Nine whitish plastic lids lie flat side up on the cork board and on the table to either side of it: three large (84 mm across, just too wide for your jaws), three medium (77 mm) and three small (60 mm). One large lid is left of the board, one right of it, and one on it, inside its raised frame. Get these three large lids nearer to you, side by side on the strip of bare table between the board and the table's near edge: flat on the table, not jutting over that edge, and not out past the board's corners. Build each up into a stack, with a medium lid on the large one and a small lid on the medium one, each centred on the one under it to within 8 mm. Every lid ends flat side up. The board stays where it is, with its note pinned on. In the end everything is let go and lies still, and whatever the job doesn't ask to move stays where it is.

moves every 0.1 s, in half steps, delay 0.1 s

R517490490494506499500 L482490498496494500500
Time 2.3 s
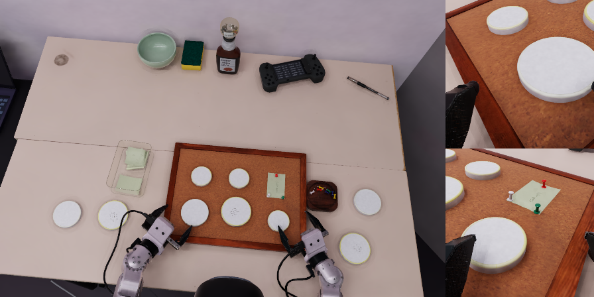C564 R552761322458521589589491544082e563746236 L476763324554535577578512439082e445744244

R532480482488512497500 L464480498490488503500
R567476465481522496500 L423480496484480504500
R591480452477526496500 L393484493482476504500
R612486442475528497500 L368492492480474502500
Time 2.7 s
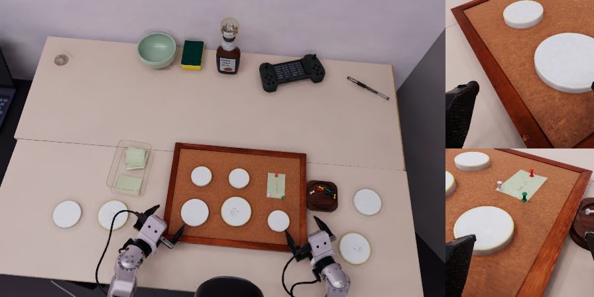C564 R561760316468532589593493536082e566743231 L466761323546542578583509446082e441742243

R618488439476528499500 L362494493480474502500
R616490441478530498500 L364500492480472502500
R611490444478530498500 L370500492480470502500
R597498451476530501500 L387504492480470500500
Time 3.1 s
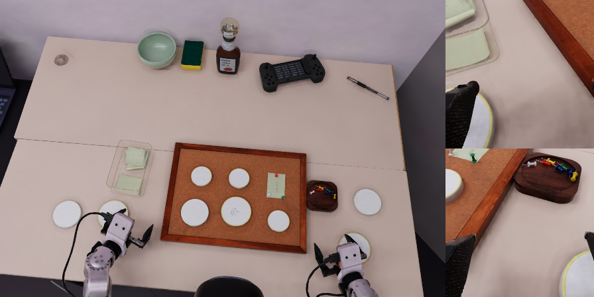C564 R578760306481544587597496524082e570738225 L447760322536551578589506456082e436737243

R590504454474532501500 L397508493480470500500
R574514462474532503500 L417514495480470500500
R563518467474532503500 L429518496480470500500
R546520477478526502500 L451520495484476500500
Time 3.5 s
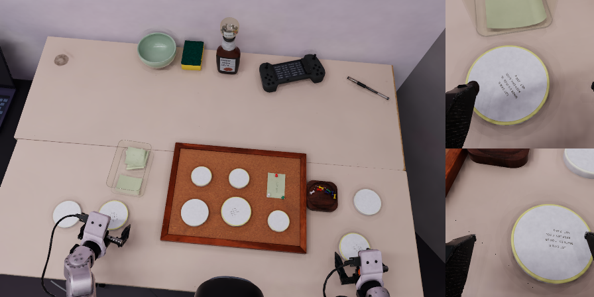C564 R591762299495559581600500506082e573734224 L431763321522561576596500472082e433734245

R530520483484520502500 L465520496488482499500
R521512490492512499500 L480510498494488501500
R513504495496508498500 L488504497498494502500
R510502495 L490500499
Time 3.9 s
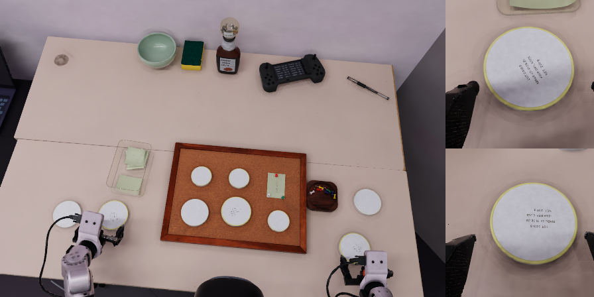C564 R594764298500564577600501499082e574734225 L428766320517565574598499478082e433734246

R510500495 L492498501
R508498497 L492498501
R508498497 L490496499
R508496497 L492496501
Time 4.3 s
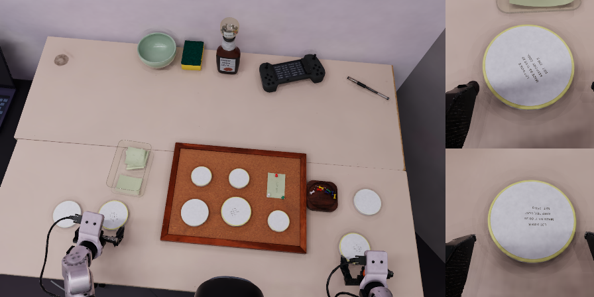C564 R594764298501564577600501498082e574734225 L428766320517565574598499478082e433734246

R508498497 L492496501
R506498499 L494498501
L496498500
hold
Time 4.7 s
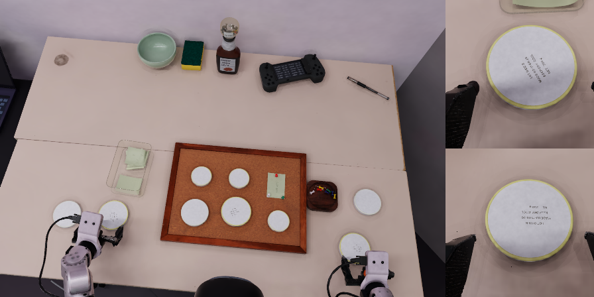C564 R595764297502564576600501497082e574734225 L427766320517565574598499479082e433734246

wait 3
R500514502 L502516502
R499532506 L502530504
R497538508 L505536508
R497538508 L505536510
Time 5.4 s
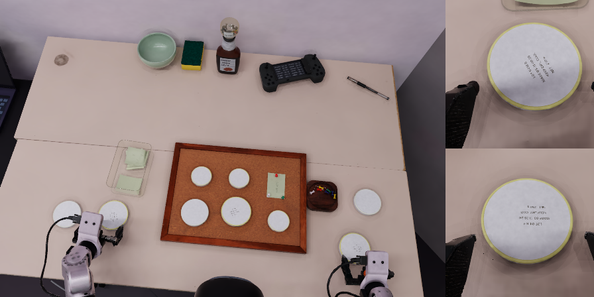C564 R595767298502564577600501497082e573735226 L427769321516565575598499480082e434735247

R499526508 L505526510
R497520508 L505520510
R497512506 L507512505
R497508506 L506508503
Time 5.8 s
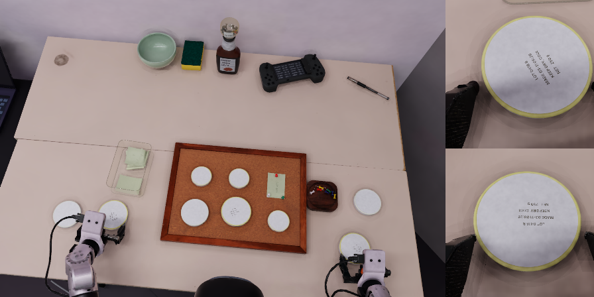C564 R596770300502564577600501497082e573736227 L427771323516565575598499480082e435736248

R496506504 L506506501
R496506502 L506506501
R496506500500498500494 L504506502498500498494
R496504500500498500494 L504504502498500498494
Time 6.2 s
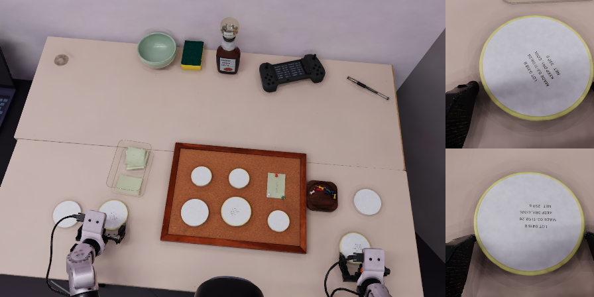C564 R596771300502564577600501496080e573736228 L428772323516565574598499480080e435736248

R496504500500498500488 L504504500500500498488
R496504500498498500494 L502504498500500500488
R496504500498498500488 L502502498500500500488
R496504498498500500494 L502502498498500500494
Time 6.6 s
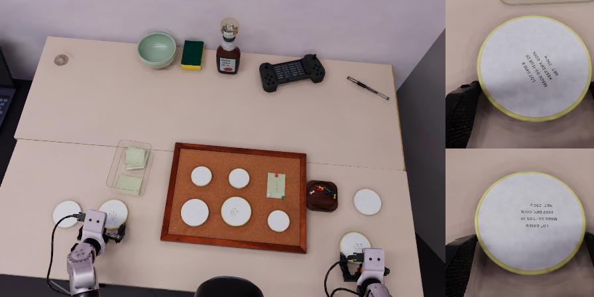C564 R596770301502564577600501497079e573736228 L428772324516564575598499480078e435737249

R498504496498500500494 L502502498498500500494
R498482498498500500494 L502480498498500500494
R498460498498500500504 L502458498498500500504
R500462498 L500462500
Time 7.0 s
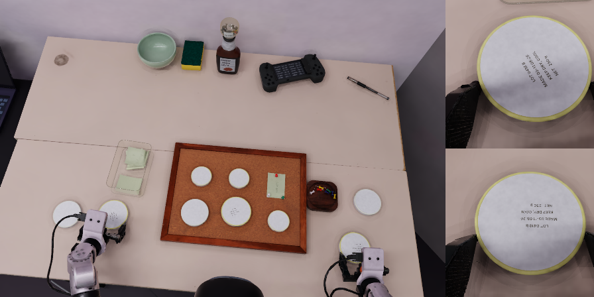C564 R595770300502565576600500497079e573736228 L428771323515566573598500480078e435736249

R502470504 L499472506
R502486504 L498488504
R502490504 L499488506
R502490504 L497488506
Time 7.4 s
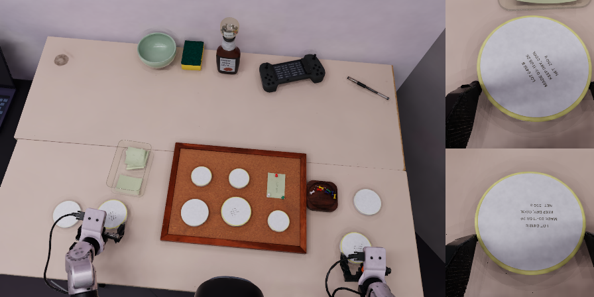C564 R595767300502566575600501497079e574735228 L428768323515567573598499480078e434735249

R502490504 L499488506
R502492504 L498490504
R502494502 L498494504
R502496502 L500496502
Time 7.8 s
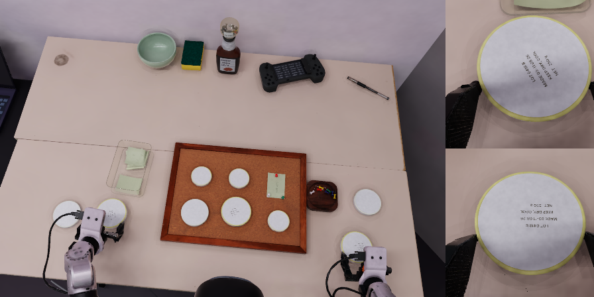C564 R595766300502565576600501497079e574735227 L428767323515566574598500480078e433735249

hold
hold
hold
R481492496502490500500 L517492488500510500500
R465484490502480500500 L534484476500520500500
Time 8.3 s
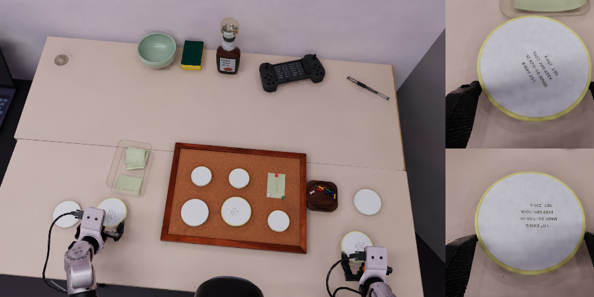C564 R595766300502565576600500498079e574734226 L428767323516566574598500479078e433734247

R429484479500468500500 L566484457500532498500
R405486474502462500500 L591488444502536498500
R384490470502458502500 L610492434502540498500
R374494469502458502500 L617492431504540498500
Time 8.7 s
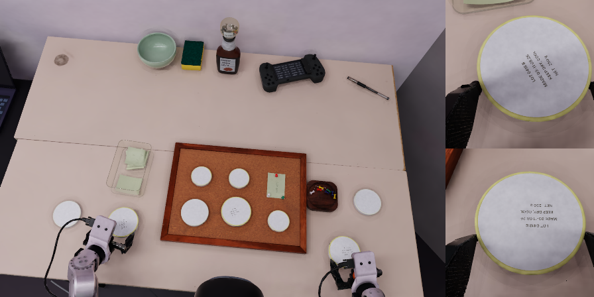C564 R584764296489565575599500515079e573732221 L439765315528566569593499463078e433733241

R370498468500456502500 L619494429504540500500
R368500466500456502500 L623496426502542498500
R378502469502458502500 L618498433502542500500
R386506468500458502500 L608502436500540500500
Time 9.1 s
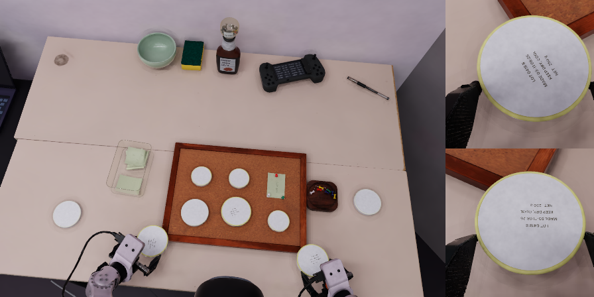C564 R560762290467564570591500542079e571730215 L461764301548565560579499438078e435732231

R402514472500458500500 L592512442500540500500
R415522475498458500500 L581522447500540500500
R436534481498458502500 L560534461500540500500
R452540483498458502500 L547542469498540498500
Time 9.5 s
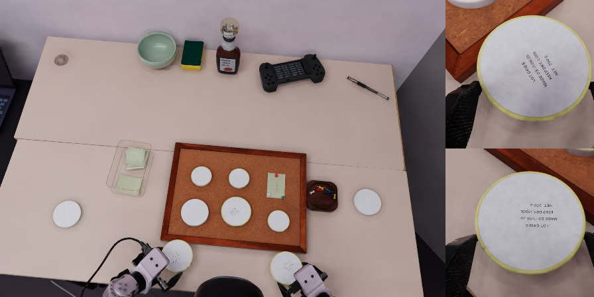C564 R547764287454564562579499561079e571729215 L474765293559564549564500424078e435731229

R474542487496468502500 L526542479496530498500
R485538488496478502500 L514538484496522498500
R491524491496488502500 L507524489498512500500
R493516491496494500500 L505516491
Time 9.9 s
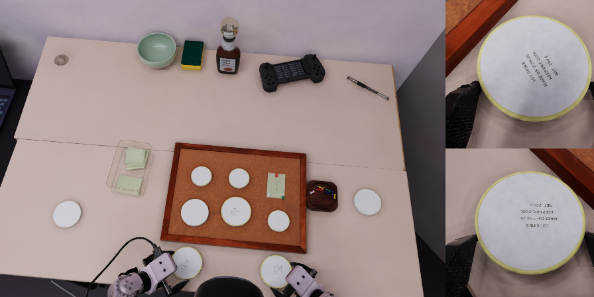C564 R543769286443563553567499574079e573730218 L478770291566564539551500414078e434731232

R493510493 L503508492
R495508492 L503508492
R495508492 L503506492
R495508492 L503506494
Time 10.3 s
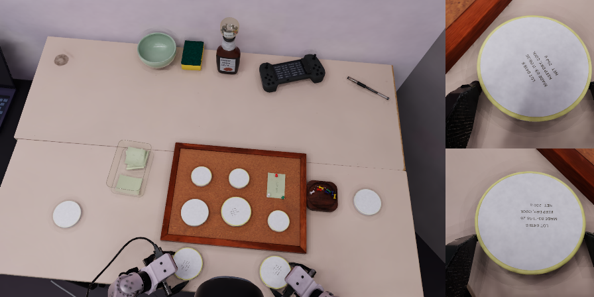C564 R543770286442563551566499575079e573730218 L478771291567564538549500413078e434731232

R495506494 L503504494
R498504496 L502504496
hold
hold
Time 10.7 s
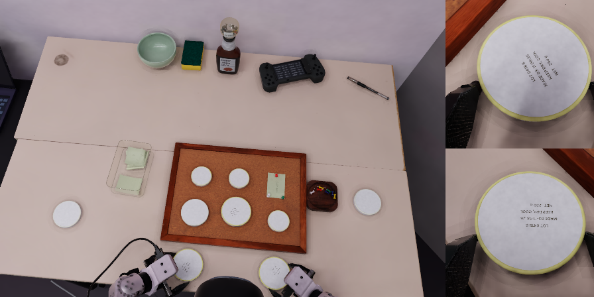C564 R542770285442564551566500575079e573730218 L478772290567564537549500413078e434731232

hold
hold
R500500500500502500514 L500500500498500500514
L500500500500500500505
hold
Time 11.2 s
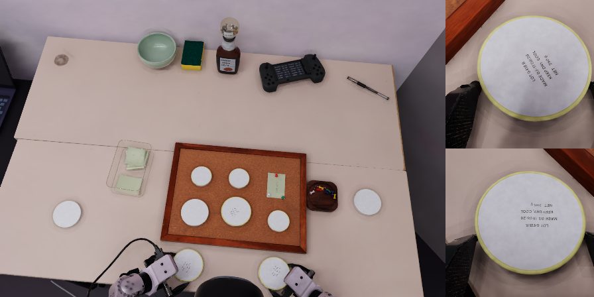C564 R542771285442564550566501575082e573730218 L478772290567565537549499413081e434731232

hold
hold
hold
R502484498 L496486498
R506472495 L494472497
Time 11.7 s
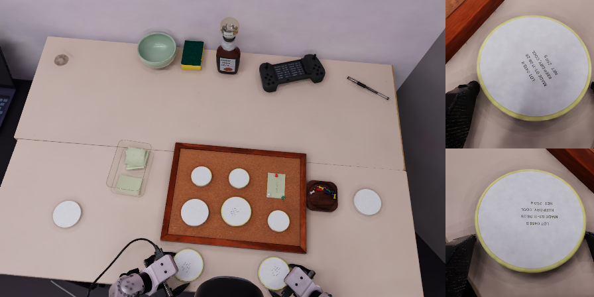C564 R542771285442564551566500575082e573730218 L478772290567564537549499413081e434731232

R499454510 L495456509500498500500
R489444525500498502500 L500448520
R466452560 L505454550498496498500
R452466582 L508464572498494498500
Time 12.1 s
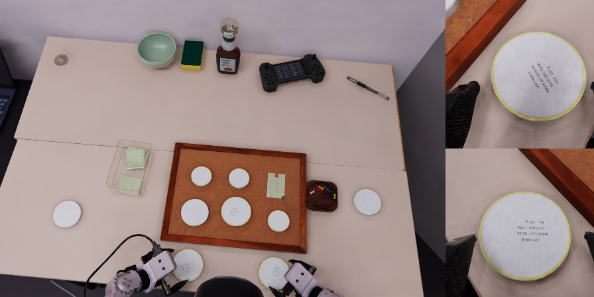C564 R541761290442563552565498576082e575731225 L478764294567564538549500413081e433731237

R439490591494498501500 L507480586496494500500
R439508587488498501500 L505498584492492501500
R446520582486500500500 L502508576492492501500
R452524578486500498500 L501512570492492501500
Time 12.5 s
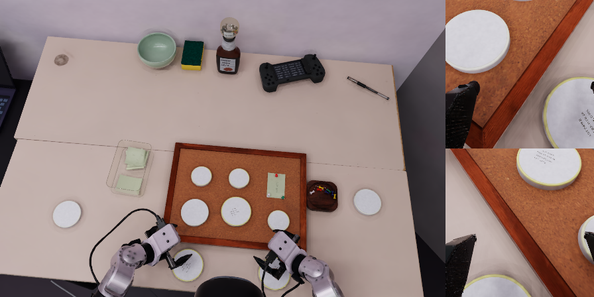C564 R530757306440561552564497577082e575736245 L480760308566563540551501414081e433733251

R459522569490500497500 L503512562494494501500
R467516568 L502508560496494500500
R476514557496500496500 L499508548496494500500
R481508552 L497504545498494502500
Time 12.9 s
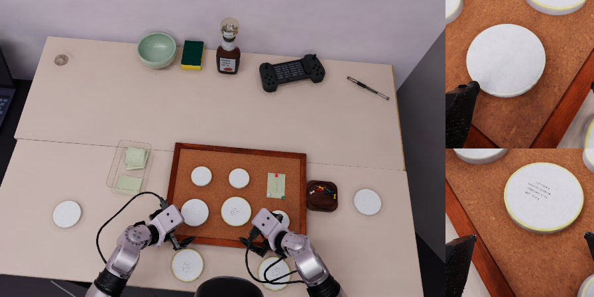C564 R521760319439564547563502578082e569738261 L482762320565564540553498416081e435734262

R488504539 L497502532
R489500531 L499500528502496502500
R496498521 L498498518
R498494514 L498494514
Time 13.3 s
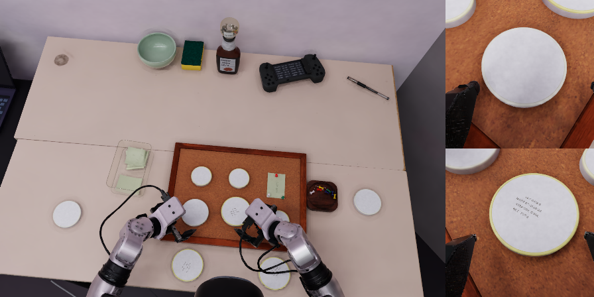C564 R519762323440565547563502578082e566737266 L482763323564566540555497416081e437734266

R499490512 L497490510
R499488510 L499490510
R499488510 L499490510
R499488510 L499490510
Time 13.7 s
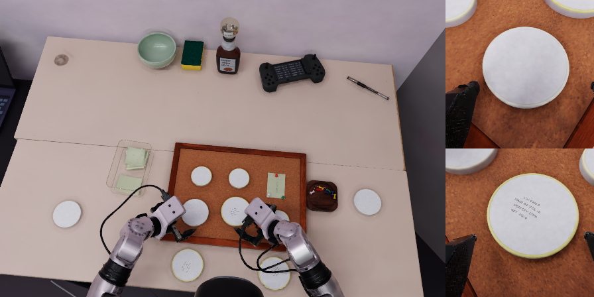C564 R519762324440565547563502578082e566737266 L482763323564566540555497416081e437734266

R501492508 L499492508
R501494506 L498494504
R500496504 L498496504
R500498502 L498498502
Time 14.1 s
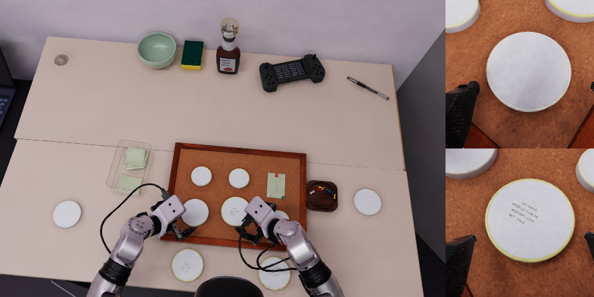C564 R519761325440565547563501578082e565737267 L482762324564565541555498417081e437734266

hold
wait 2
R500514500 L500514502
R500528502 L500530504
R498536502 L504536504
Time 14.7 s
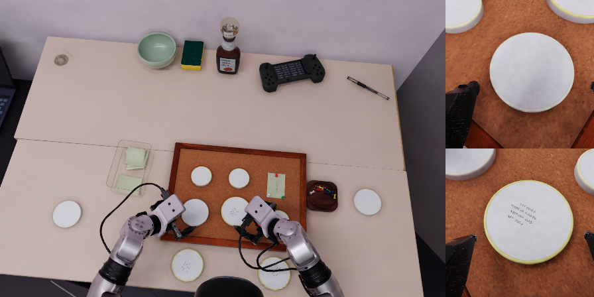C564 R519762325440564548563501578082e565737267 L482763325564565542556499417081e437735266

R492536503 L508536501
R490526503 L508524503
R492518503 L508518503
R494512503 L508510501
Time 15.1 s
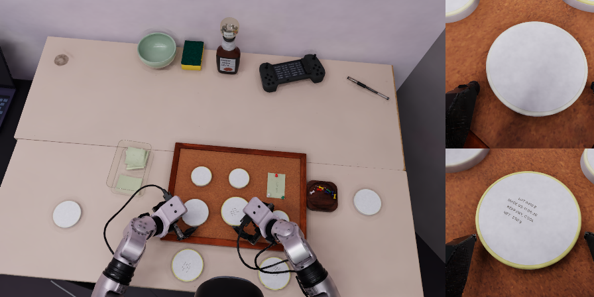C564 R518766326440564548563501578082e564739266 L482768326564565542556499417081e439736266

R494506503 L508504501
R494504501 L506502499
R496504498 L506500499
R496502498500498500494 L506502497500502498494
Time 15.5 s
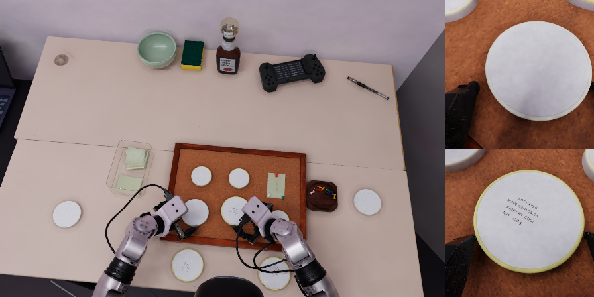C564 R518767327440564548563501578082e563739267 L483769326563565542556499417081e440737267

R498502498500498500494 L506502497500502498494
R498502498500498500488 L504500500500502500488
R498502498500498498494 L502502498500500500488
R500502498500500498488 L502502498500500500488
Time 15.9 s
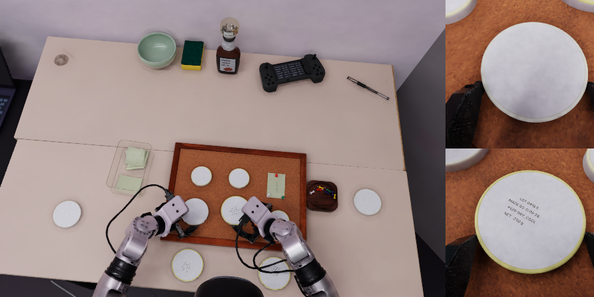C564 R517767327440564548563501578079e563739267 L483769326564565541555499417073e440737267

R500502498500500500494 L500500500500500500494
R502502498500500500494 L500500500498500500494
R502480498500500500494 L500478498498500500494
R502458498500500500504 L500456500500500500504
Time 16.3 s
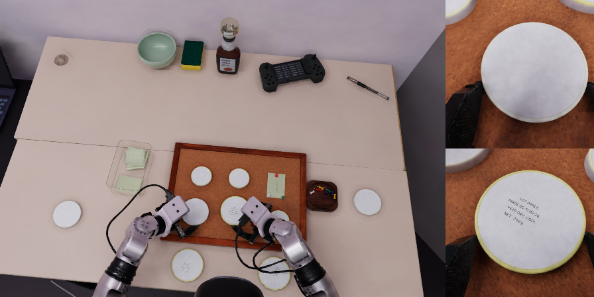C564 R517767327440564548562500578079e563739267 L483769326564565541555499417073e440737267

R500460500 L500460500
R496474500 L502476500
R496490500 L500492500
R496492502 L500494502
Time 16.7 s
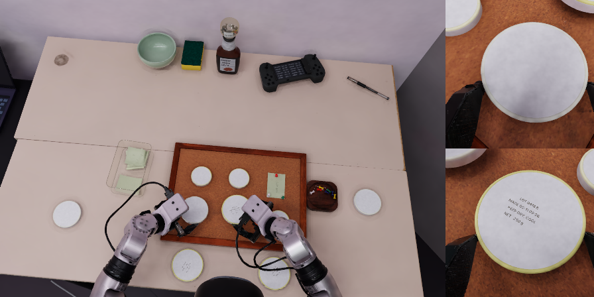C564 R518763326441565548563500578079e564737268 L483764326563565542555499417073e439735268

R498492502 L500494502
R496492502 L500494502
R498494502 L500496502
R498494502
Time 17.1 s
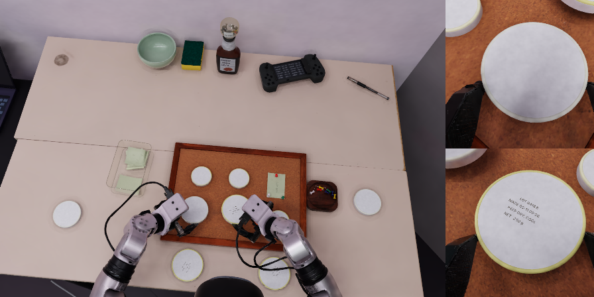C564 R518763327440565548563500578079e564737268 L483764326564565542555499417073e439735268

R498496500
hold
hold
hold
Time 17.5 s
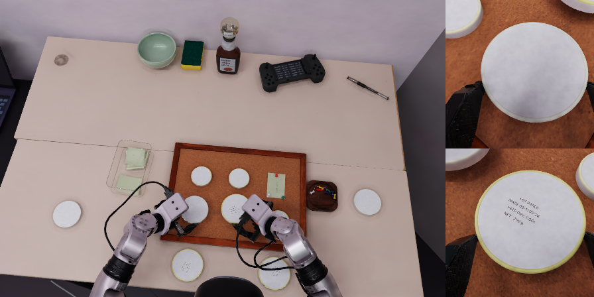C564 R518762327440564548563500578079e564737267 L483764326564565542555499417073e438735267

hold
R497500476498498500500 L498498478
R495498452498496500500 L493496456
R493498412500494498500 L491494420500504500500
R490496388500494498500 L491494400
R487496375502492500500 L492492392502506500500
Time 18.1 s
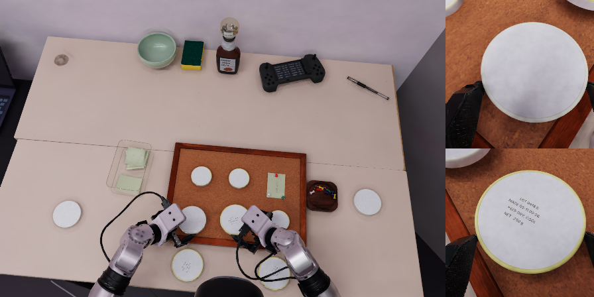C564 R517762316439564546560501580079e566740261 L481764316564566540555498416073e436735259

R487496379502492500500 L493490398504506500500
R488506393502490500500 L495494412508508499500
R488516407502490500500 L498500424508508497500
R491532433502490498500 L498512442506508499500
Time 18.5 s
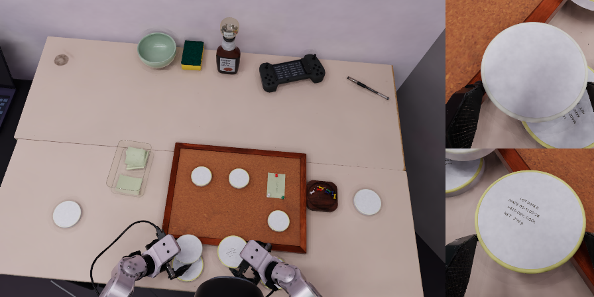C564 R515763296436564543557502582079e569742247 L479765298565566538553497415073e432733242

R489538453504490500500 L498520458504506500500
R491538475502492500500 L499524474
R496538484 L502528482500504500500
R497524490 L503520488
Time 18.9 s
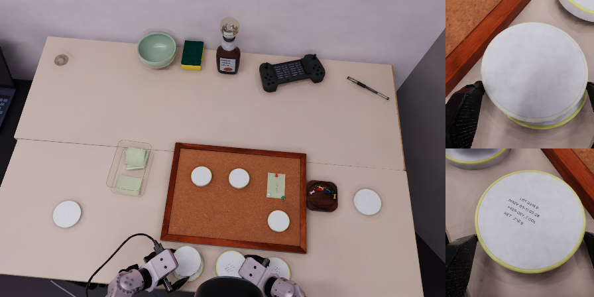C564 R514768289434563541553499585079e572740238 L479767292567564538550500413073e433730234

R499518488 L503514488
R499512488 L501510488
R499512488 L501510488
R499512488 L501510488
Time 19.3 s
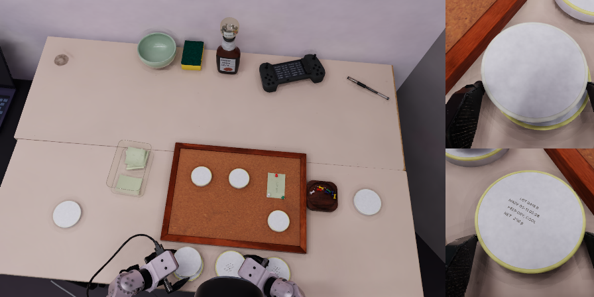C564 R514769289434563542553499585079e572740238 L479768292567563538549501413073e433730234

R499512488 L503508488
R499508492 L501506492
R499506494 L502502496
R500504496
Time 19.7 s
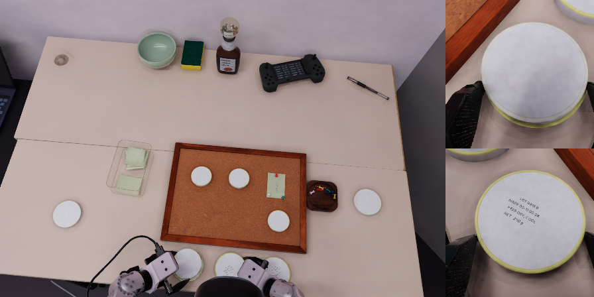C564 R514770288434564540552500585079e572740238 L479769291567564537549499413073e433730233

R500502498e506494503
Re507494505
hold
hold
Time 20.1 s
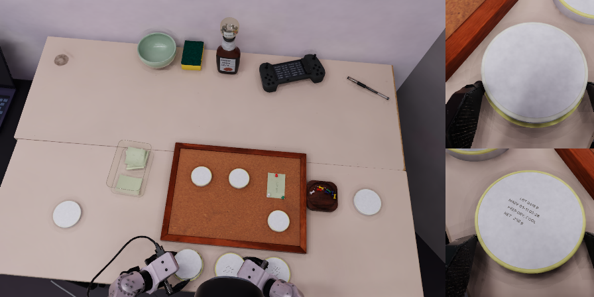C564 R514770288435564541552500585079e572739238 L479769291567564537549499413073e433730233

hold
R502502500498498500514 L500500500500500500514
L500500500500500500510
L500500500500500500507
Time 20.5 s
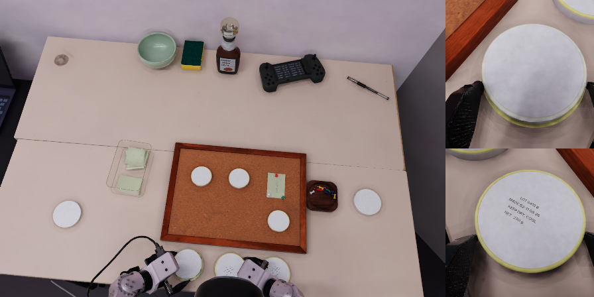C564 R514771288435564540552500585080e572739238 L479769291567564537549499413078e433730233

R498496500
R498496500
R498496502
R502482500 L496486498
R506468497 L494472497
R521452506502512500500 L477460507500488500500
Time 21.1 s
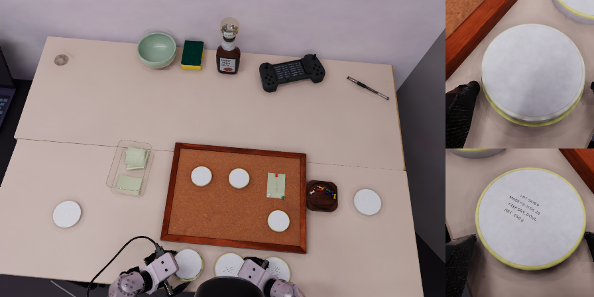C564 R514769287434564539552501586082e573739238 L478767290567565537549500413081e433730232

R536444516502526500500 L465456514500478498500
R572452536502540500500 L435464529500466500500
R604466551500548498500 L412472540502460500500
R623480561502552498500 L390484548502454500500
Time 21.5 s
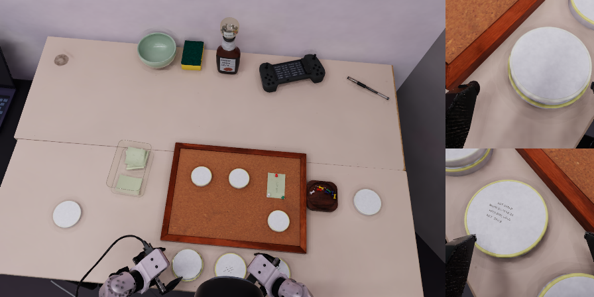C564 R524762292443564551567501574082e573738236 L469761294560565547563500422081e433728230

R630490567502552500500e514482484 L381492549500452498500
R636498570502554500500e515484492 L377496549500452498500
R634494572502554500500 L377496549500452500500
R636494570502556500500 L377496549502452500500
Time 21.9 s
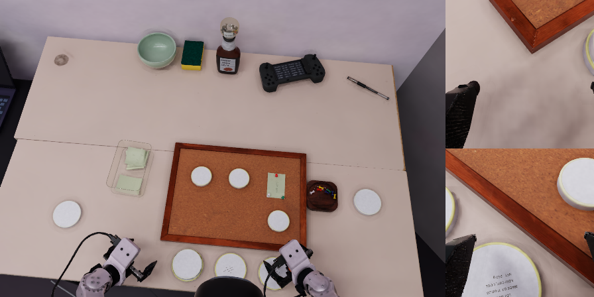C564 R543761302458565564584501554082e575737234 L452761301547565560579499439081e433728231

R640498567500556500500 L374496548500452500500
R642500563500556500500 L372496548500452500500
R643502561500556500500 L372496546500452500500
R645502559500556498500 L376496543500452500500
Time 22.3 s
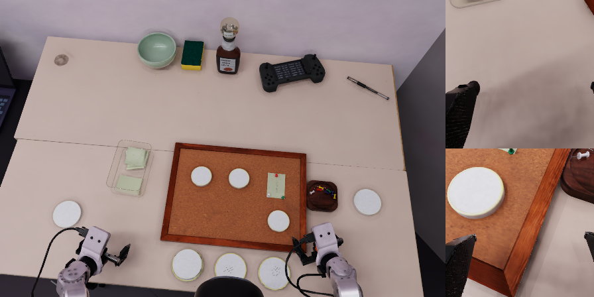C564 R564760314478564574596502527082e575737240 L433761310529565570593499462081e431729236

R647502559500558496500 L376496541500452500500
R641500555500558498500 L383496537500452502500
R634502550498558498500 L391500532500450502500
R617504540498556498500 L406502526500450502500
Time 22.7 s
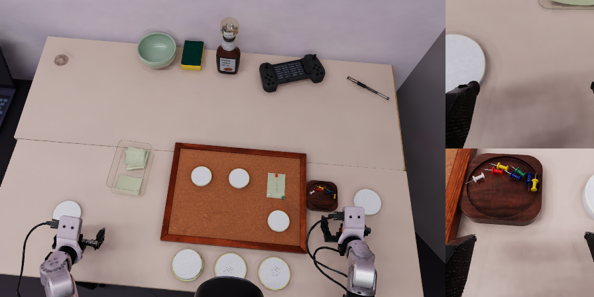C564 R588760326505564577600502491082e575736252 L412762318507565576600498492081e430730246

R604506535498556498500 L416502523500452502500
R585510525500556498500 L429506518498452502500
R577510520500556496500 L441510512498452502500
R553512510500542496500 L460512506500462502500
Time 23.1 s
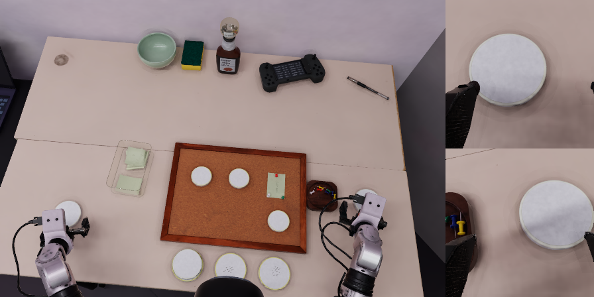C564 R602763332529565570592502460082e572734261 L401764323486566574598499520081e431731253

R543510503500532496500 L470510503500474502500
R526502501500516496500 L480500502500486502500
R517492504502508496500 L486494501502494502500
R511488505 L492492503
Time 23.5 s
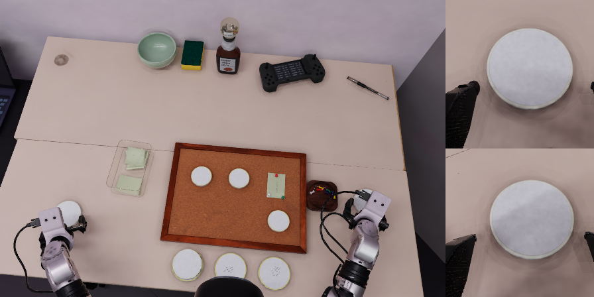C564 R606766332537566565586501449082e570734265 L399767323478567571595499530081e433733255

R509486505 L492490505
R507486505 L492488505
R507488505 L494488505
R504490504 L494490505
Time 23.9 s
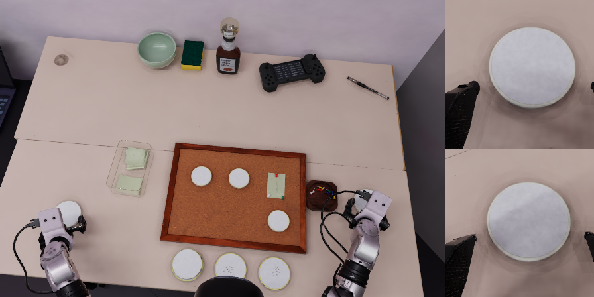C564 R607765333539565565586501449082e570734265 L398766322478566572595499530081e433733255

R504492502 L496492504
R504494502 L498494502
R502496502
hold
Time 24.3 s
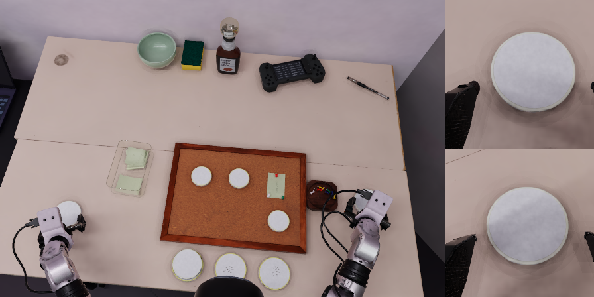C564 R607764333539564566586500449082e570734266 L398766323477565572595499531081e433733255

hold
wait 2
R500516500 L500514502
R498532500 L502530502
R498538504 L501536506
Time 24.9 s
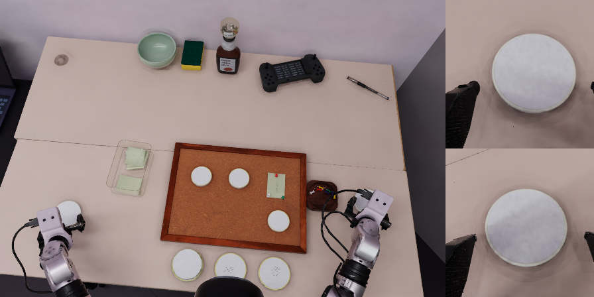C564 R608765333540564566585500448082e570734266 L398766323477565572595499531081e433733256

R497540506 L503538508
R501528508 L501526510
R501518510 L501522510
R499512506 L503514508
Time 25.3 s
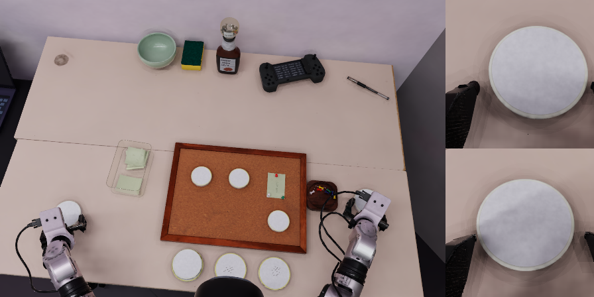C564 R608770334540564566585500448082e569734267 L397771325476565572595500531081e434734257

R498508504 L503510506
R498504504 L502506504
R496502504 L502506504
R498502502498498500494 L502504502498500500494
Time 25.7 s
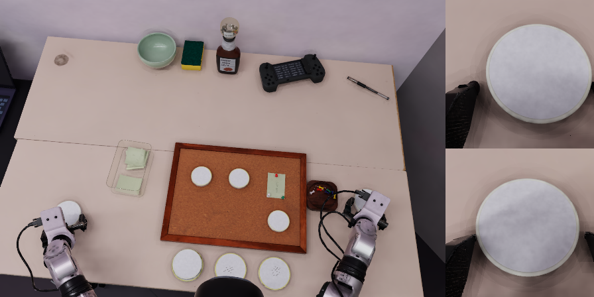C564 R608771335540564565585500448082e569733268 L397772325477565572595499531081e434734258

R498500502500498500494 L504502502498500500494
R496502500500498500488 L504502502500500500488
R496502500500498500488 L504502504500502500488
R496502500498498500488 L504502502500502500488
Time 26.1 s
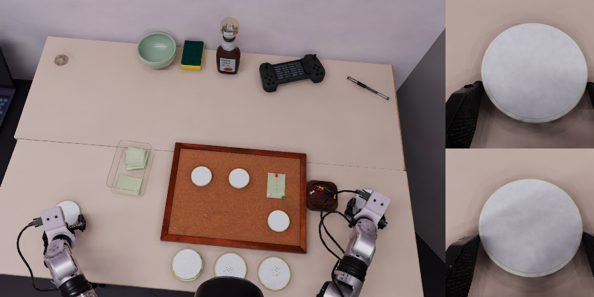C564 R609771335540564566585500448075e569733268 L397772325477565572595500531073e434734258

R496502500498500500494 L504504502500500500494
R496502500500500502494 L502502500500500500494
R498480500500500502494 L502480500500500500494
R498458500500500502504 L500458500500500500504
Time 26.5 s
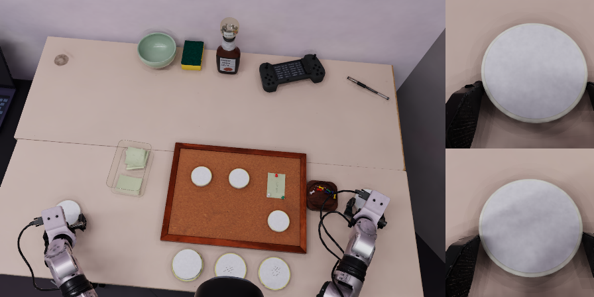C564 R608770335539565566586500449075e569733268 L398772326477565572595500531073e434734258

R500462500 L498460500
R502476500 L500478500
R502490502 L500494500
R502492502 L498494500
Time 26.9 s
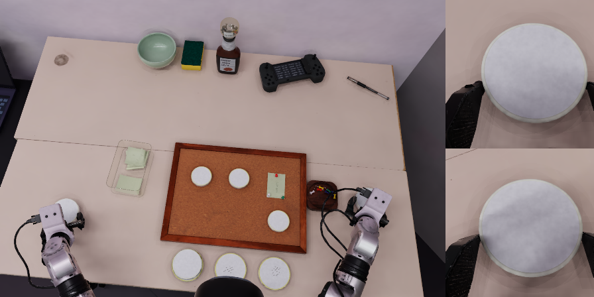C564 R608766335539565565586500449075e570732268 L398767325476566572595501531073e433733258

R502492502 L498496500
R504492502 L498496500
R502496502 L498496500
hold
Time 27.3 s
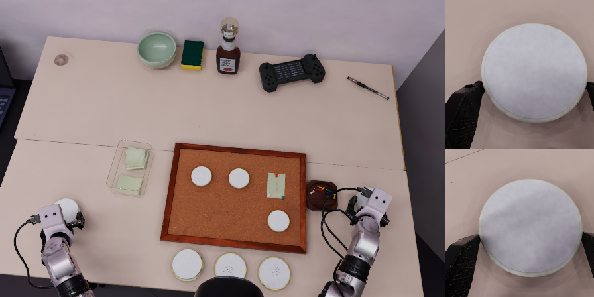C564 R608766335539565565586500449075e570732268 L398767325476565572595500531073e433733258

hold
hold
R493486495500490500500 L519488494500512500500
R485474488500480500500 L539478486500522500500
R458474468500468498500 L582478473500536498500
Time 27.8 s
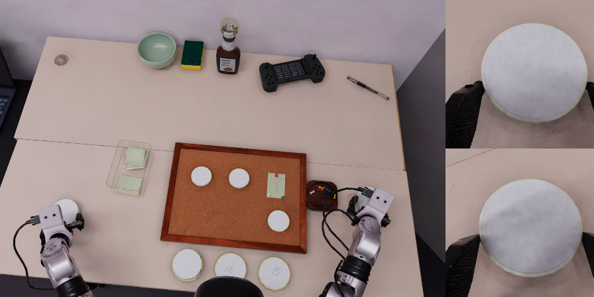C564 R608763334537564567588500452075e571733265 L399766323480566572596501526073e433733254

R433482457500460500500 L611482468502542498500
R410490445500456500500 L633488464502546498500
R405484444502458502500 L639486465504548500500
R403486442504458502500 L641490463504548500500
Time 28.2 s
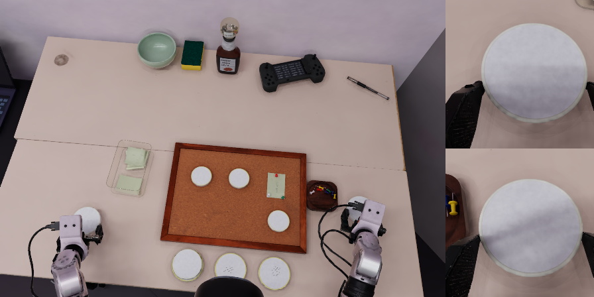C564 R598763325523565572596499471075e573736254 L416764317497566575600500504073e433734245

R401488440504458502500 L643494461502548498500
R403490440504458502500 L644496458502548498500
R405492438502458502500 L642498457502546498500
R407492436502458502500 L644500454500546496500
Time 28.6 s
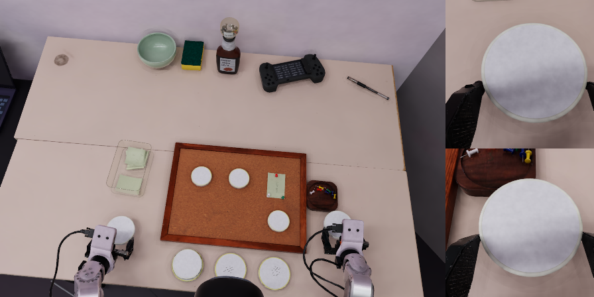C564 R581762314503565576600500496075e573739240 L440763310518566573597501476073e436735236

R409492435502460502500 L644500454500546496500
R409490437504460502500 L644502452500546498500
R409492435502460502500 L642506451498546498500
R411496437502458500500 L640506451498546498500
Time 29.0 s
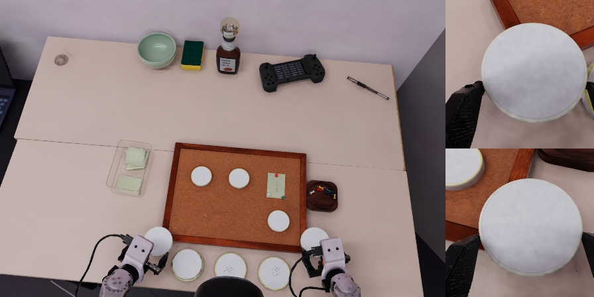C564 R565761303484565574598501521075e572737228 L464762302539564566586500449073e437734233

R413498439502458500500 L640506451498546500500
R424504446502460500500 L641506447496546496500
R430506449500460500500 L647502442493548491500
R443514458500460500500 L631508444491544487500
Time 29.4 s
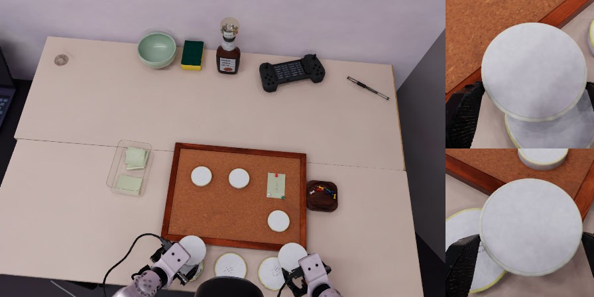C564 R549761292463564567588500548075e573732220 L489762297554565553566506425073e431730246

R452520461500460500500 L614516439489546491500
R467530471498460500500e518472498 L581530449490546499500e526522558
R479538476498462500500e521478510 L561536467494546503500e518508554
R490536483496472500500 L534540480494534503500
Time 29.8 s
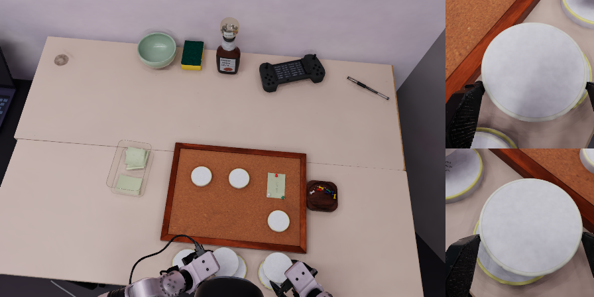C564 R542764287447563556572499570074e575728219 L505764290569565533543501410073e433733259

R497530486496482500500 L523534486496524498500
R501522490496492500500 L511522491498512498500
R503516490 L508508497502506498500
R505512489 L506500499
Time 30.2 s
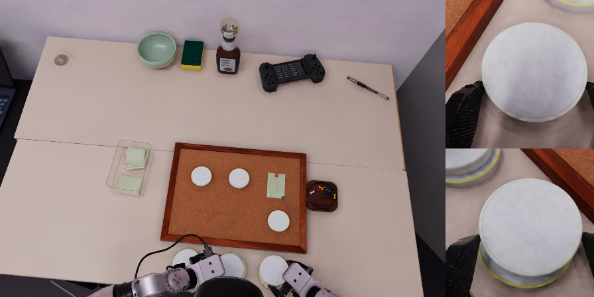C564 R541767287442563551565499576074e577727221 L506769288571566525534499406073e434732262

R505510489 L506500499
R505510491 L506500499
R505508491 L506500499
R503506494 L504500500
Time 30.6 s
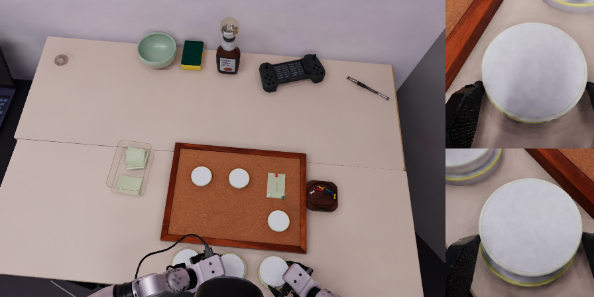C564 R541767286442563551565499576074e577727220 L507769288572565525533499406073e434732262

R504504496
hold
hold
hold
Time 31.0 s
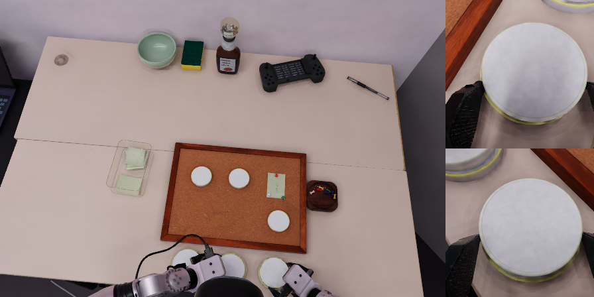C564 R541768286442564551566500575074e576727220 L507769288572565525533499406073e434733262

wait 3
R500500500500500500514 L500500500500500500514
R500500500500500500508 L500500500500500500510
R500500500500500500506 L500500500500500500507
hold
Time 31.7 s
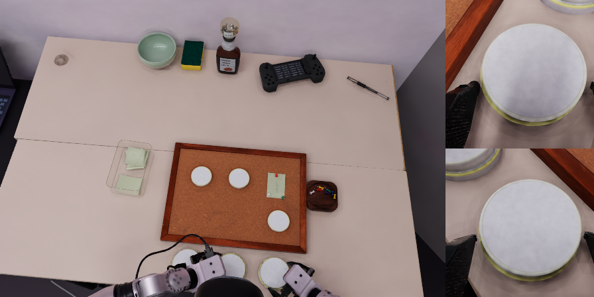C564 R541768286442564551566500575082e576726220 L507769288572565525533499406081e434732262

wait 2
R502486498 L496486498
R506472495 L492472497
R503460506 L488458517498494500500
R498458520500502502500 L484454540498488500500
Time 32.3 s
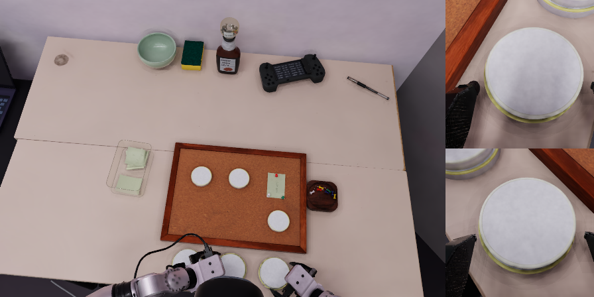C564 R543766285443565551566500575082e577726220 L506766289572564525533500406081e434732263

R499466544 L474466579498482500500
R502474560498504502500 L467480606498478500500
R508486572498506502500 L458494631496472500500
R510502571494508503500 L456498635496472500500
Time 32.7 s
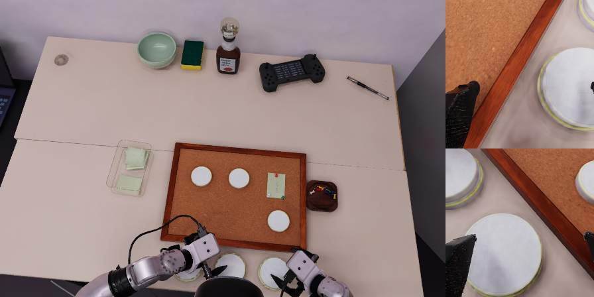C564 R543759295443563553567498574082e580727228 L503761303569565533542501409081e434729268

R509508569494508501500 L456498637498472498500
R509512563492506501500 L453500642500472500500
R508512557492506501500 L454502636500472500500
R508512553494506501500 L453504628498472502500
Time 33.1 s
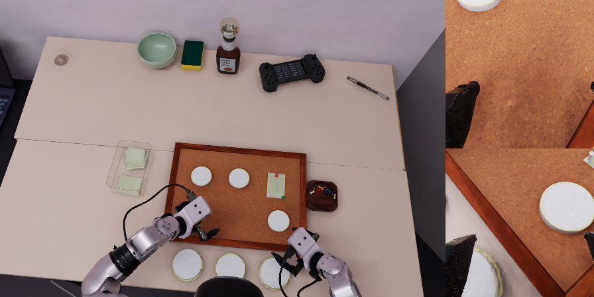C564 R544758309445563555570499571082e580730242 L496760329563565542556499417081e439727277

R509510545496506500500 L458502611500472500500
R510510541498506498500 L458502599500470502500
R508506537500506498500 L465500582502470502500
R506504534500506498500 L471498571502472502500
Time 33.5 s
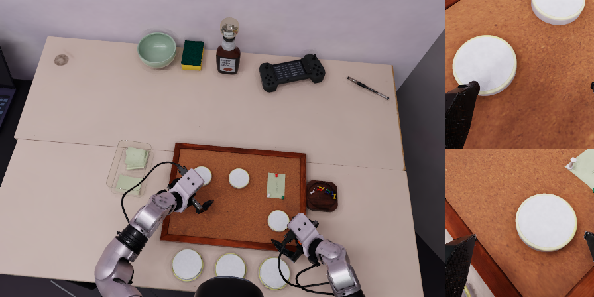C564 R545760316446564555572501569082e579731248 L492762344557566550567498426081e444726284

R507504525 L476496553502478500500
R506502519 L480494540502484500500
R503500514 L487492526502490500500
R501494512 L494488517504494500500
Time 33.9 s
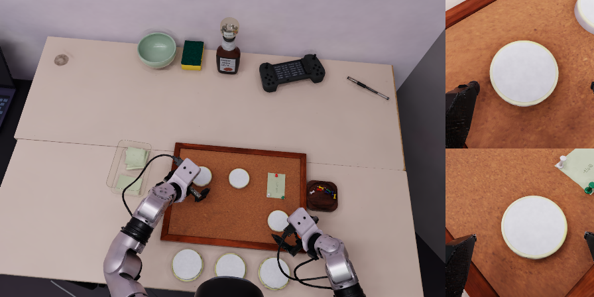C564 R546762319448565555574502568082e578731251 L489763351550567555575498434081e448725287

R501490510 L497486512
R501490508 L499484510
R499488508 L499486508
R499490508 L499484510
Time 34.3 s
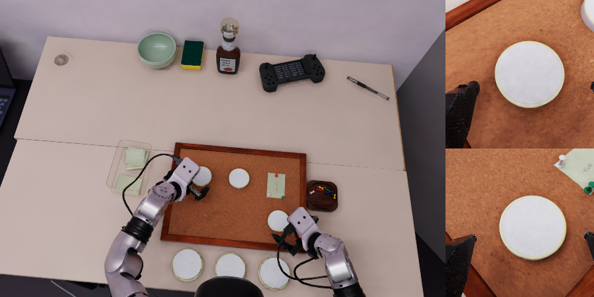C564 R546762319448565555574502568082e578731252 L488764352549567556576499435081e449725287

R501492506 L499486508
R500494504 L499490506
R500496504 L496496502
hold
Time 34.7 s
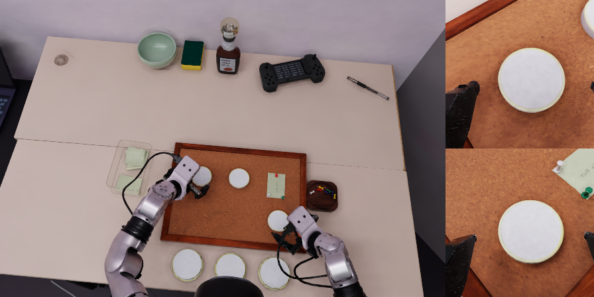C564 R546761320448564556573501568082e578731252 L488762353549566557576499435081e449725287

hold
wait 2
R497514506 L506514503
R495528511 L511528509
R493534511 L507536509
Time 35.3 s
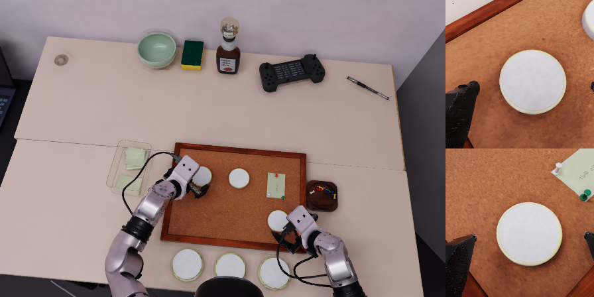C564 R545763321448564556573501568082e578732253 L489763354550565558576499435081e449726288

R495532507 L503536506
R494522505 L502524504
R496516502 L504520502
R496508502500500500494 L504514500498502502494
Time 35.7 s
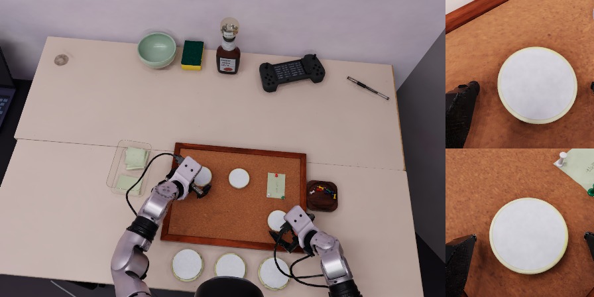C564 R545767322448564556574501568082e576734253 L489767355549565558577499436081e452727288

R496504502500500502494 L506508499500502502494
R496502500500500502488 L504504500500502502488
R496502500500500502489 L504504500500502500490
R496502498500500500488 L504506498498502500488
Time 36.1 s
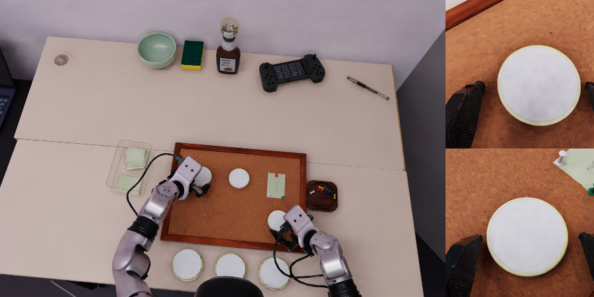C564 R545767322448564556574500568070e576734253 L489768355549565558577499436071e452727288

R496504498498500500488 L506504497498502500488
R498502498498500500488 L504502498500502502488
R498502498498500500488 L502502498500500502488
R498502498498500500488 L500502498500500500488
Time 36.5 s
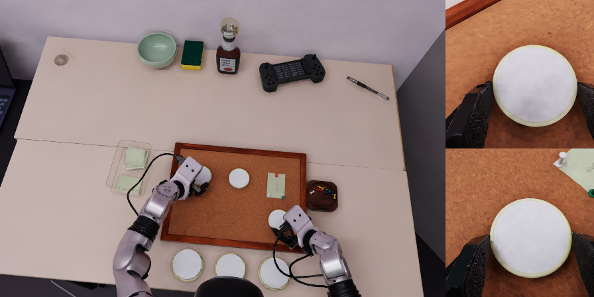C564 R544767322448564557574500568059e576734254 L490768355550565558576500435059e453727288

R498502498498500500494 L500502500498500500494
R498502498500500500494 L500504500498500500494
R498480498500500500494 L498480500500500500494
R498458498500500500504 L498458498500500500504
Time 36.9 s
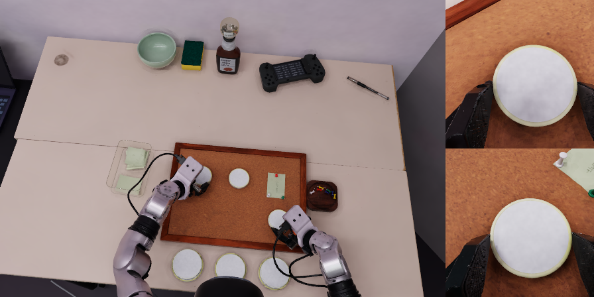C564 R544767322448564556574500567059e576734254 L490768355549565557576499435059e453727289

R500460500 L502460500
R500472504 L506474501
R502488504 L504490502
R503490506 L502492502
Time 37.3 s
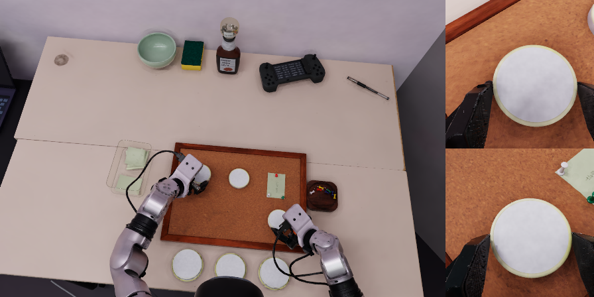C564 R544763321448565555573501568059e577733254 L490764354549566557576500435059e451725289

R505490506 L502492502
R503490506 L502492502
R503492506 L502494502
R500494504 L500496502
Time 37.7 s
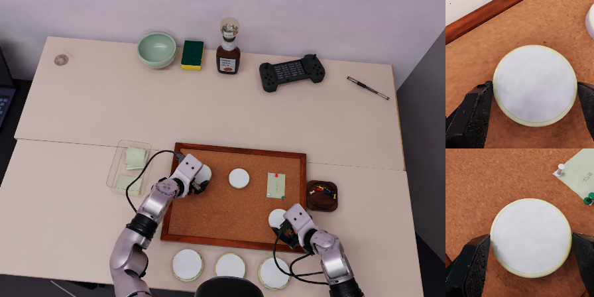C564 R544763322448565556574501567059e577732254 L490764355549566557576500435059e451725289

hold
hold
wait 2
R499494488 L496496478500504500500
R497488476500498500500 L493490456500508500500
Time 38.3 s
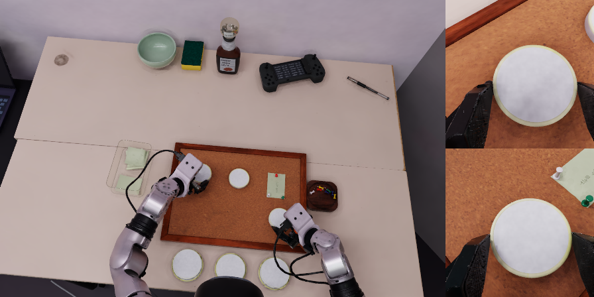C564 R544762322448564557574500567059e577732253 L489763354550565557576500435059e449725287

R493490452498496500500 L493492416500514500500
R491492439498494500500 L494492392500516500500
R486492423500494502500 L500488371502520498500
R485492417502494502500 L500486367502520496500
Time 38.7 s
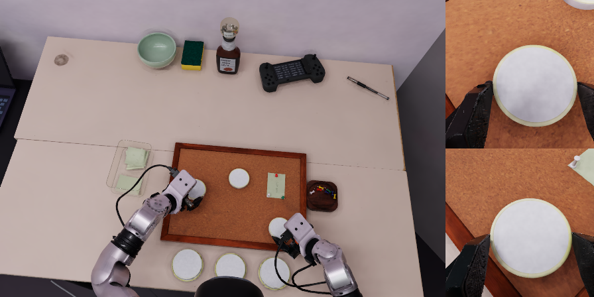C564 R543761312447565554572501569059e579731245 L486763337553567552571500429059e439726277

R485492419502494502500 L496484368504520496500
R484490427504494500500 L500482369504520496500
R485494437504494500500 L499482377506518495500
R488498441504494500500 L498484386506518495500
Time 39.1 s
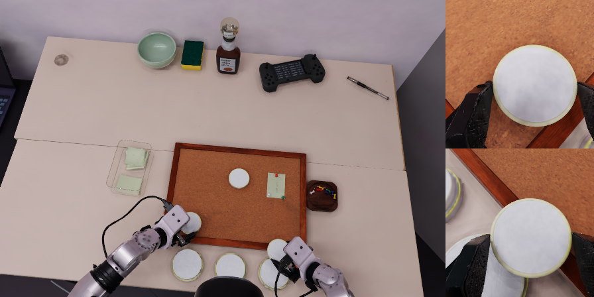C564 R541760297445565553570502571059e580729233 L482763313558568546563499422059e429723261

R491504451504494500500 L500486405507518493500e477466418
R493508456502494500500 L499492418508518495500e486468427
R492514467502492500500 L497502438508518499500
R495518472500492500500 L497510450506520499500
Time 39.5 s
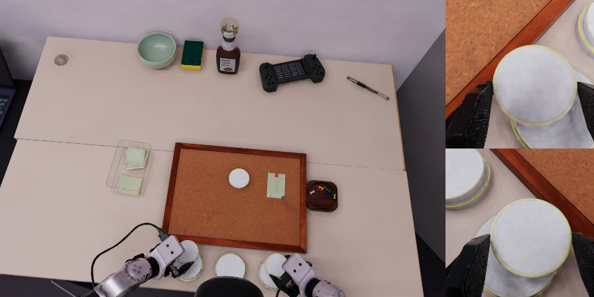C564 R540761290444564552568501573059e579727225 L482763298563566541557497418059e425718248

R496520480 L497516470504514500500
R496524482 L496524478502510502500
R497520486 L497520486
R499516488e502492496 L498516484
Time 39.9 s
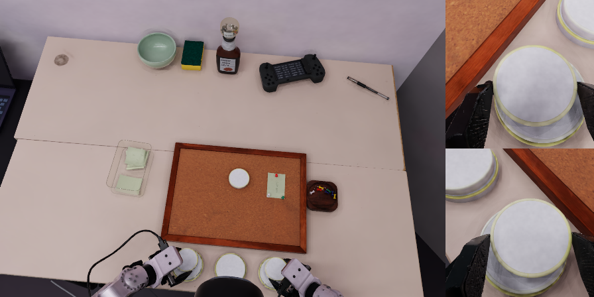C564 R540763289442563552566499575059e578726223 L481764294567564538549501413059e424716245

R499514488e504492498 L499512486
R499512488 L499510488
R495512487494500503500 L499510486
R497512488494500503500 L497510488494498501500
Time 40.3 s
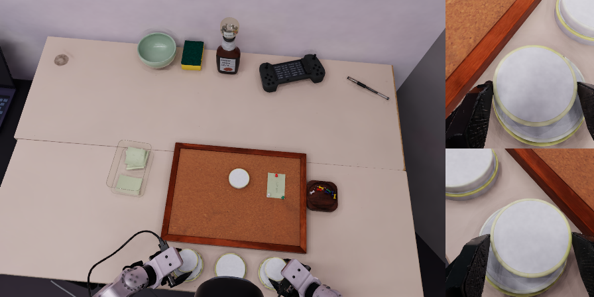C564 R540763288442563552566498575059e579725223 L481765294567564538549501413059e424716244

R499508492 L499508490
R500506496 L499504494
R500502496 L499504494
hold
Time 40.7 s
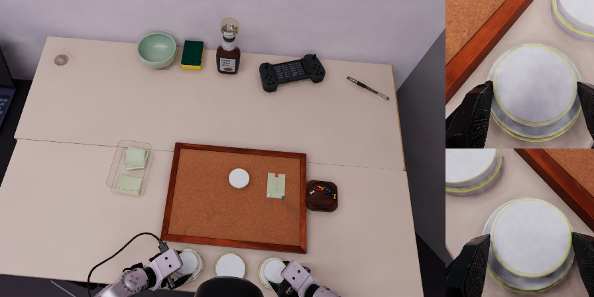C564 R540764287442564550566501575059e578725223 L481766292566565537549499413059e424716244

hold
hold
hold
R500500502500500500514 L500500500500500500514
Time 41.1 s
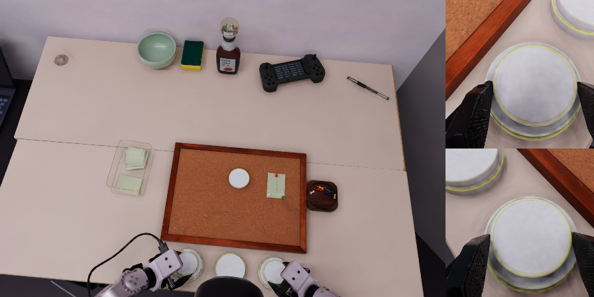C564 R539764287442564550566501575059e578725222 L481766292566565537549499413059e424716244

R500500502500500500513 L500500500500500500514
R500500500500500500508 L500500500500500500509
hold
hold
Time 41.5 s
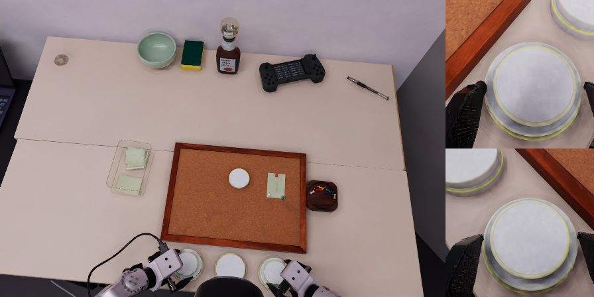C564 R539764287442564550566501575071e578725222 L481766292566565537549499413071e424716244

hold
R504486498500500500511 L496486498500500500511
R506472495500500500511 L494472497500500500511
R496458519500504500506 L478452500504502496507
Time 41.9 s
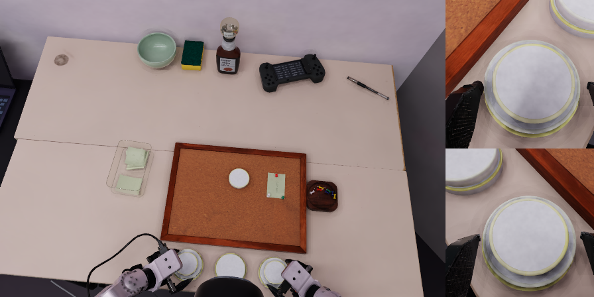C564 R540763287442564550566501575081e579726224 L480765291566566537549499413081e424714242

R484452542502508500500 L468438505507504489500
R470464580500514500500 L453452509510506485500
R462486599494518501500 L446466518514508484500
R455510609486518501500 L450484517513506489500
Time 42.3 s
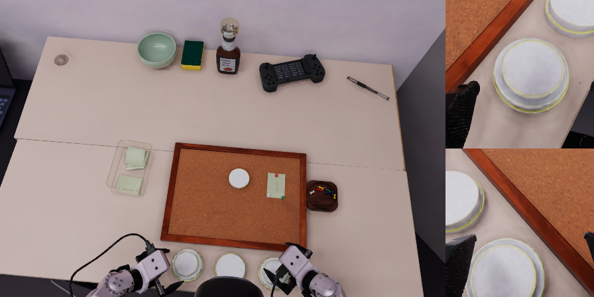C564 R535752302445559559571495571082e579729237 L473758290572559536547497412081e424709238

R459526609484520500500e459532643 L459496508509506493500
R462534611483518496500 L476498505506504497500
R460530617486518498500 L486498503
R466524618489520495500 L496498504
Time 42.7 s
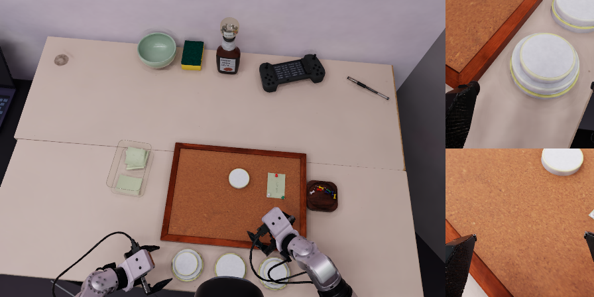C564 R526754323449561560577501564082e571734262 L469757291575556536544498410081e425710235

R474520617493522495500 L496498504
R479518605495522494500 L496498504
R480514597497522494500 L494500503
R488516580499522494500 L496498504
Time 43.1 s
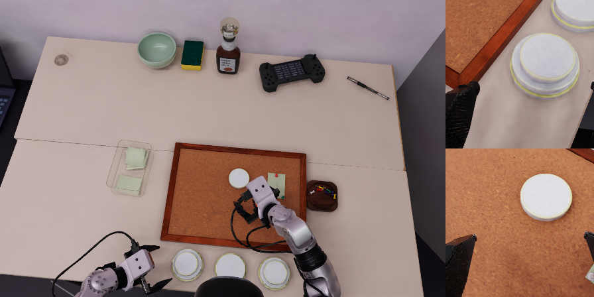C564 R520756340456564563583503555082e561732276 L469757291575556536544499410081e425710235

R489516568502520496500
R497514547504514496500
R499510532506510495500
R498498518506504497500
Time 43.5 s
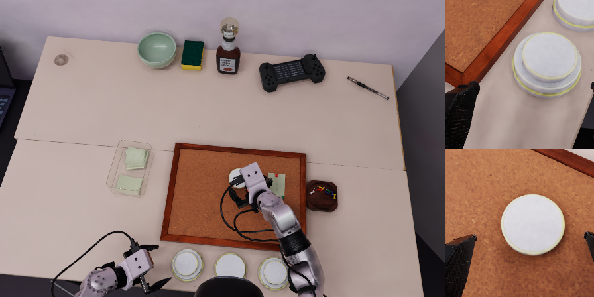C564 R519761349464566566589503546082e553730281 L468757292574556537544500410081e425710235

R496488515506500499500
R497484510
R495482511506498497500
R493480511506498497500
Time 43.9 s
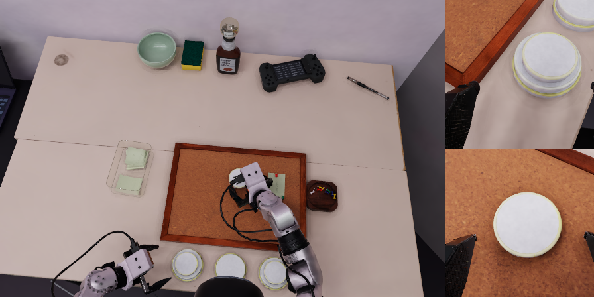C564 R519763350465566567590503544082e552730281 L468757292574556536544500410081e425710235

R495480511506498497500
R497488506
R496494502
R498496502
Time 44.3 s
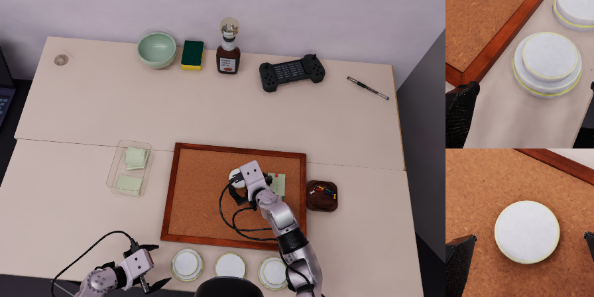C564 R519761351466565568589501545082e551730282 L468757292574556536544500410081e425710235

R498496500
hold
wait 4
R496516504
R493532509
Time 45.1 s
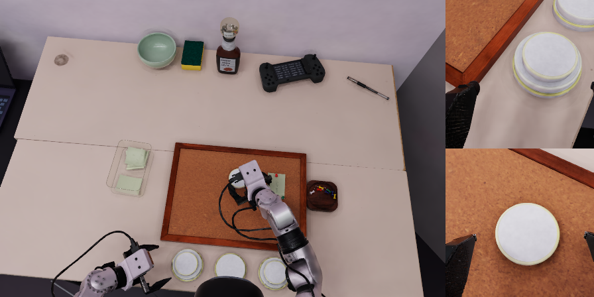C564 R518761352465565568589501545082e551730282 L468757292574556536544500410081e425710235

R495538511
R503534510
R503522508
R501514506
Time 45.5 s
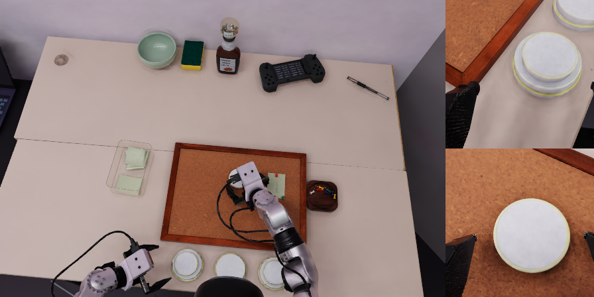C564 R517766353465565568589501545082e549730282 L468757292574556536544500410081e425710235

R500508504502500500494
R500506504500500500494
R500504504500500500488
R502506500500500498490
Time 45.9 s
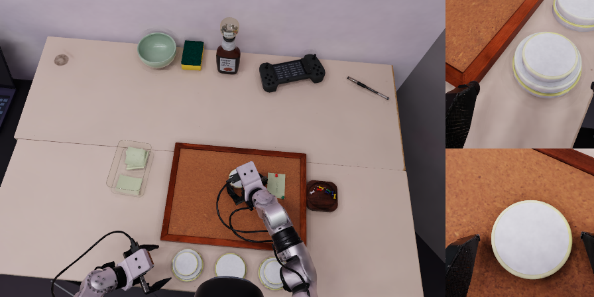C564 R517767354465564568590501544072e548730282 L468757292574556536544500410081e425710235

R502502500500500500488
R500502500500500500488
R500502500500500500488
R500502500500500500488
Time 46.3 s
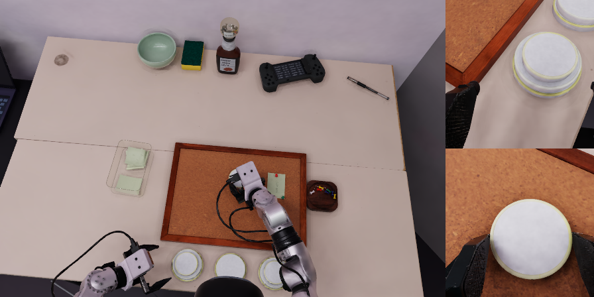C564 R517767354465564568590501544059e548730283 L468757292574556536544500410081e425710235

R502502500500500500494
R502502500500500500494
R500480500500500500494
R502458500500500498504
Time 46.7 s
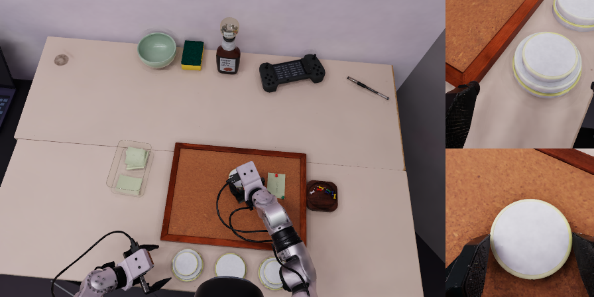C564 R517767354465564568589501545059e548730283 L468757292574556536544500410081e425710235

R500462498
R496476500
R496492500
R498494500
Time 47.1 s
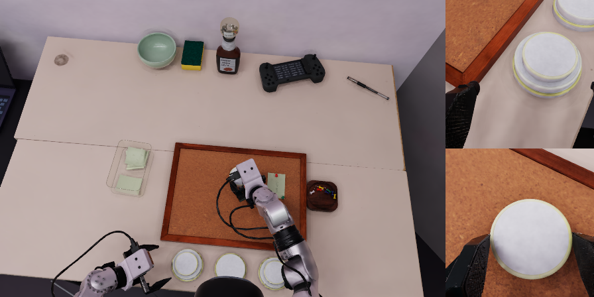C564 R517763354466565568589499545059e549729283 L468757292574556536544500410081e425710235

R498494500
R498494500
R500496500
R500496500
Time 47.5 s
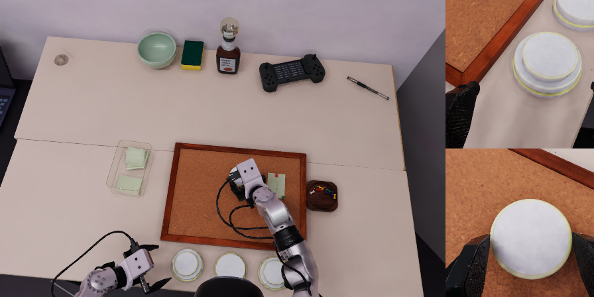C564 R517762354466565568589500545059e549729283 L468757292574556536544500410081e425710235

R500496502
hold
hold
hold
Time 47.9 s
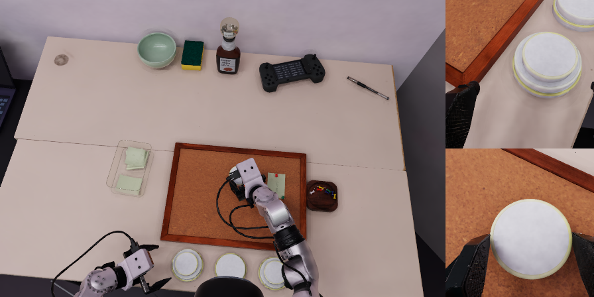C564 R517762354466564568589500545059e550729282 L468757292574556536544500410081e425710235

hold
R498494478500494500500
R496486458500488500500
R489486417500480500500
R476486390500474502500
R474488368500472502500
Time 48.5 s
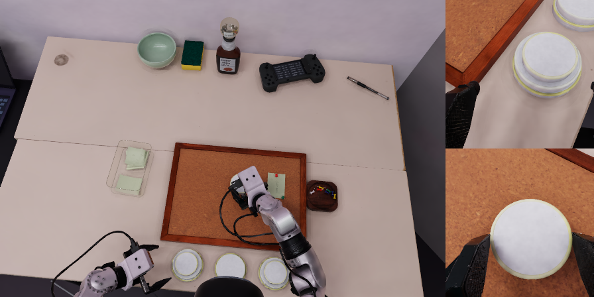C564 R517762342461566564585500552059e556734277 L468757292574556536544500410081e425710235

R471484364502470502500
R473484362504470502500
R477486362504470502500
R476488368502472504500
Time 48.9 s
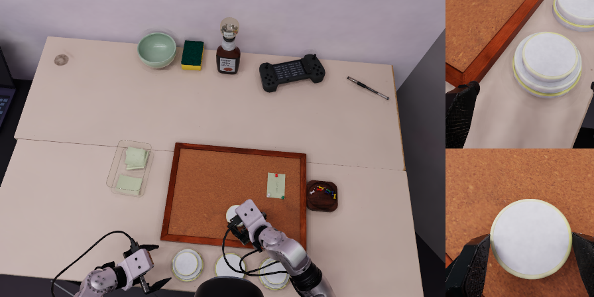C564 R514761321451565558577500564059e562740266 L468757292574556536544500410081e425710235

R479494376502472502500
R482500391502472502500
R485506401500472500500
R481512418498470502500e546472461
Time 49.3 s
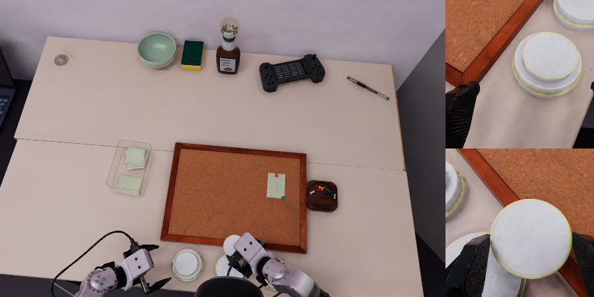C564 R512760299442565549564499577059e568741254 L468757292574556536544500410081e425710235

R485518433498472502500e547466469
R489524455498478504500
R483522470499484508500
R490516485498492504500
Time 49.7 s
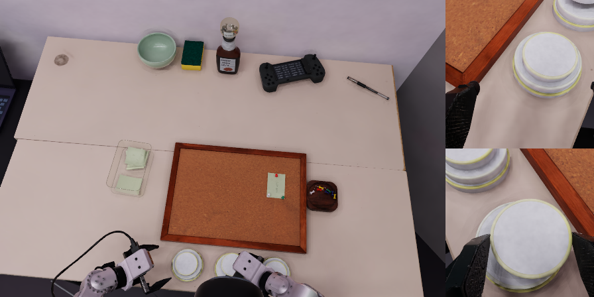C564 R511762291436564541554499584059e574737250 L468757292574556536544500410081e425710235

R497512490
R499510490
R499508492
R499508492
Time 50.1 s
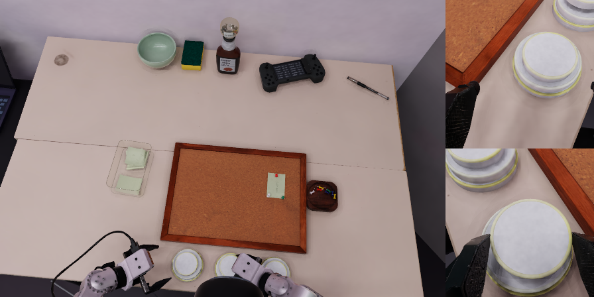C564 R510763291434563540551499586059e575736249 L468757292574556536544500410081e425710235

R499508492
R499508494
R500504496
hold
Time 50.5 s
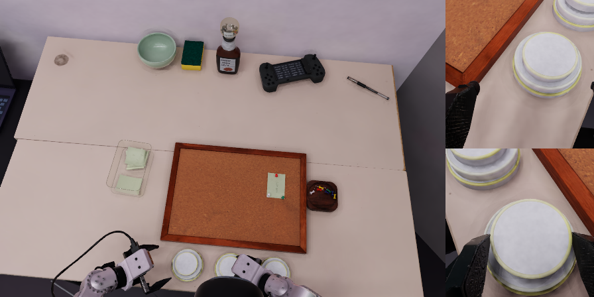C564 R510764290434564539552500586059e575736249 L468757292574556536544500410081e425710235

hold
hold
R500500498500500500514
R500500498500500500513
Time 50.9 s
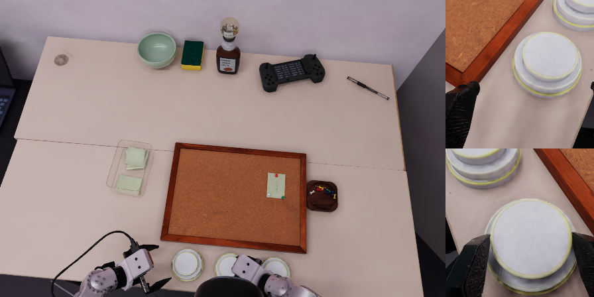C564 R510764290434564539552501586063e575736249 L468757292574556536544500410081e425710235

R500500500500500500509
hold
hold
hold
R504486498500500500511
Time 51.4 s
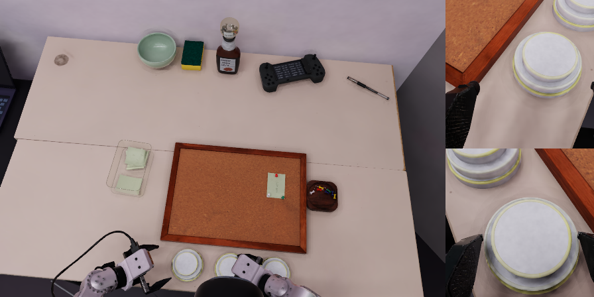C564 R510764290434564539552501586072e575736249 L468757292574556536544500410081e425710235

R506472495500500500511
R525456493502502502506
R544450493502504504500
R581460489503506506500
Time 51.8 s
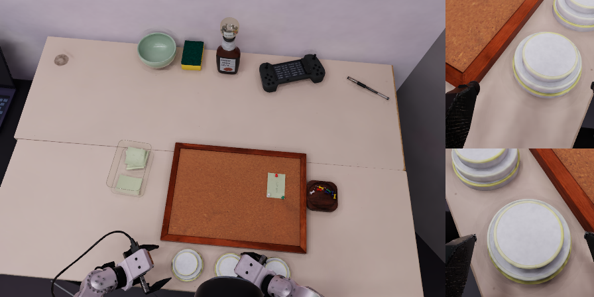C564 R513760289435565540552500585082e577733246 L468757292574556536544500410081e425710235

R601464489505506510500
R610466498515506510500e532376388
R612468512521506510500e505408411
R602470517523506506500
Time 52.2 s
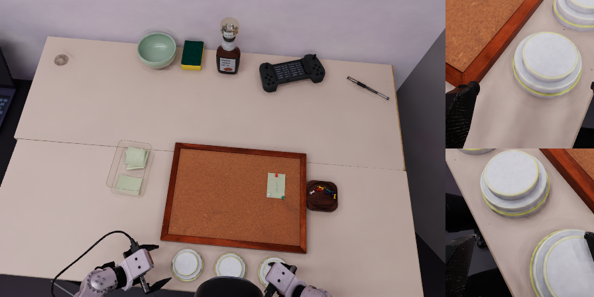C564 R533758282434563540557507582082e583716228 L468757292574556536544500410081e425710235

R598476516521506504500
R584484511516506502500
R573492506512508501500
R555496502508506501500
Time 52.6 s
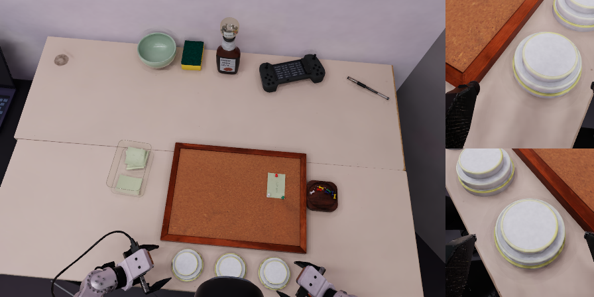C564 R547755283433556549560502580082e581712219 L468757292574556536544500410081e425710235

R542498501506504499500
R526500501
R516500502
R510500501
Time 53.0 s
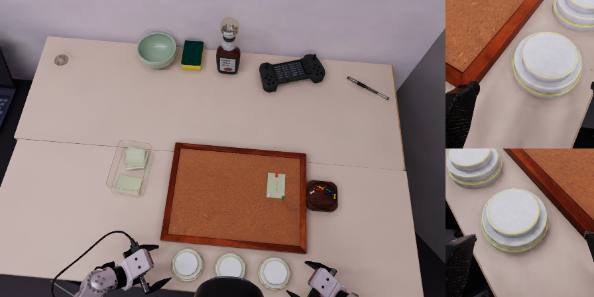C564 R551755283434555551561501579082e580713218 L468757292574556536544500410081e425710235

R510500501
R508500501
R510500501
R506500501
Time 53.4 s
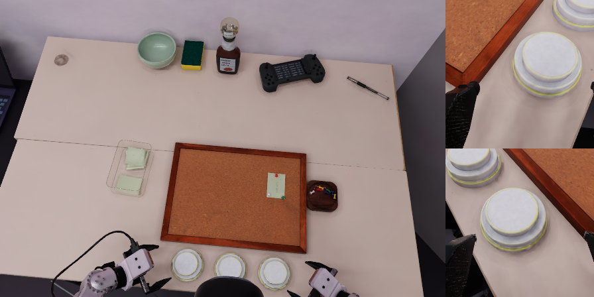C564 R551755283434555551561500579082e580713218 L468757292574556536544500410081e425710235

R504500502
hold
hold
hold
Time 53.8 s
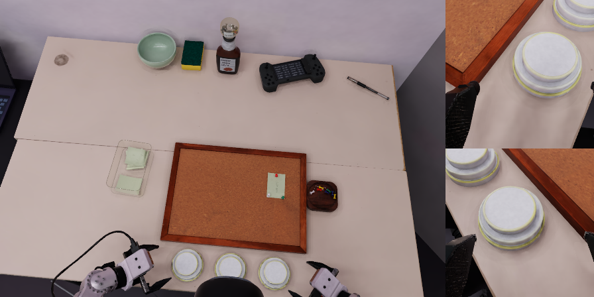C564 R552755283434555551562500579082e580712218 L468757292574556536544500410081e425710235

hold
hold
hold
hold
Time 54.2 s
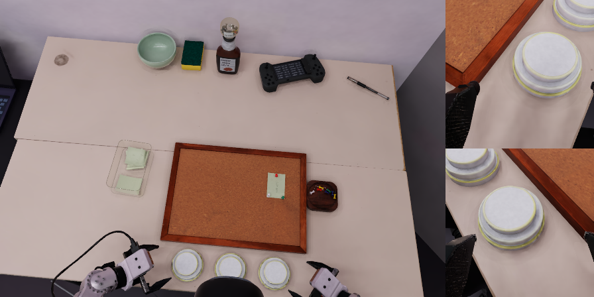C564 R552755283434555551562500579082e580712218 L468757292574556536544500410081e425710235

hold
hold
hold
hold
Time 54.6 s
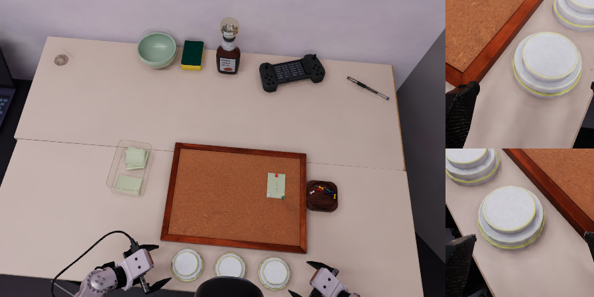C564 R552755283434555551562500579082e580712218 L468757292574556536544500410081e425710235

hold
hold
hold
hold
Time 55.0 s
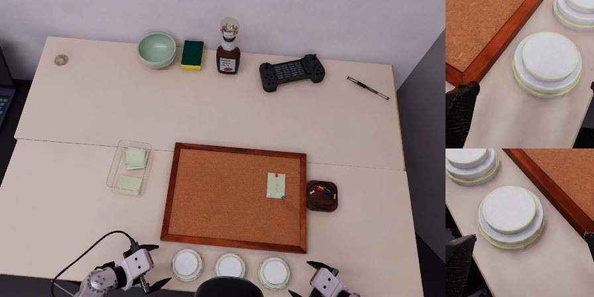C564 R552755283434555551562500579082e580712218 L468757292574556536544500410081e425710235

done
